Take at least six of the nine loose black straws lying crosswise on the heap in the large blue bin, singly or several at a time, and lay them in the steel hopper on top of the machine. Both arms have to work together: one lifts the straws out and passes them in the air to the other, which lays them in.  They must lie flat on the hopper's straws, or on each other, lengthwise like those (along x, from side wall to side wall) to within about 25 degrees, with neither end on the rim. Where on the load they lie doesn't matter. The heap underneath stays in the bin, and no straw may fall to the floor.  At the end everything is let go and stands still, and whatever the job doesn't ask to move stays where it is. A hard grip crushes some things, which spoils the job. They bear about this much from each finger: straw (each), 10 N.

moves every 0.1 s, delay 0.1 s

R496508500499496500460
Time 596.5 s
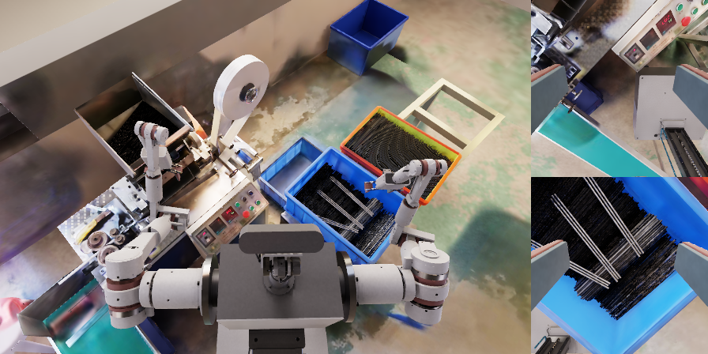C560 R608779389499597526600502498079e623782343 L402777400500600499600500502079e401770357

R494517499499492499460
R487535497497485498462
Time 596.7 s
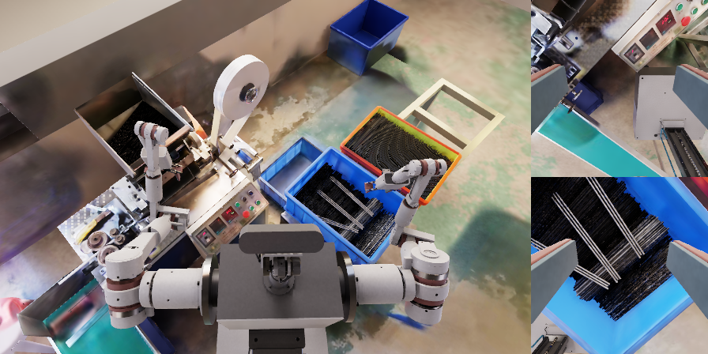C560 R607780389498597525600501503060e623783341 L402777400500600499600500502079e401770357

R481550497496478497482
R478557495495475497500
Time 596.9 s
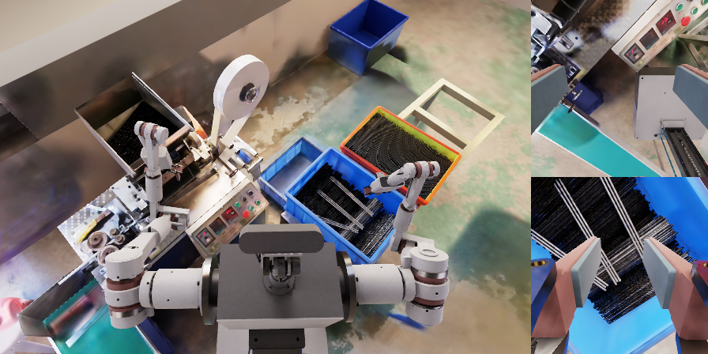C560 R604788389496597524599500517033e623787335 L402777400500600499600500502079e401770357

R478558494495475497500
R479556494495476497500e512511467
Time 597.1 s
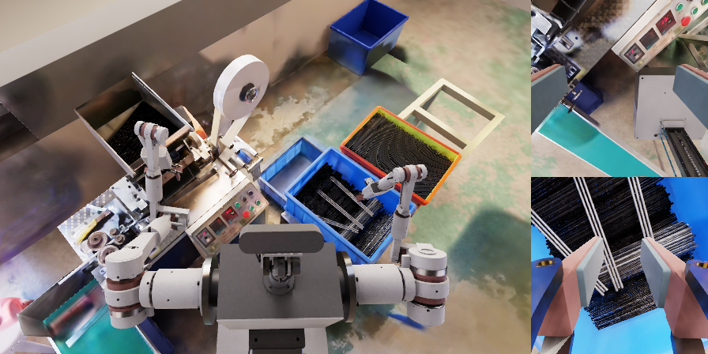C560 R598800389494598520593499536031e624791327 L402777400500600499600500502079e401770357

R480555494495476497500e512507473
R487541495496483498500
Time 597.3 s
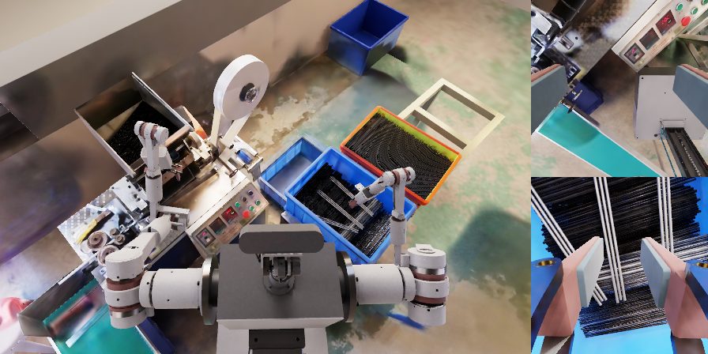C560 R593811389492598516585498552031e626793321 L402777400500600499600500502079e401770357

R492527496497490499500
R497513499499495499500
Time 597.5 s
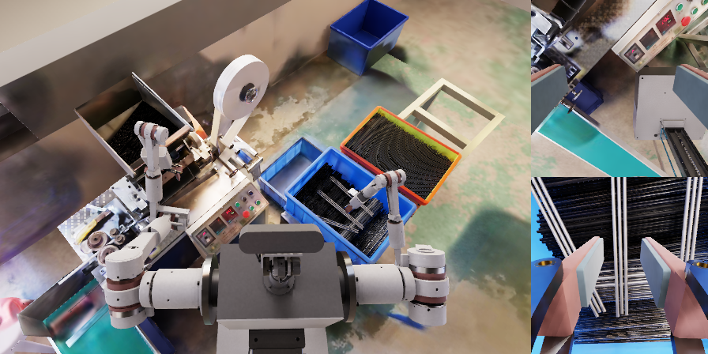C560 R590819388492599512579499562031e627794318 L402777400500600499600500502079e401770357

R500504498
hold
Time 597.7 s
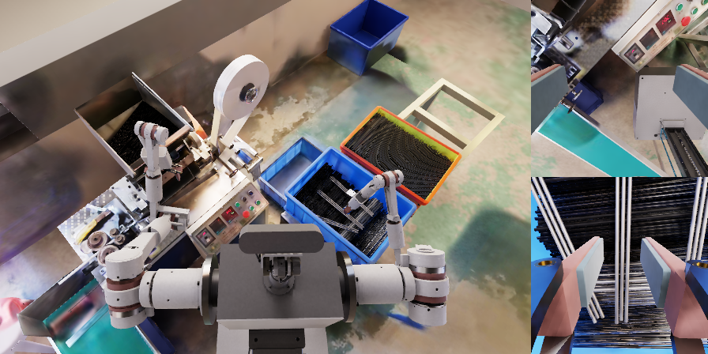C560 R590821388492599511577499564031e627794317 L402777400500600499600500502079e401770357

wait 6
R500510501
R500520501
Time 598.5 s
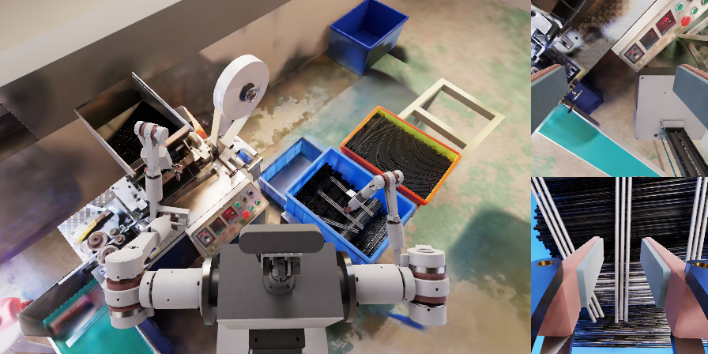C560 R590822388492599512577499564031e627795316 L402777400500600499600500502079e401770357

R501528499
R501531498
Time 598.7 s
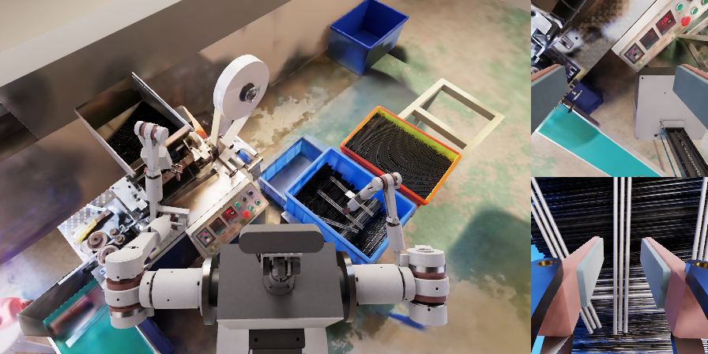C560 R590826388492599512577499564031e627795314 L402777400500600499600500502079e401770357

R501524498499500500495
R500515498499500500495
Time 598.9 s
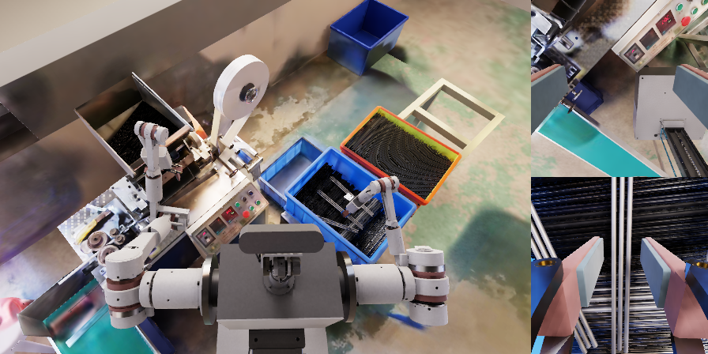C560 R590832388492599512577499564031e628796310 L402777400500600499600500502079e401770357

R500506499500500500495
R500501499500499500495
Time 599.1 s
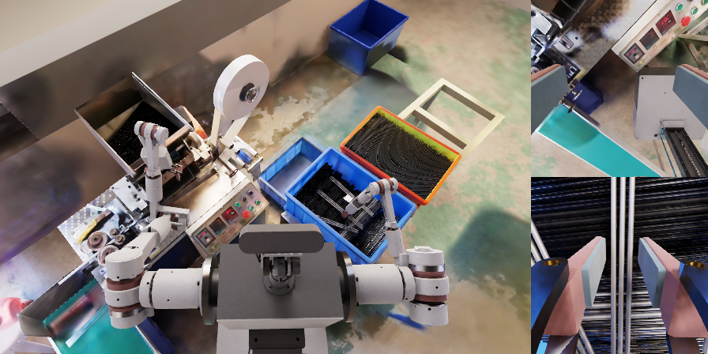C560 R590835388492599511577499564027e628796309 L402777400500600499600500502079e401770357

R500500500500499500495
R500500501500500500495
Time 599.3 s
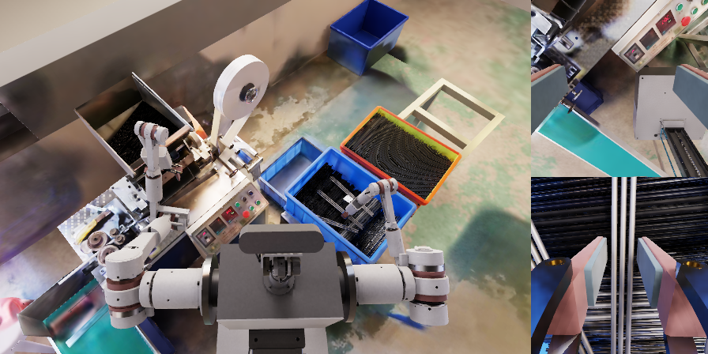C560 R590835387492599511577499564024e628796309 L402777400500600499600500502079e401770357

R500500500500500500495
R500500500500500500495
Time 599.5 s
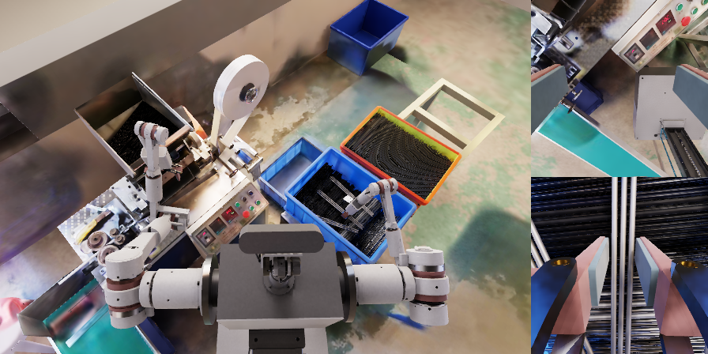C560 R590835387492599511577499564021e628796309 L402777400500600499600500502079e401770357

R500500500500500500495
R500500500500500500495
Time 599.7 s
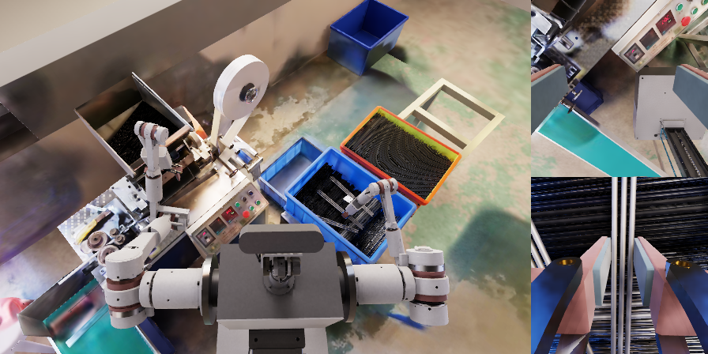C560 R590835387492599511577499564018e628796309 L402777400500600499600500502079e401770357

R500500500500500500495
R500500500500500500495
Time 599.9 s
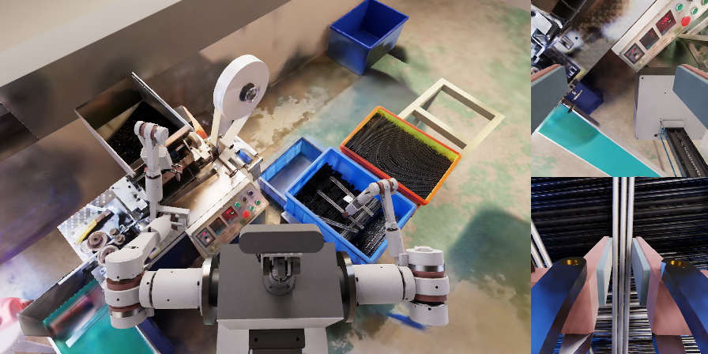C560 R590835387492599511577499564015e628796309 L402777400500600499600500502079e401770357

hold
hold
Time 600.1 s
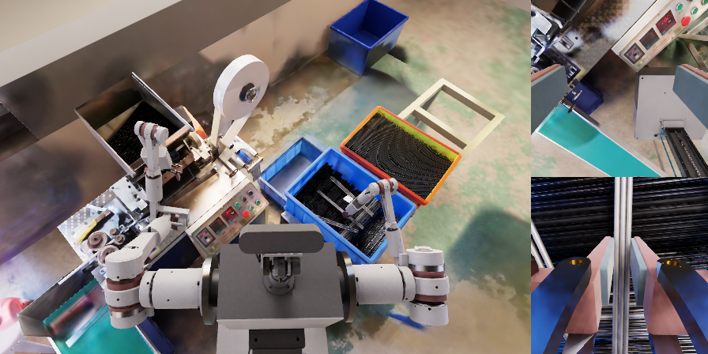C560 R590835387492599511577499564013e628796309 L402777400500600499600500502079e401770357

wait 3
R500494500 L507498501501505501495
R500487500 L514496503503509501495
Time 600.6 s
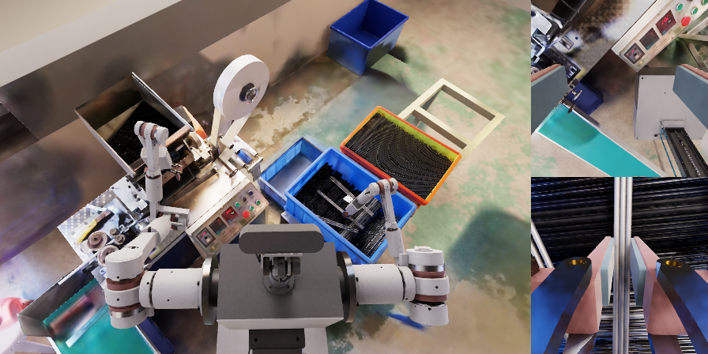C560 R590835387492599511577499564013e628796309 L402776400500600499600500501078e402770357

R500468501 L529493506505518503495
R500451501 L540490508507526504495
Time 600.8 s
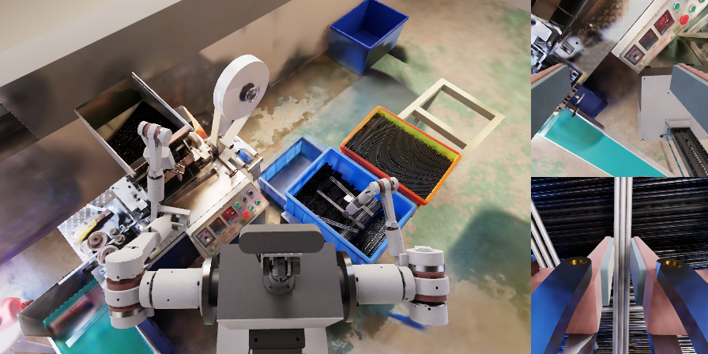C560 R590831387492599510576499565013e628796311 L406775401498600501600502492075e403770358

R499437504 L546488509508529504495
R499430504 L547488508508529504495
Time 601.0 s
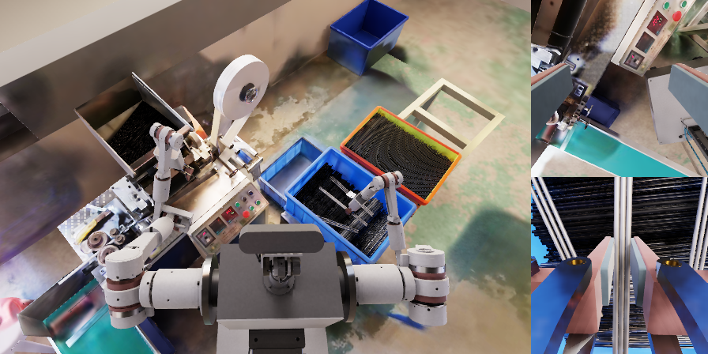C560 R591820386493599510576499564013e627794318 L415773403496600507596506472072e405769359

R485432511504496500500 L547488508509529505495
R471436517506492500500 L547487509509530505495
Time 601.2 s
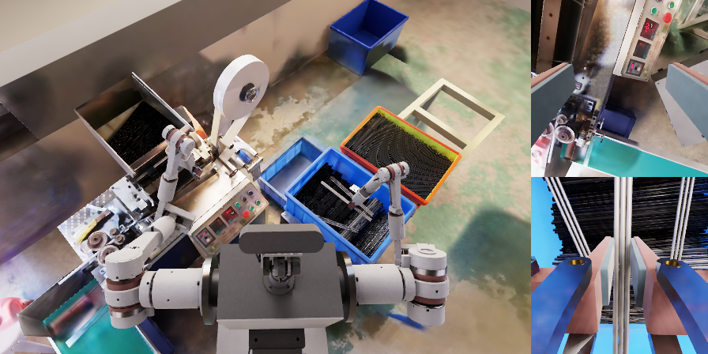C560 R590805387493599511576499565013e625790329 L425771405495599514587511453069e407768360

R453455523508486500500 L547487509508530504495
R441471529510482500500 L547487509508529504495
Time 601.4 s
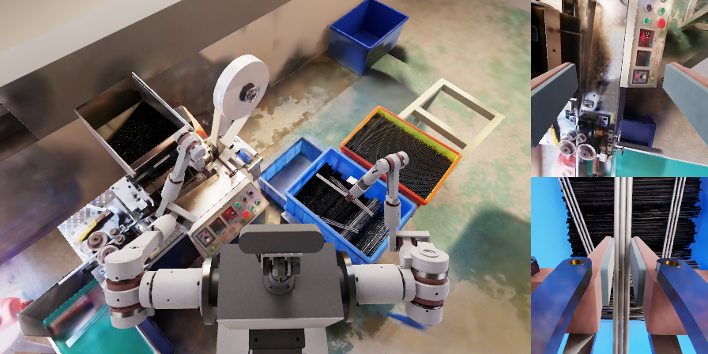C560 R583793391492599515571495570013e620785340 L435768407496598522574518435066e408766362

R436482528510480500500 L547488508509529505495
R435486529510480500500 L547488508509529505495
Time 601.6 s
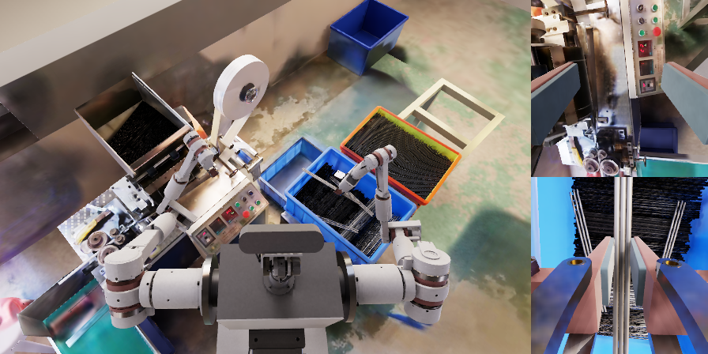C560 R570788397489597521560490579013e613782347 L445766410499596528558524422063e409763364

R435488528510481499500 L547488508508529505495e508487510
R434488528510481499500 L547487509508529505495e507486510
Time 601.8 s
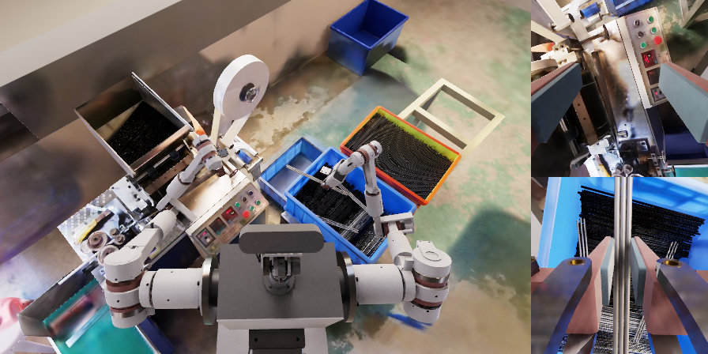C560 R556786403486595526548484586013e607779352 L455763411502594535538531413061e410761366

R434489528510480499500 L550494510507526504495
R435489528510480499500 L551500512507524503495
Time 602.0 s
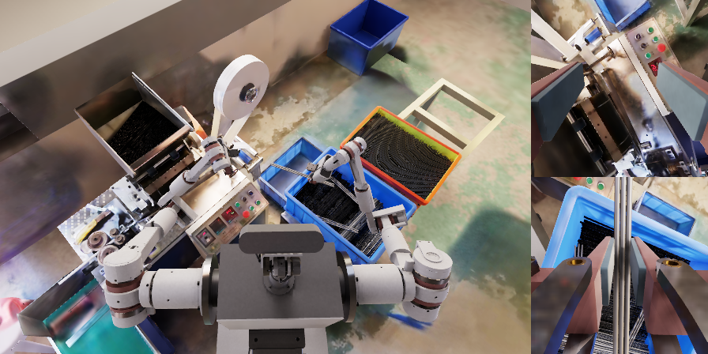C560 R542783409482593531535477591013e601777355 L465761414507592539518537409058e412758368

R435488528510481500500 L537508509504513502495
R434488527510481500500 L522512507501502501495
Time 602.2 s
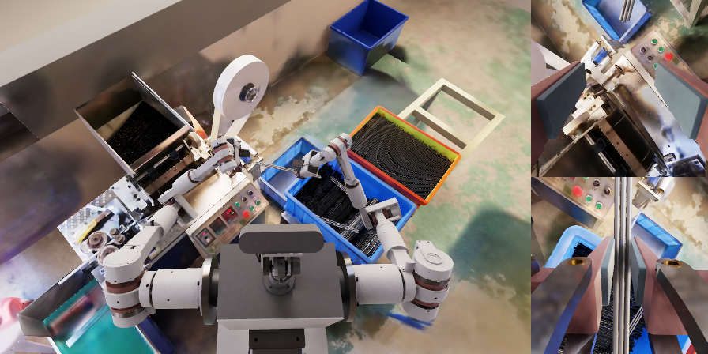C560 R528781415477591535521470593013e596773359 L475761417512590542503542409055e413756370

R441482520509483499500 L511508503500500500495
R449476514508485499500e467482511 L503503500500500500495
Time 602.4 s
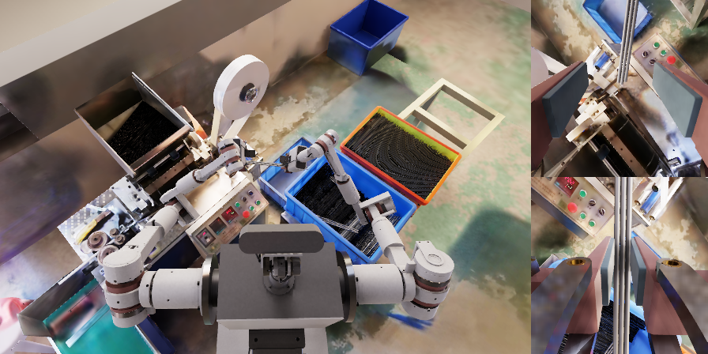C560 R515778420472588538509463592013e590770362 L479763418512590542502542409052e414756370

R471469501505491500500e471485507 L500500500500500500495
R489466488 L500500500500500500495
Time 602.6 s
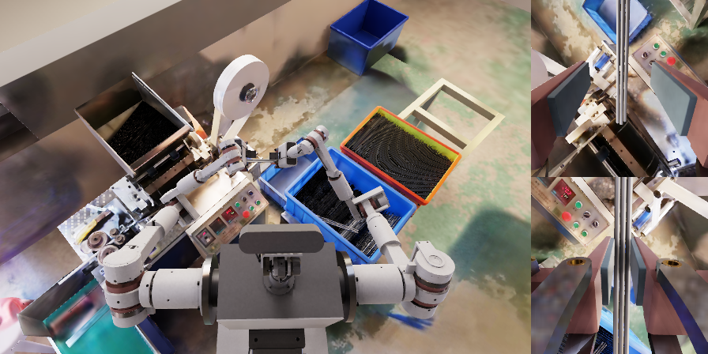C560 R505773421469586540499458591013e584766364 L480764418512590542502542409049e415756370

R497473490 L500500500500500500495
R498483494 L500500500500500500495
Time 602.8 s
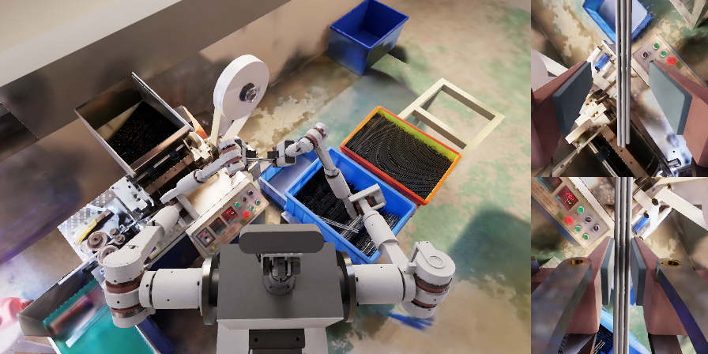C560 R504767419469586540498458591013e581764365 L480764418512590542502542409046e415756370

R499492497e491498499 L500500500500500500495
R499497499e493501498 L500500500500500500495
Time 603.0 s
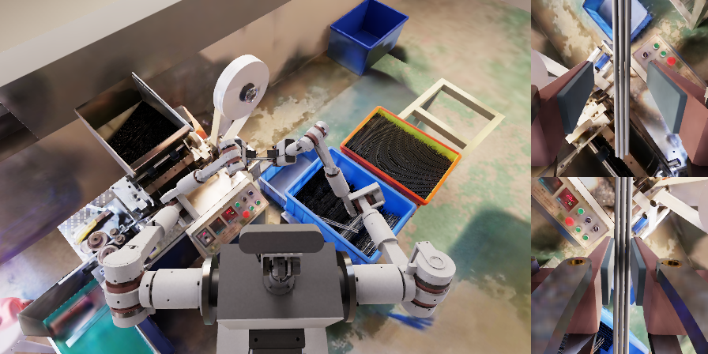C560 R504764418469586540498457590013e579762366 L480764418512590542502542409043e415756370

L500500500500500500495
L500500500500500500495
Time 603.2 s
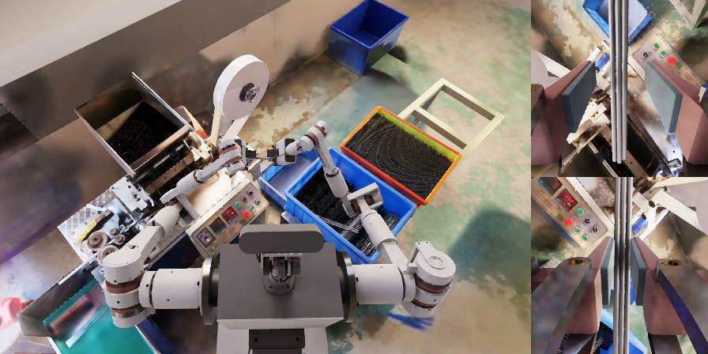C560 R504763418469586540499457590013e578762365 L480764418512590542502542409040e415756370

L500500500500500500495
L500500500500500500495
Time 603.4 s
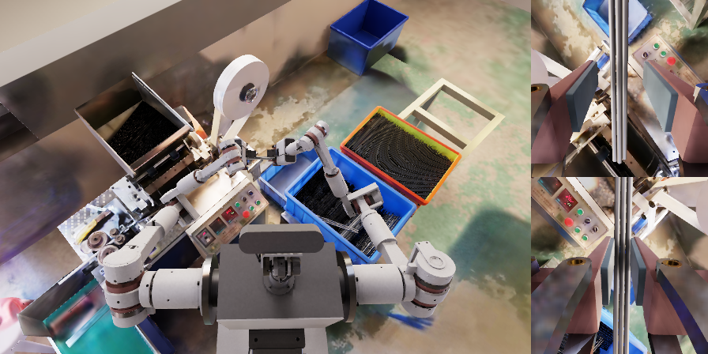C560 R504763418469586540499457590013e578762365 L480764418512590542502542409036e415756370

hold
hold
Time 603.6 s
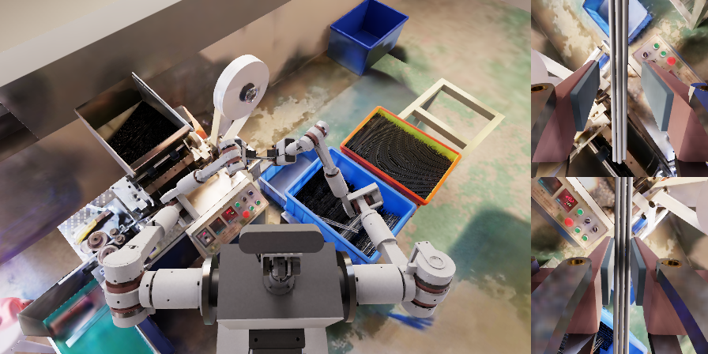C560 R504763418469586540498457590013e578762365 L480764418512590542502542409034e415756370

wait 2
L500500500500500500495
L500499500500500500495
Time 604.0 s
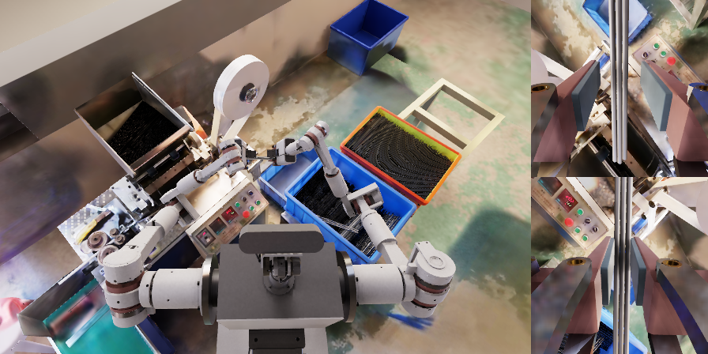C560 R504763418469586540498457590013e578762365 L480764418512590542502542409033e415756370

L500499500500500500495
L500499500500500500495
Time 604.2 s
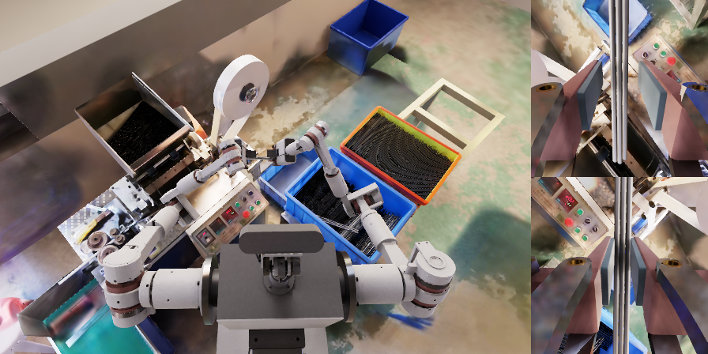C560 R504763418469586540498457590013e578762365 L480764418512590542502542409029e415756370

L500500500500500500495
L500500500500500500495
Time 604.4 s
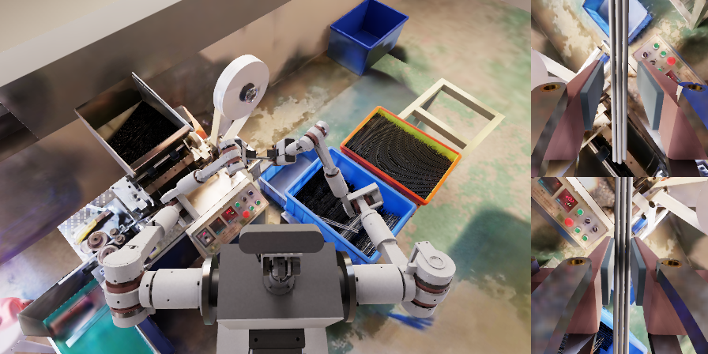C560 R504763418469586540498457590013e578762365 L480764418512590542502542409026e415756370

L500500500500500500495
L500499500500500500495
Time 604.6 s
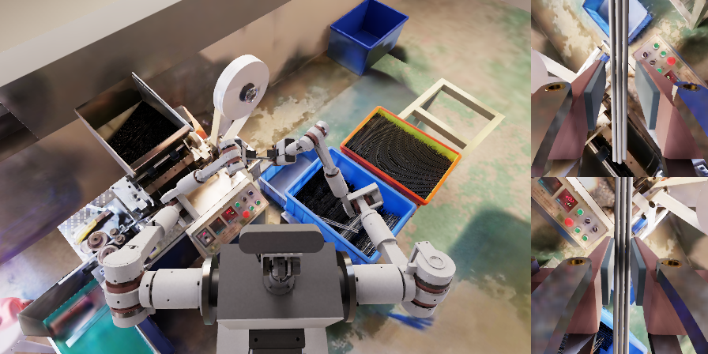C560 R504763418469586540498457590013e578762365 L480764418512590542502542409023e415756370

L500500500500500500495
L500500500500500500495
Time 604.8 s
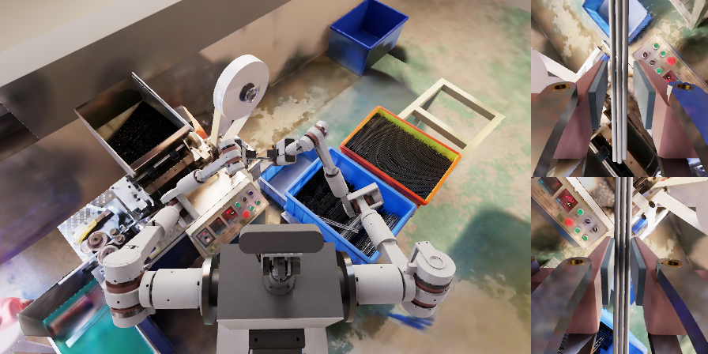C560 R504763418469586540498457590013e578762365 L480764418512590542502542409020e415756370

L500500500500500500495
L500500500500500500495
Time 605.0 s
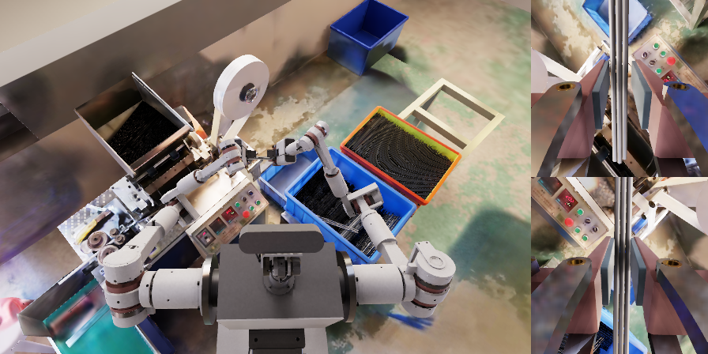C560 R504763418469586540498457590013e578762365 L480764418512590542502542409017e415756370

L500500500500500500495
L500500500500500500495
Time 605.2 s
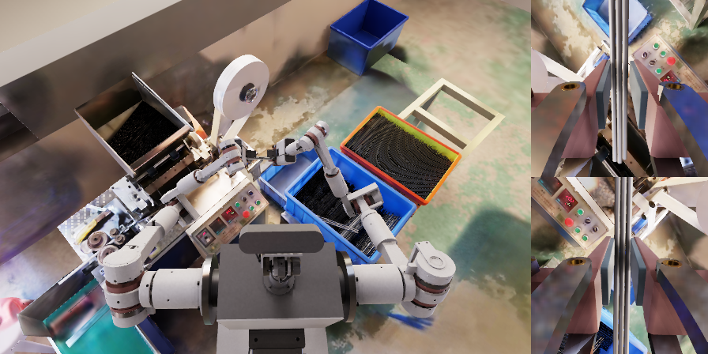C560 R504763418469586540498457590013e578762365 L480764418512590542502542409014e415756370

hold
hold
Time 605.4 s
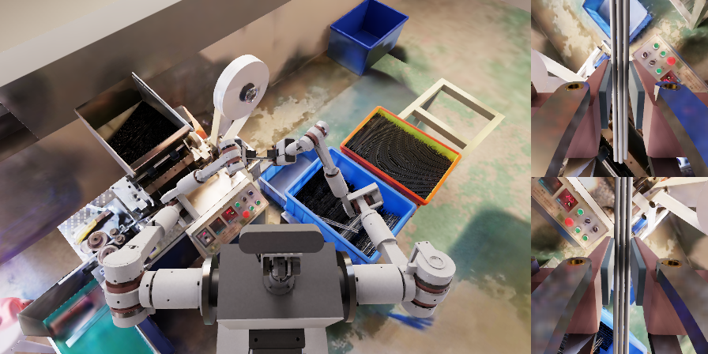C560 R504763418469586540498457590013e578762365 L480764418512590542502542409012e415756370

hold
R500500500500500500527
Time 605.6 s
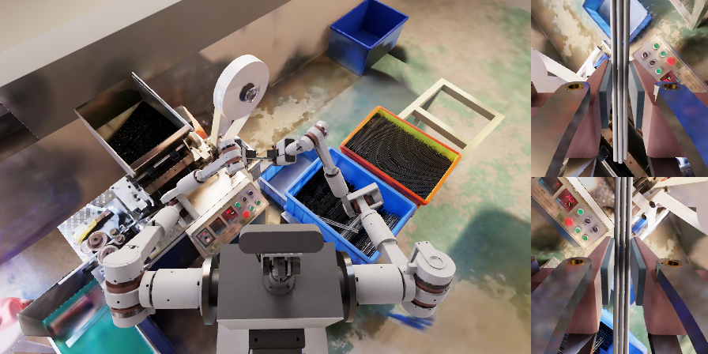C560 R504763418469586540498457590013e578762365 L480764418512590542502542409012e415756370

R500500500500500500527
R509494497500500500519 L489499500
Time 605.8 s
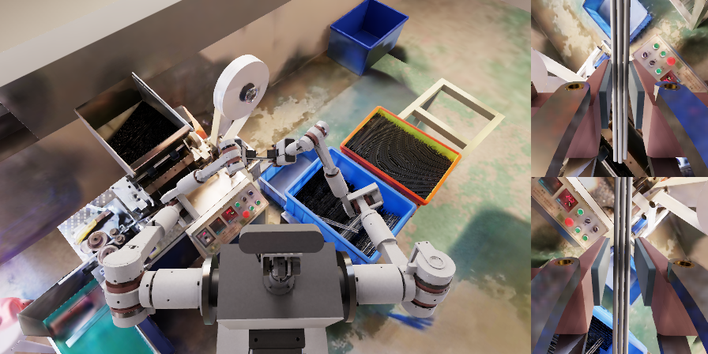C560 R504763418469586540498457590028e578762365 L480764418512590542502542409012e414756370

R519489495 L478497499
R539484491499503500500e510501501 L456494500499498500500
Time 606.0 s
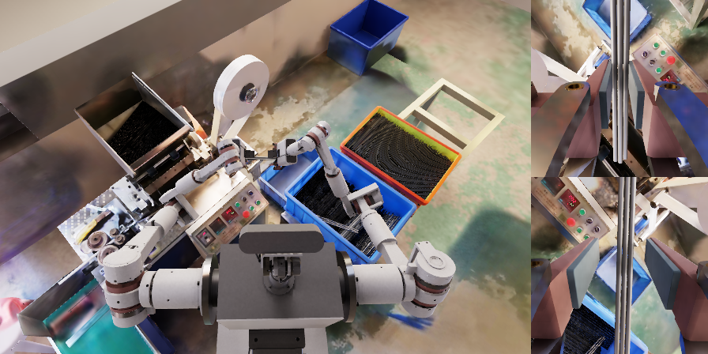C560 R506762417468586540498458591038e579762366 L477763418512590542502542409012e412756369

R557481488498505500500e515501501 L439491501499496500500
R564500490494514501500 L433484509499488498500
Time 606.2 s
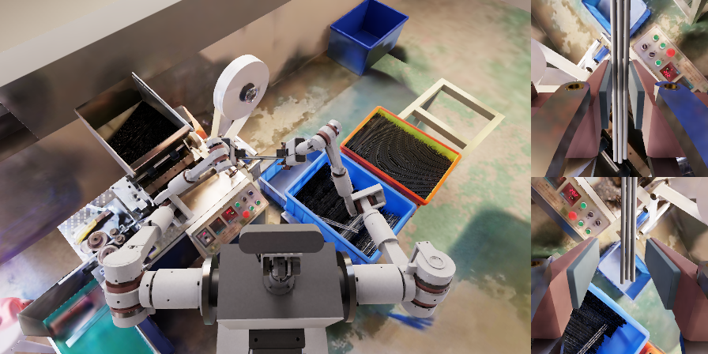C560 R516758414470587540500459591038e581762366 L467761417511590542503542409012e407757369

R567519493490522501500 L433479514497482497500
R567529493489523501500 L433478517497480497500
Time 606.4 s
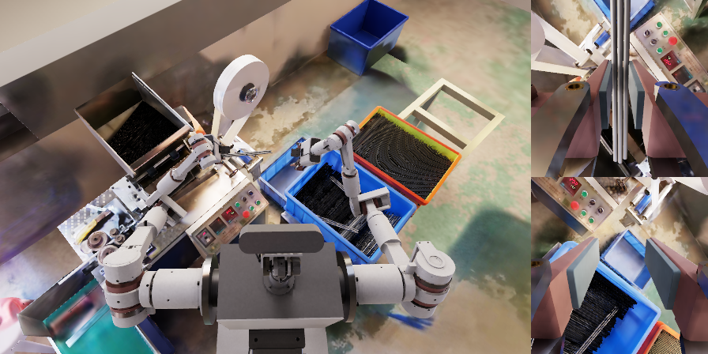C560 R530759413474589538512464592038e586765365 L452758419508591541513540409012e400756368

R566530494489524501500 L434477519497479497500
R566531493489525501495 L433480520497479497500e481487503
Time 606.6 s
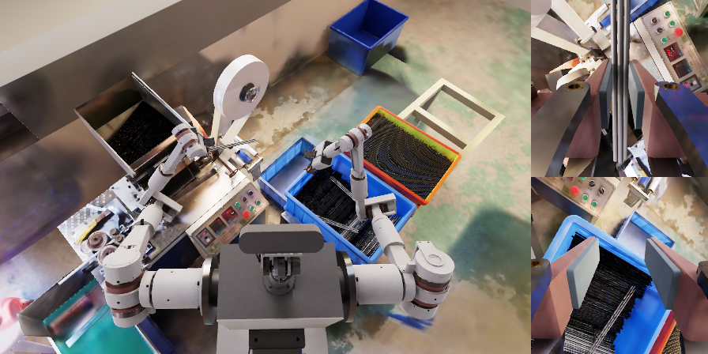C560 R543765412480592535529472592038e592769362 L438754422504592540527537411012e395753369

R567531493489525501495e526519482 L432483521497480496500e479487501
R567532492488524501495 L433488521497480496500
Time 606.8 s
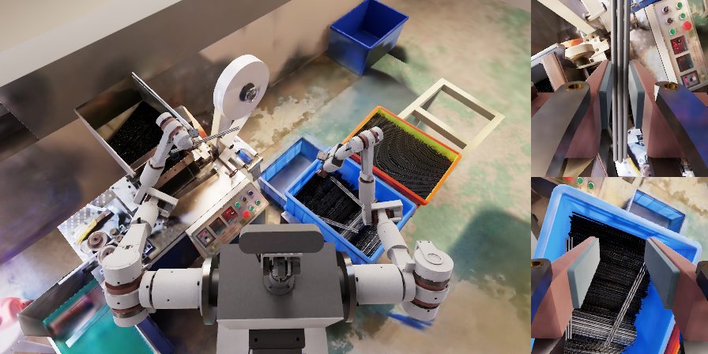C560 R557772410485594530546479587036e598773359 L424750426501592538541534416012e391750369

R566532492488524501500 L432491523497480497500
R564536492490522501500 L432495524497481497500
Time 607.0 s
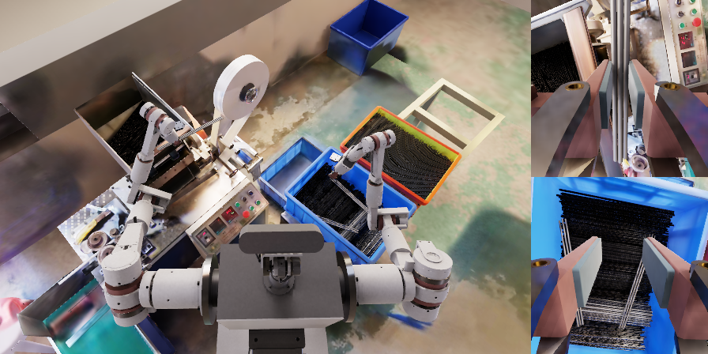C560 R571778409489596524561487578034e604776355 L410748431498593535554531422012e385748369

R561541492491520501500 L431498524497482497500
R553550491492516500500 L431499525497482498500
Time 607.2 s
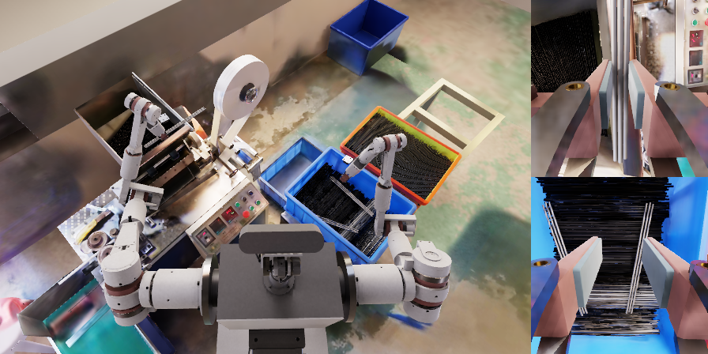C560 R584786408492598519572493569034e610780350 L396747436495594533565528429012e379744368

R545556490494512500500 L432500525497481498500
R534562489496506500500 L434500524497482497500
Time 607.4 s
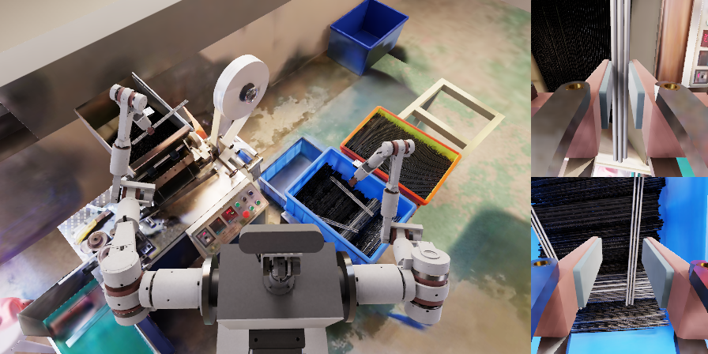C560 R595797407494599515579496561034e616784343 L381747441493595530574525438012e373740368

R526565490 L435500523497483497500
R517549491 L452499516498487498500
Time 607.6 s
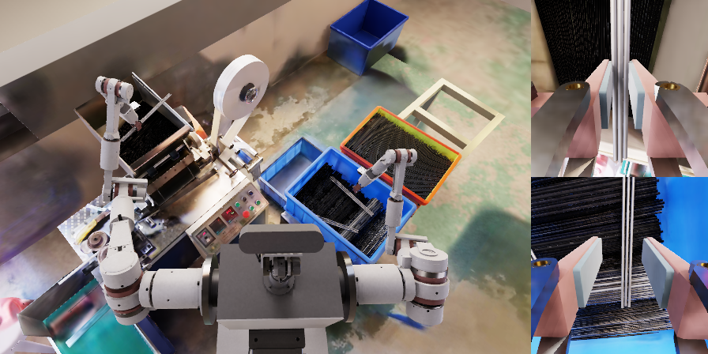C560 R601810406494599514582497558034e619789334 L368747446491596527582522448012e369736368

R511533492 L469499510499492499500
R505515497 L486499505499497500500
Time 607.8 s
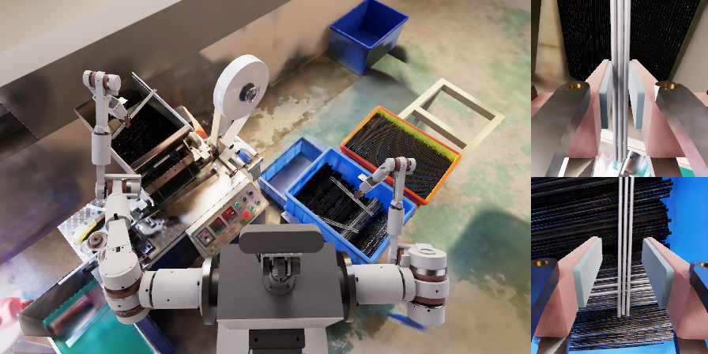C560 R604819404494599513582497558034e621792327 L358747449490596525587521455012e367731368

R502505498 L496499501
hold
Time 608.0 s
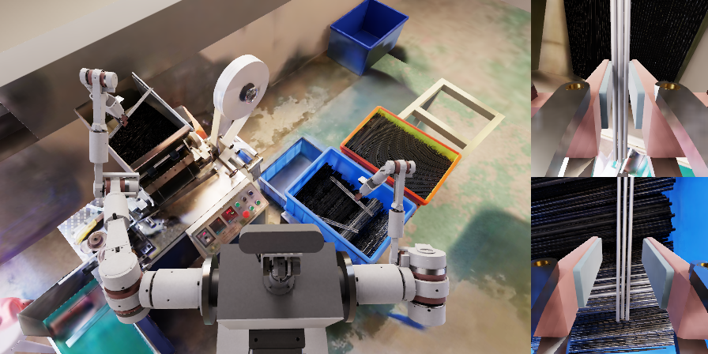C560 R605822403494599512582498558034e622793325 L356747450490596525588520456012e366730368

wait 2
R500509502 L499506501
R501519503 L498512502
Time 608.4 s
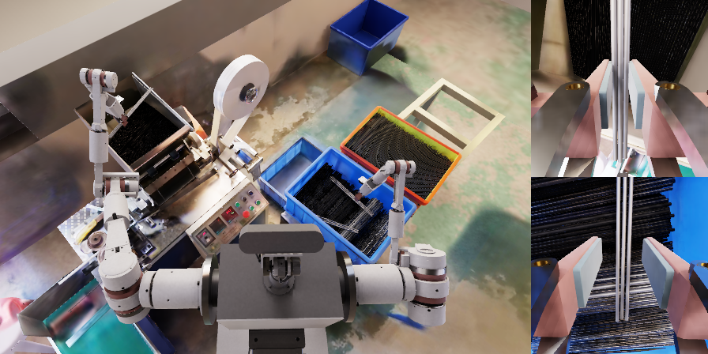C560 R605822404494599513582497558034e622793324 L356747450490596525588521456012e366730368

R501527501 L495525503
R500531500 L494537504
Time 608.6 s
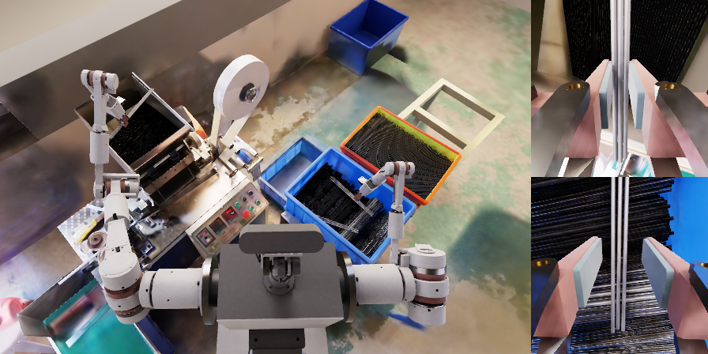C560 R606826405494599513582497557034e622794322 L356750451490596525587521456012e366732367

R500524499500500500495 L494544504
R500515498500500500495 L494545504
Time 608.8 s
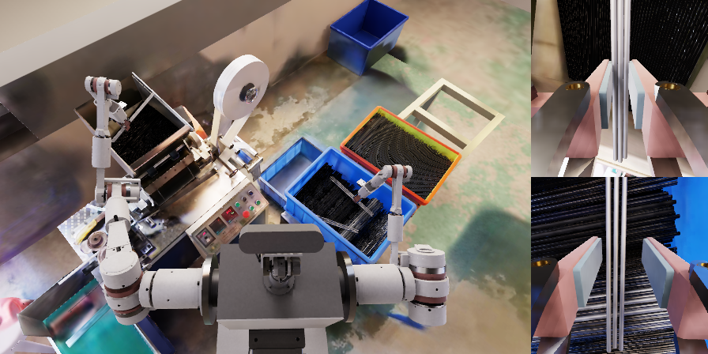C560 R606832405494599513582497557033e622795320 L355758452490596525587521456012e365736365

R500507499500500500495 L494544504
R500502499500500500495 L494544504
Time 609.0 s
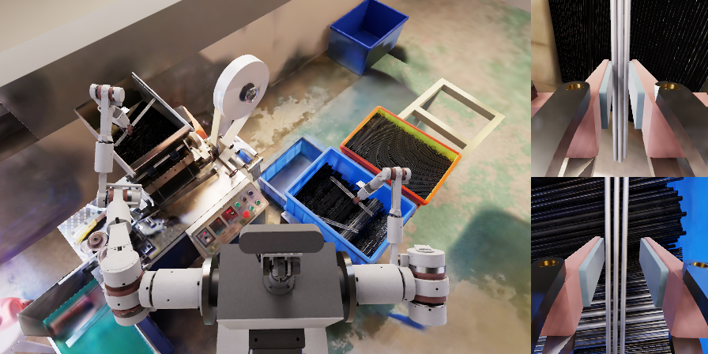C560 R606835405494599513582497557029e622795318 L353767453490596525587521456012e365741363

R500500500500500500495 L496536502
R499500500500500500495 L497528500
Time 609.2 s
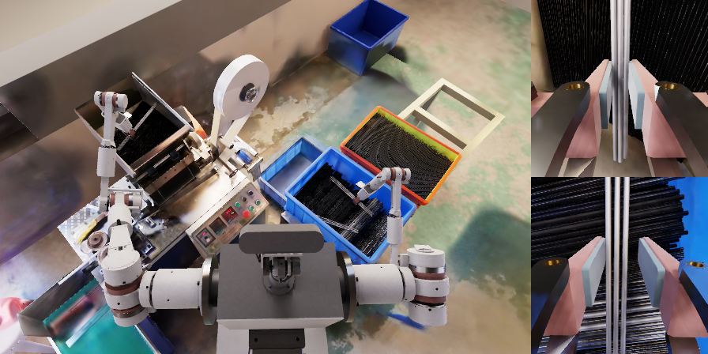C560 R606835405494599513582497557026e622795318 L352776454490596525587521456012e365745361

R500500500500500500495 L499517500
R500500500500500500495 L500510499
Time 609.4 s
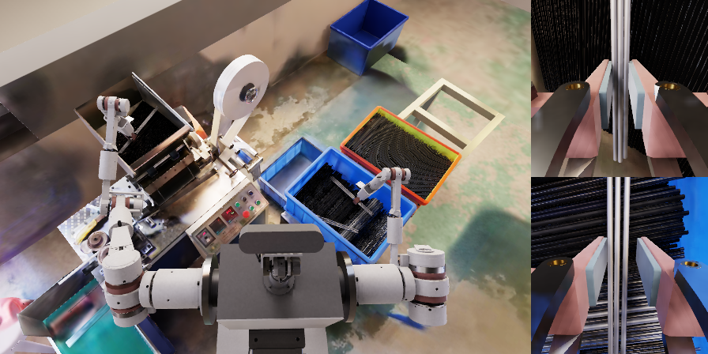C560 R606835405494599513582497557023e622795318 L352781454490596525587521456012e365748360

R500500500500500500495 L500504499500499500513
R500500500500500500495 L499501500500499500513
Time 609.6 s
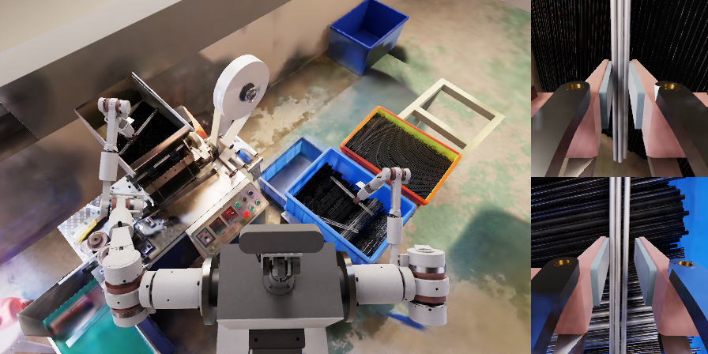C560 R606835405494599513582497557020e622795318 L352782454490596525588521456014e365748359

R500500500500500500495 L500500500500500500509
R500500500500500500495
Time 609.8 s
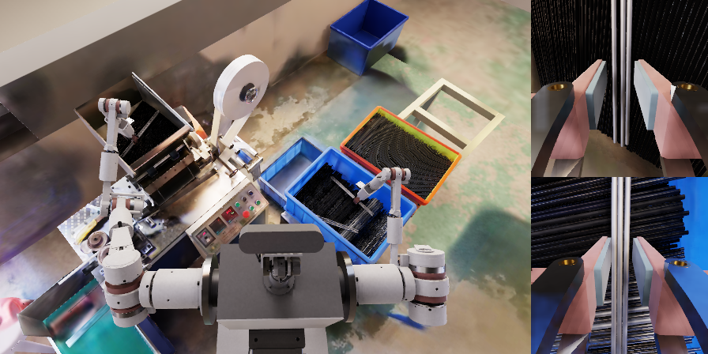C560 R606835405494599513582497557017e622795318 L351783454489596525588521457023e365749359

R500500500500500500495
hold
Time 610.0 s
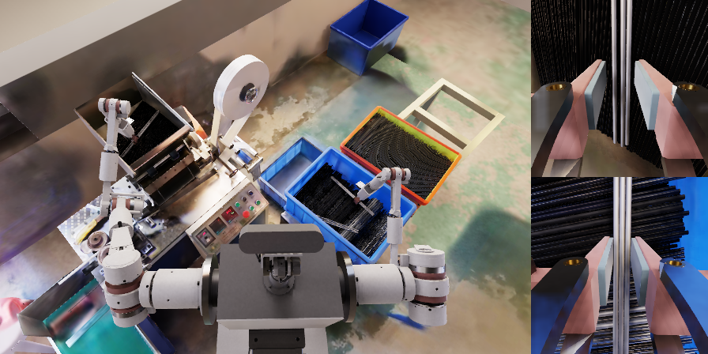C560 R606835405494599513582497557014e622795318 L351783454489596525588521457024e365749359

hold
hold
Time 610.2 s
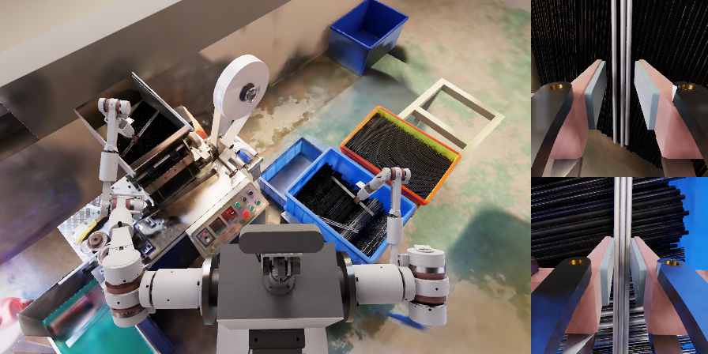C560 R606835405494599513582497557013e622795318 L351783454489596525588521457024e365748359

R500494500 L501490499
R500489500 L502480498
R500472501 L504459497
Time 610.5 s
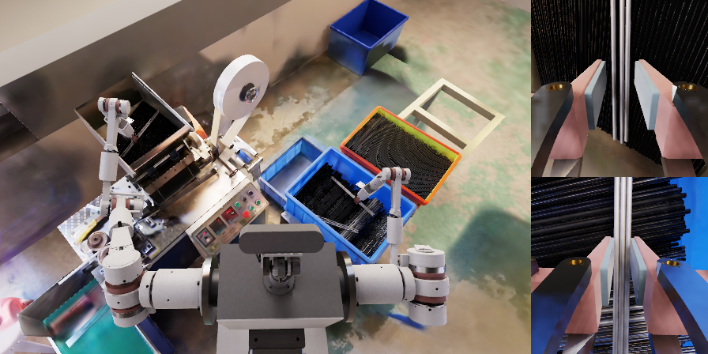C560 R606834404495599513582497558013e622795319 L352781453489596524588521456024e365747360

R500458501 L505443495
R500445503 L512436494501502500512
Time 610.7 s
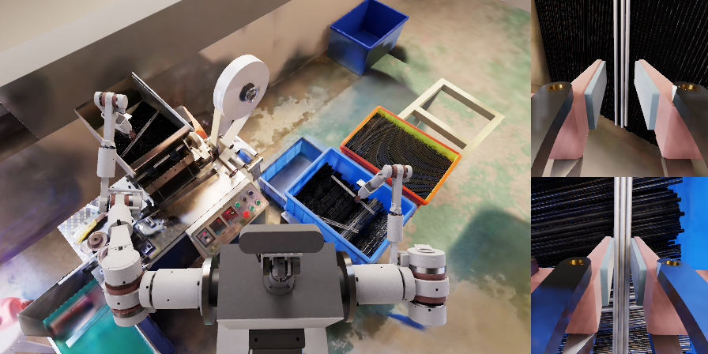C560 R605827404494599512582498558013e622794322 L353771452490597524588520456024e365743362

R500438502 L518437492501503500512
R493436505502498500500 L536454486502508501508
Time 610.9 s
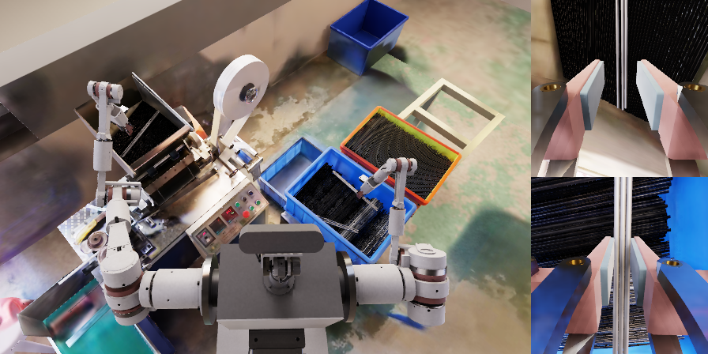C560 R605816404494599512581498558013e622791329 L355758450490597524587520455030e365737365

R485438507503496500500 L552471480503513502500
R467450511505491500500 L560488477503516502500
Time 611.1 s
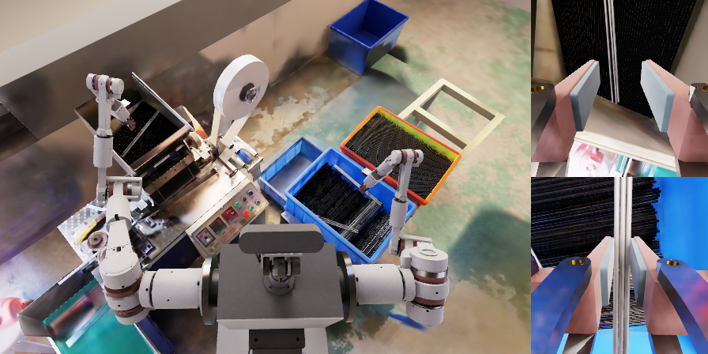C560 R604802404494599513581497559013e621787337 L364748447491596527583522449034e368735367

R452462513507486500500 L561496477503517502500
R442477513508484499500 L562500476503516503500
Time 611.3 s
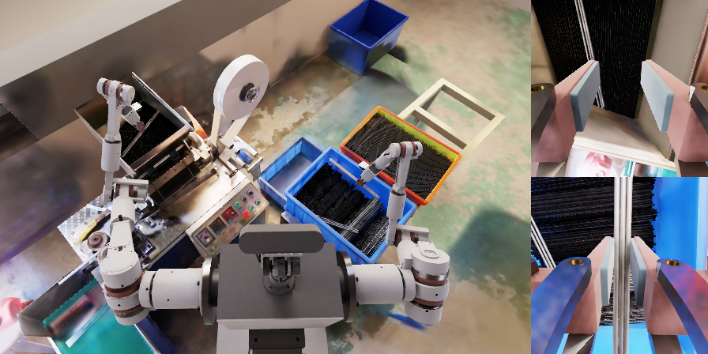C560 R596793406493598516576495565013e618783344 L377746442493595530576525440034e372739368

R438486514508483499500 L563500476503516503500
R437490513508482499500 L564501477503517502500
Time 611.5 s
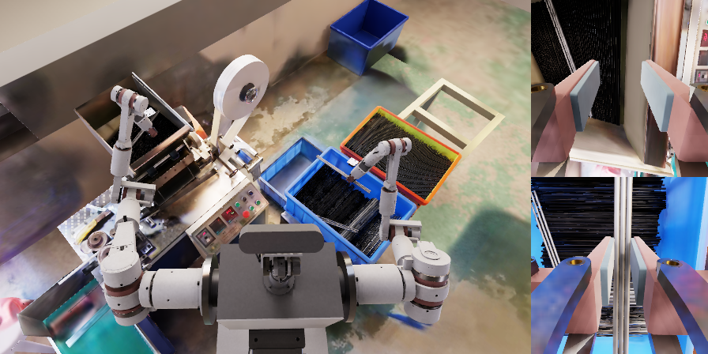C560 R584789409491597521568490573013e612781348 L390746437494594533568528432034e376743368

R437490513508482500500 L564501478503517502500
R437491512508482500500 L564504478502517503500
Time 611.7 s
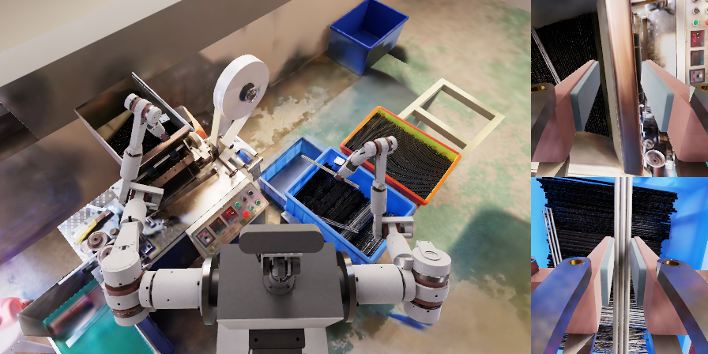C560 R571787412489596526557485581013e606781350 L403746433496593535559531425034e382746369

R437491513508483499500 L565506479502517503500
R436491512508483499500 L565508481503517502500
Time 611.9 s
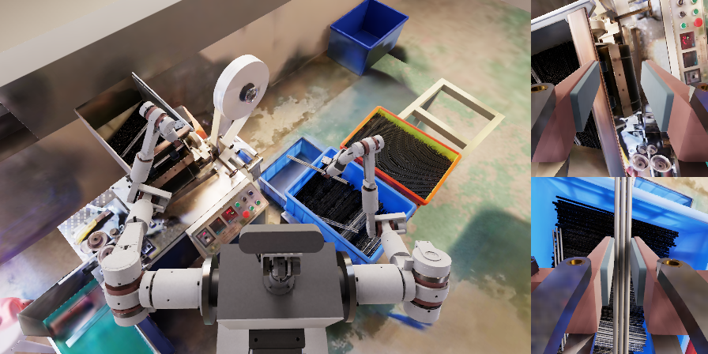C560 R558785414485594530546480586013e600780352 L417747428499593537548533419034e388748370

R436490512508482499500 L565510482503517502500
R437490512508482499500 L564513482502517503500e535513499
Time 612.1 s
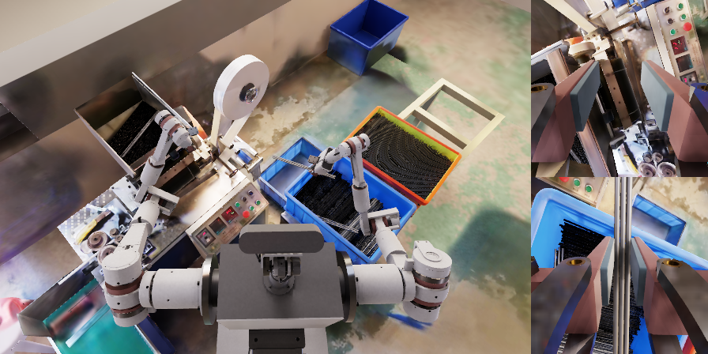C560 R544783417482592534535474590013e594778353 L430749425502592539537535414034e395751370

R437491512508483499500 L564514483502517503500e535512498
R437491512507483499500 L565514484503516502500
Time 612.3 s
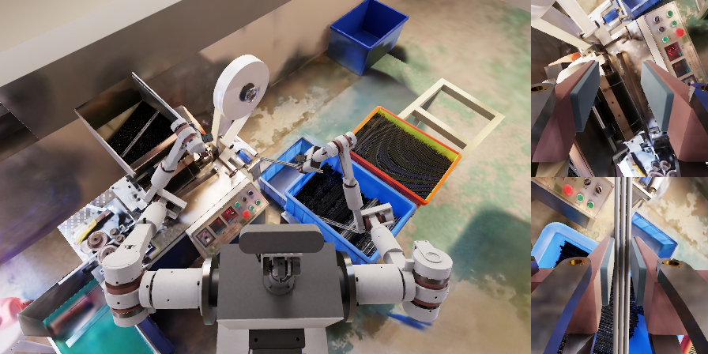C560 R531781420478590537523468592013e589776355 L444752421504592540526538411034e402753370

R437490511507483500500 L564515484503516502500
R449482504507486500500 L562519489502514502500
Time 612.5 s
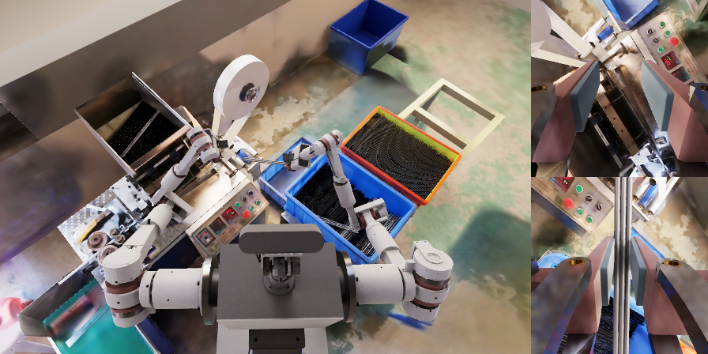C560 R517779422473588538511463592013e584773357 L457755419508591542515540410034e408755370

R461474498505489499500 L559522493501512502500
R479470492503494499500 L540519499500507502500
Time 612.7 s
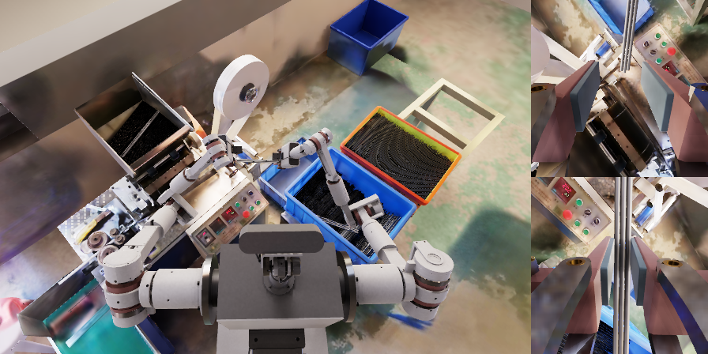C560 R508775422470587539502459591013e579771359 L470759417511590542505542409034e413756369

R493469488 L524515504
R498477491 L510508503
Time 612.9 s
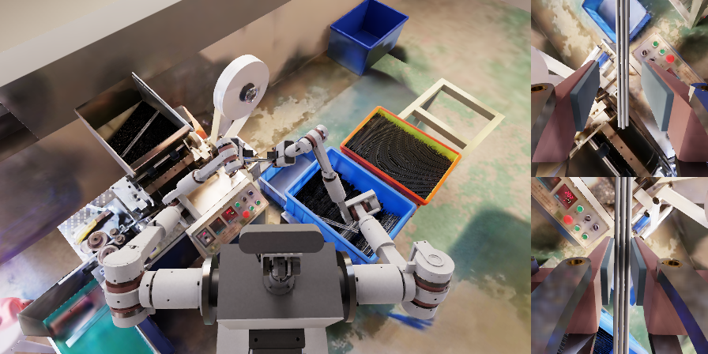C560 R504769420469586540498458591013e576767361 L478762418512590542501542409034e416757369

R498485495 L503503500
R499493497
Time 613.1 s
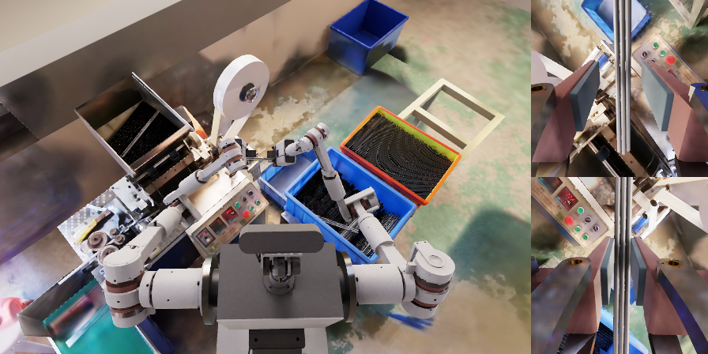C560 R504765419469586540498457590013e575765362 L480764418511590541501542409034e417757369

R500497499
hold
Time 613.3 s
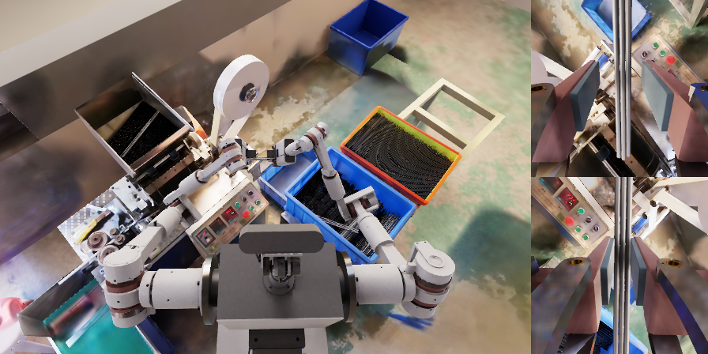C560 R504764418469586540498457590013e575764363 L480764418511590541501542409034e417757369

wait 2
L500501499500500500495
L500501498500500500495
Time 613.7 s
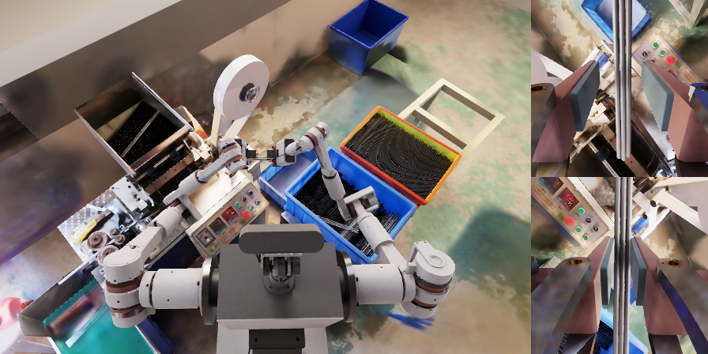C560 R504764418469586540498457590013e575764363 L480764418511590541501542409034e417757369

L500501499500500500495
L500500500501500500495
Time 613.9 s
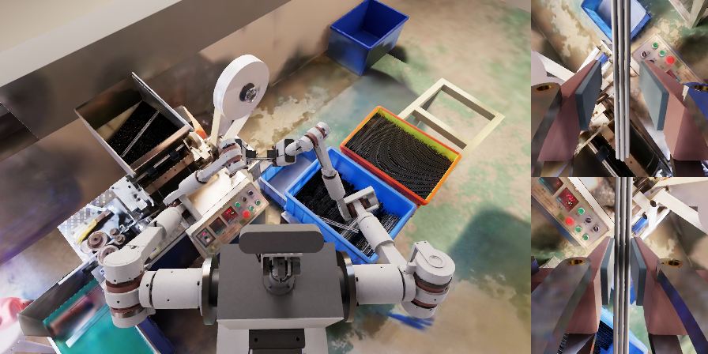C560 R504764418469586540498457590013e575764363 L480764418511590541501542409030e417757369

L500500500500500500495
L500501499500500500495
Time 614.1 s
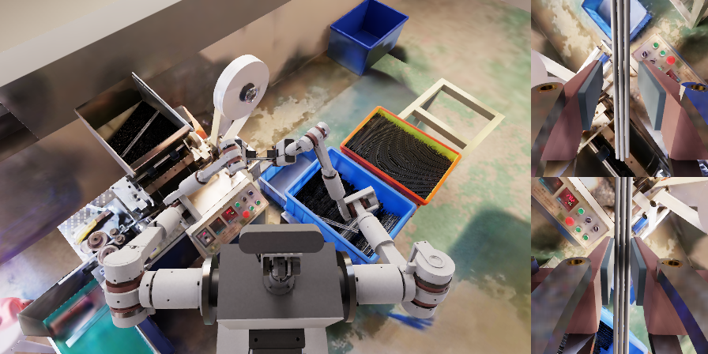C560 R504764418469586540498457590013e575764363 L480764418511590542501542409028e417758369

L500500500500500500495
L500500500500500500495
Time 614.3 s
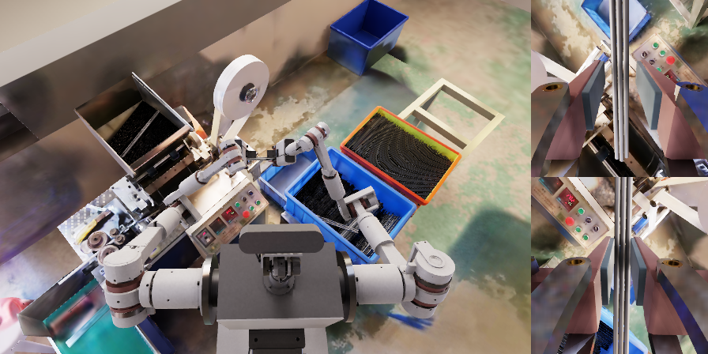C560 R504764418469586540498457590013e575764363 L480764418511590542501542409025e417758368

L500500500500499499495
L500500500500500500495
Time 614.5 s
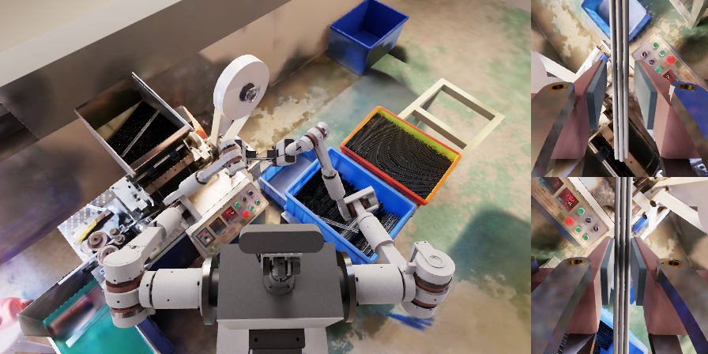C560 R504764418469586540498457590013e575764363 L480764418511590542501542409022e417758368

L500500500500500500495
L500500500500500500495
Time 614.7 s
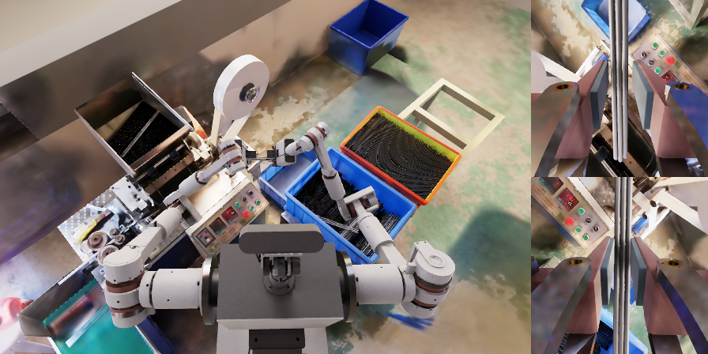C560 R504764418469586540498457590013e575764363 L480764418511590542501542409019e417758368

L500500500500500500495
L500500500500500500495
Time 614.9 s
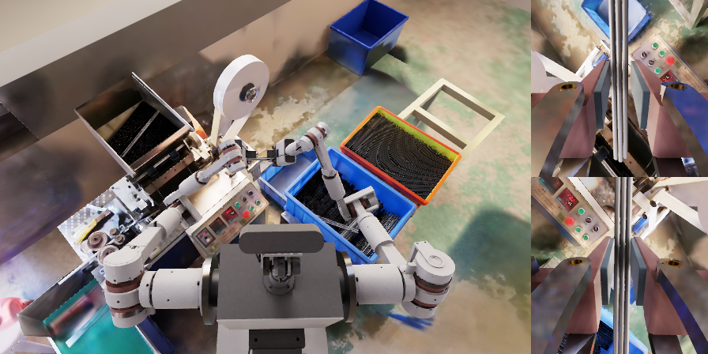C560 R504764418469586540498457590013e575764363 L480764418511590542501542409016e417758368

L500500500500500500495
hold
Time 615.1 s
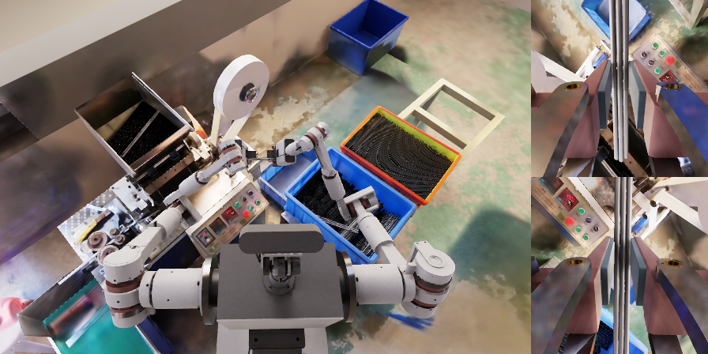C560 R504764418469586540498457590013e575764363 L480764418511590542501542409013e417758368

hold
hold
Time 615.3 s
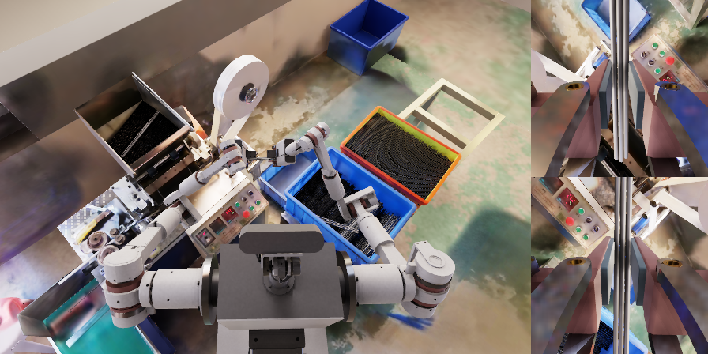C560 R504764418469586540498457590013e575764363 L480764418511590542502542409012e417758368

R500500500500500500527
R500500500500500500527
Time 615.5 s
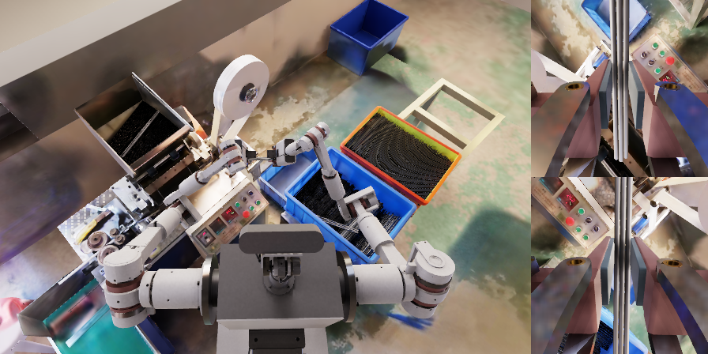C560 R504764418469586540498457590017e575764363 L480764418511590542502542409012e417758368

R508495498500500500519 L489499499
R516490496 L479498499
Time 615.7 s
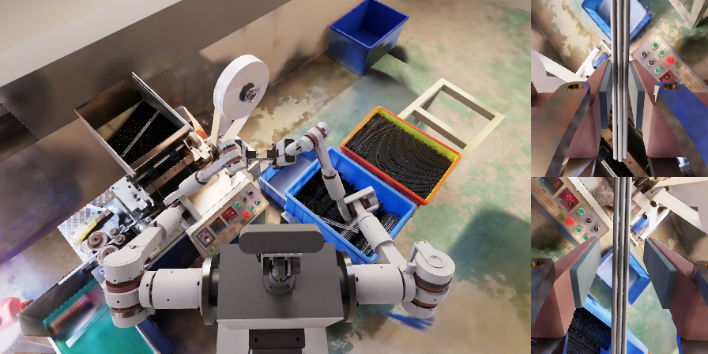C560 R504763417469586540498457590037e575764363 L479764417512590542501542409012e416758368

R533482493 L457494500500498499500
R548477490 L440491501499496499500
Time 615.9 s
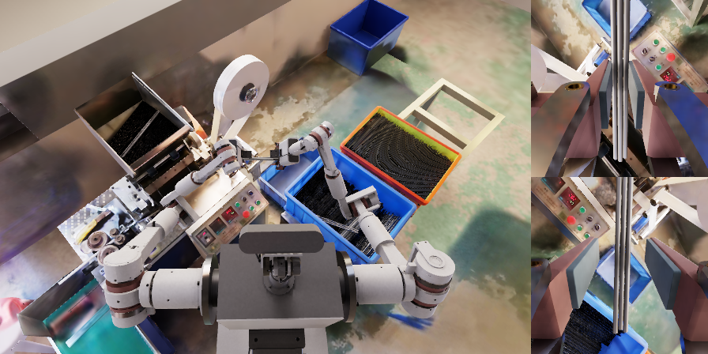C560 R509760416469586540498458591039e577763364 L473763417512590542502542409012e412758368

R556483494 L434484508498488498500
R559491498 L434479514498482497500
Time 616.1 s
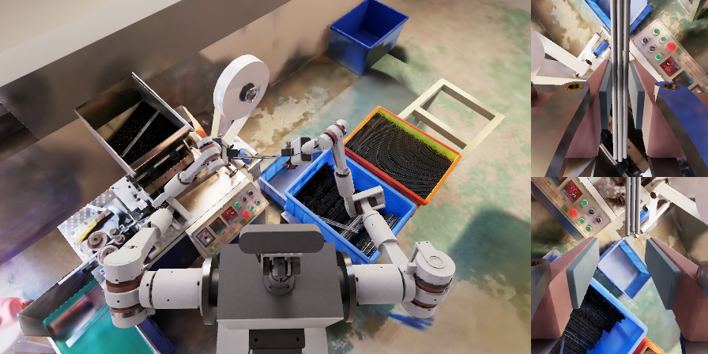C560 R519756414469586540497458591039e582763366 L460761417510591541506541409012e405759367

R545496500e520506497 L435476517498480497500
R529499501e509506496 L434476517497480497500
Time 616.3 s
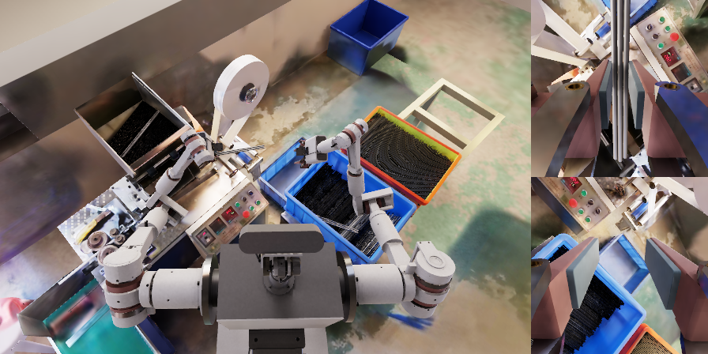C560 R531754414469586540498457590039e588763366 L446757420507591541520539410012e400757368

R512501500 L434478516496479497500
R503501500 L433480515496477496500
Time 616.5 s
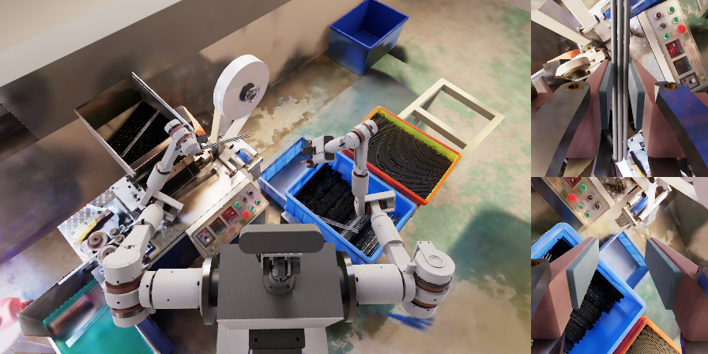C560 R535754414469586540498457590039e589764366 L432752423503592539534536413012e396754369

L432485514497476496500
L430488513497476496500
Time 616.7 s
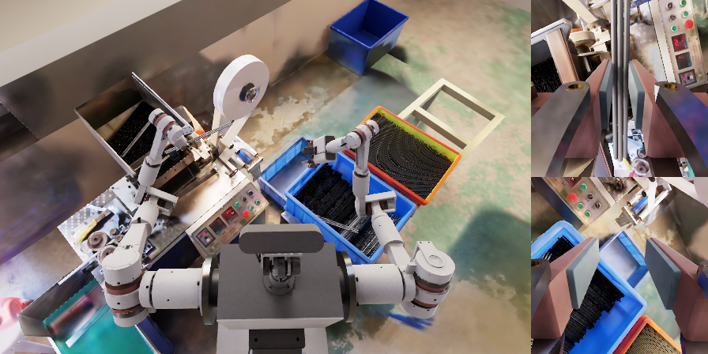C560 R536754414468586540498457590039e589765365 L418748426499593536549532419012e391750369

Re492502497 L429492512496475496500
Re491502497 L429495511496474496500e478487499
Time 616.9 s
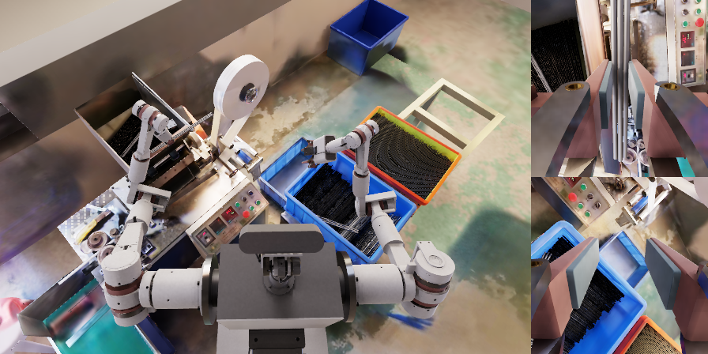C560 R536754414469586540498457590039e589765365 L403746428496594533564528429012e385748369

L431497512496475496500e478486498
L434498515496477496500
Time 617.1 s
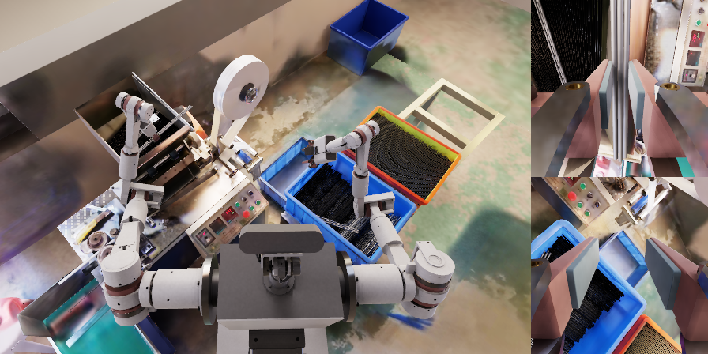C560 R536754414469586540498457590039e588765365 L388746431492595529577524441012e380745369

L441498525498486498500
L448499533499493499500
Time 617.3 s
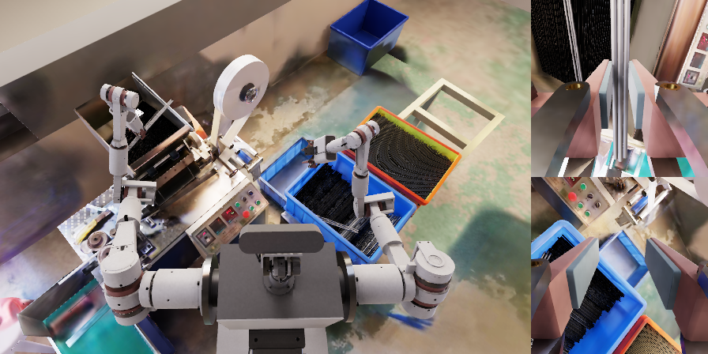C560 R536754414469586540498457590039e588765365 L375745435491596526586521453012e375741368

L462515529499497500500
Re491502497 L473530523
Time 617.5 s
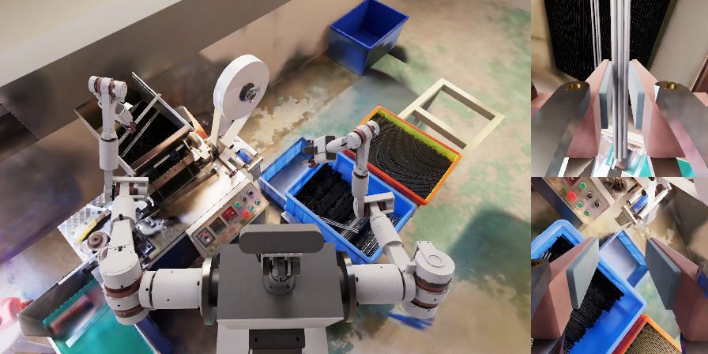C560 R536754414469586540498457590039e588765365 L365746442490596525588520456012e371737368

Re490502497 L486543511
L495547501
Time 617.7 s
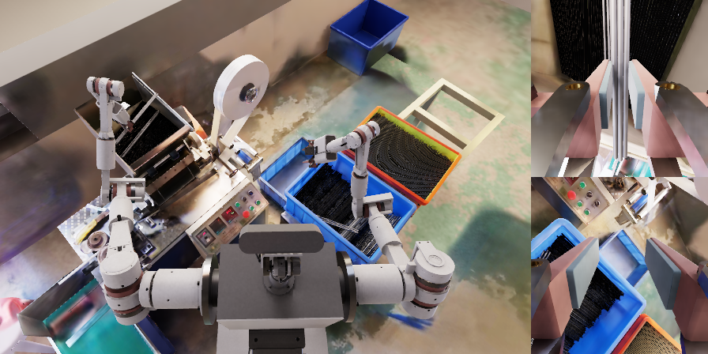C560 R537754414469586540498457590039e586766364 L360753446490596525588520456012e369739366

L500549498
L500548499
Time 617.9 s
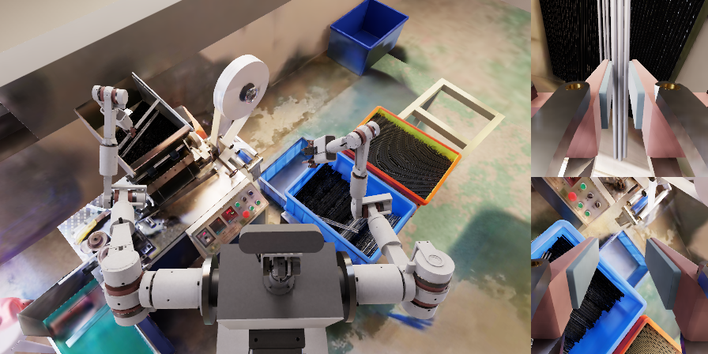C560 R536754414469586540498457590039e586766364 L360763446490596525588520456012e368745363

L500540499
L500534498
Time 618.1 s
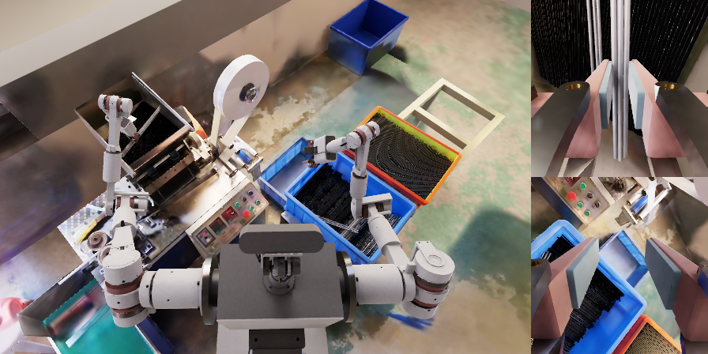C560 R536754414469586540498457590039e586766364 L360772446490596525588520456012e368750360

L500522499
Re493501498 L500513499
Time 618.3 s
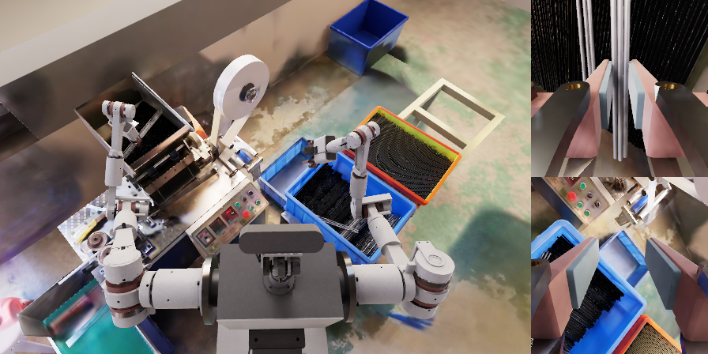C560 R536754414469586540498457590039e585766364 L360779446490596524588520456012e369754358

Re492501497 L500505500500500500513
L500501500500500500513
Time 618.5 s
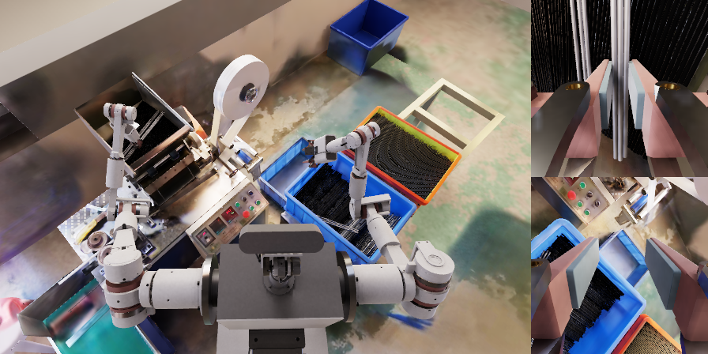C560 R537754414469586540498457590039e584766363 L360780446490596525588520456014e369755357

L500499500500500500509
hold
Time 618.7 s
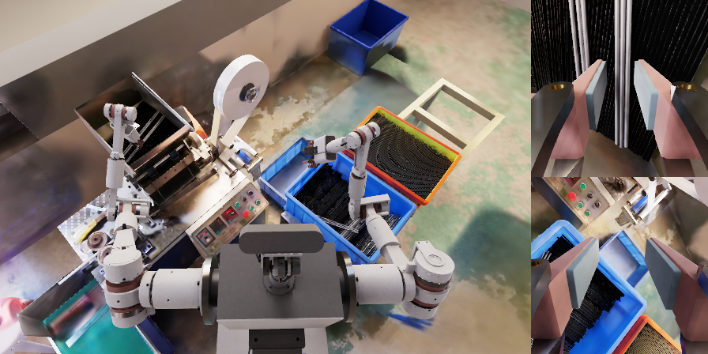C560 R536754414469586540498457590039e584766363 L360780446490596524588520456023e369755357

hold
hold
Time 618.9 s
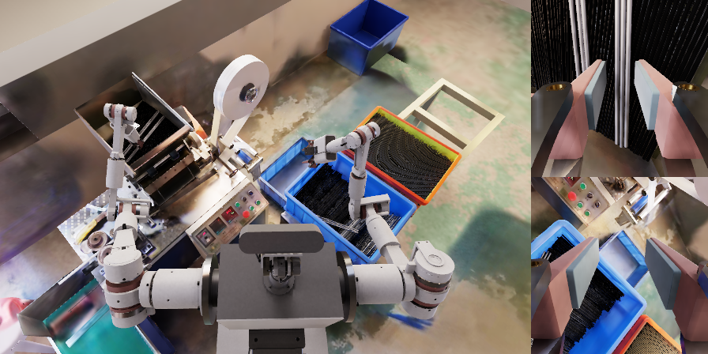C560 R536754414469586540498457590039e584766363 L360780446490596524588520456024e369755357

L501490499
L501479498
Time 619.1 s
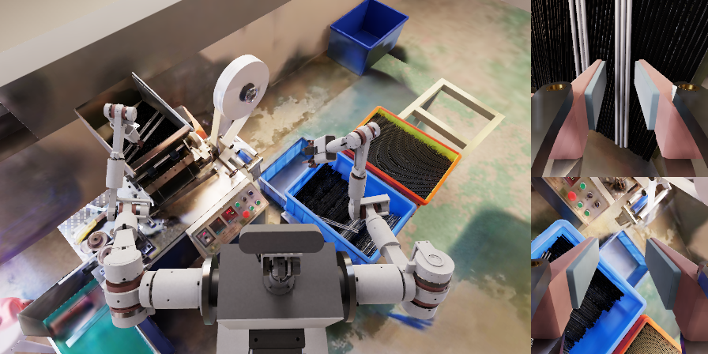C560 R536754414469586540498457590039e584766363 L360780446490596524588520456024e369755357

L503457498
L504440497
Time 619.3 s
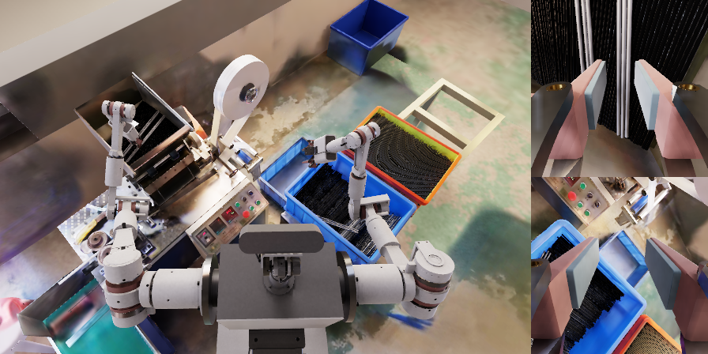C560 R536754414469586540498457590039e584766363 L360774445490597524588520456024e369752359

L504432498
L505432497
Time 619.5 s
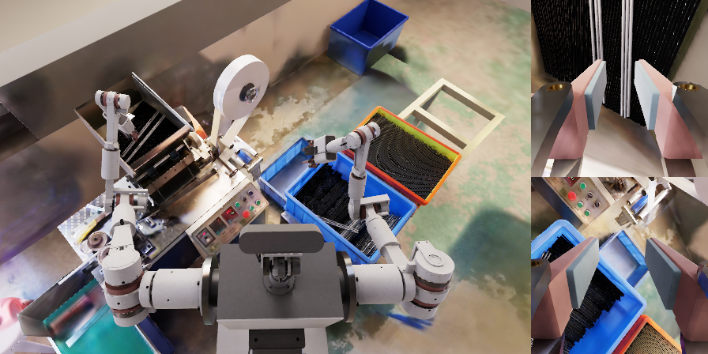C560 R536754414469586540498457590039e584766363 L361761444490597524588520456024e369744363

L504450498
L502467500
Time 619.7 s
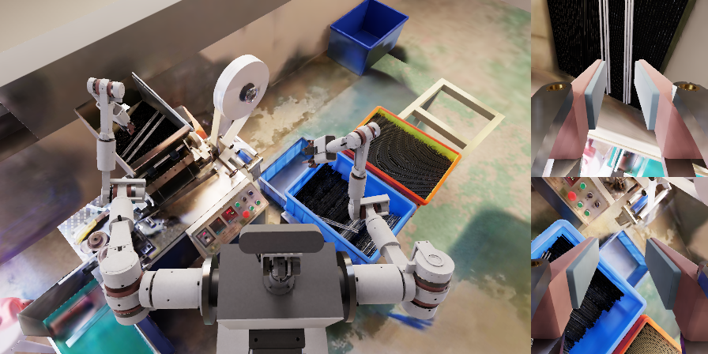C560 R536754414469586540498457590039e584766363 L362748443490596525588520456024e369737367

L501485500
L500495500
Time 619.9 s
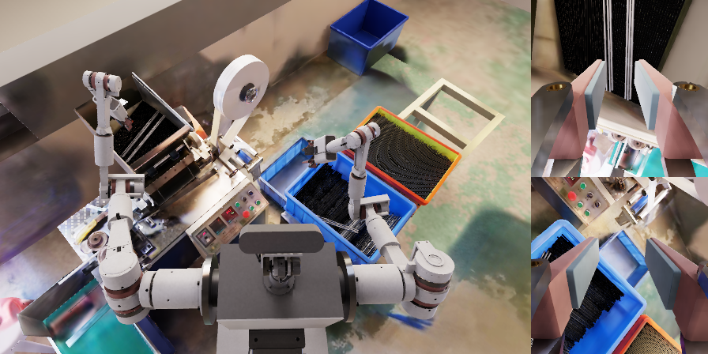C560 R536754414469586540498457590039e584766363 L362743443490596525588520456024e369733369

hold
hold
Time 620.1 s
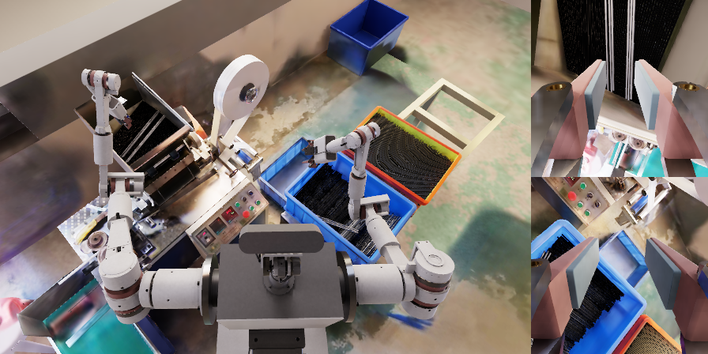C560 R536754414469586540498457590039e584766363 L362742443490596525588521456024e369732369

hold
hold
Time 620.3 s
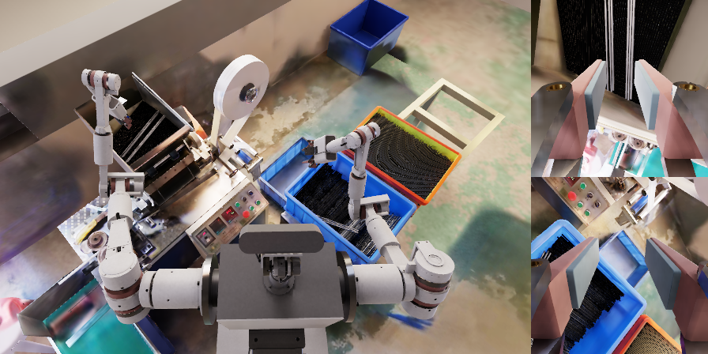C560 R536754414469586540498457590039e584766363 L362742443490596525588521456024e369732369

hold
hold
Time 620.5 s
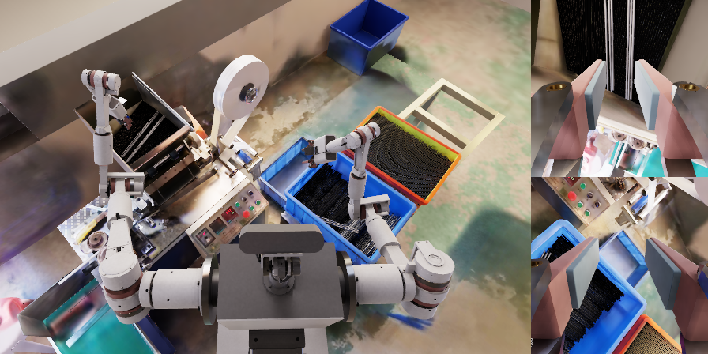C560 R536754414469586540498457590039e584766363 L362742443490596525588521456024e369732369

hold
hold
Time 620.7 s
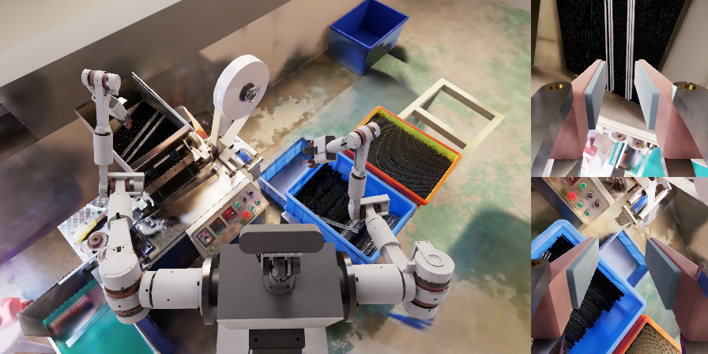C560 R536754414469586540498457590039e584766363 L362742443490596525588521456024e369732369

hold
hold
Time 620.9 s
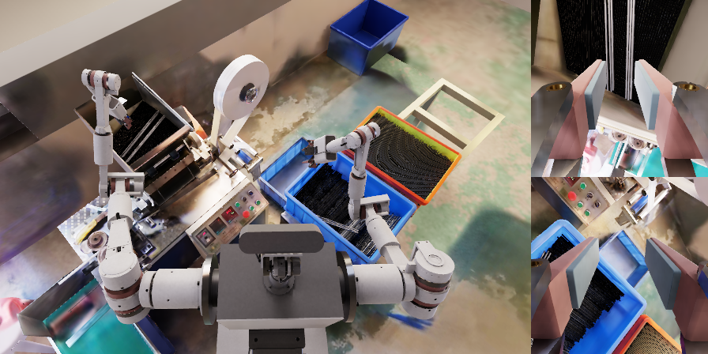C560 R536754414469586540498457590039e584766363 L362742443490596525588521456024e369732369

hold
hold
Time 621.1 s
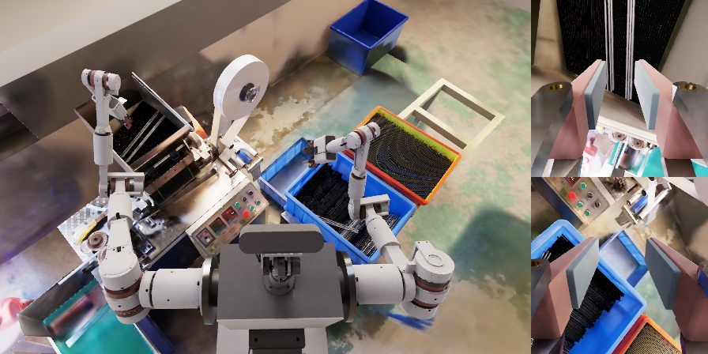C560 R536754414469586540498457590039e584766363 L362742443490596525588521456024e369732369

hold
hold
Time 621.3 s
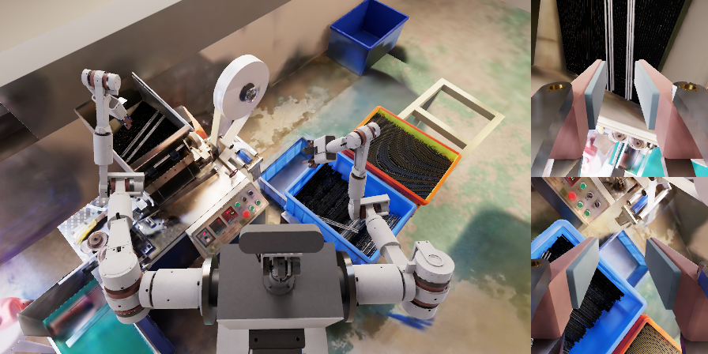C560 R536754414469586540498457590039e584766363 L362742443490596525588521456024e369732369

done
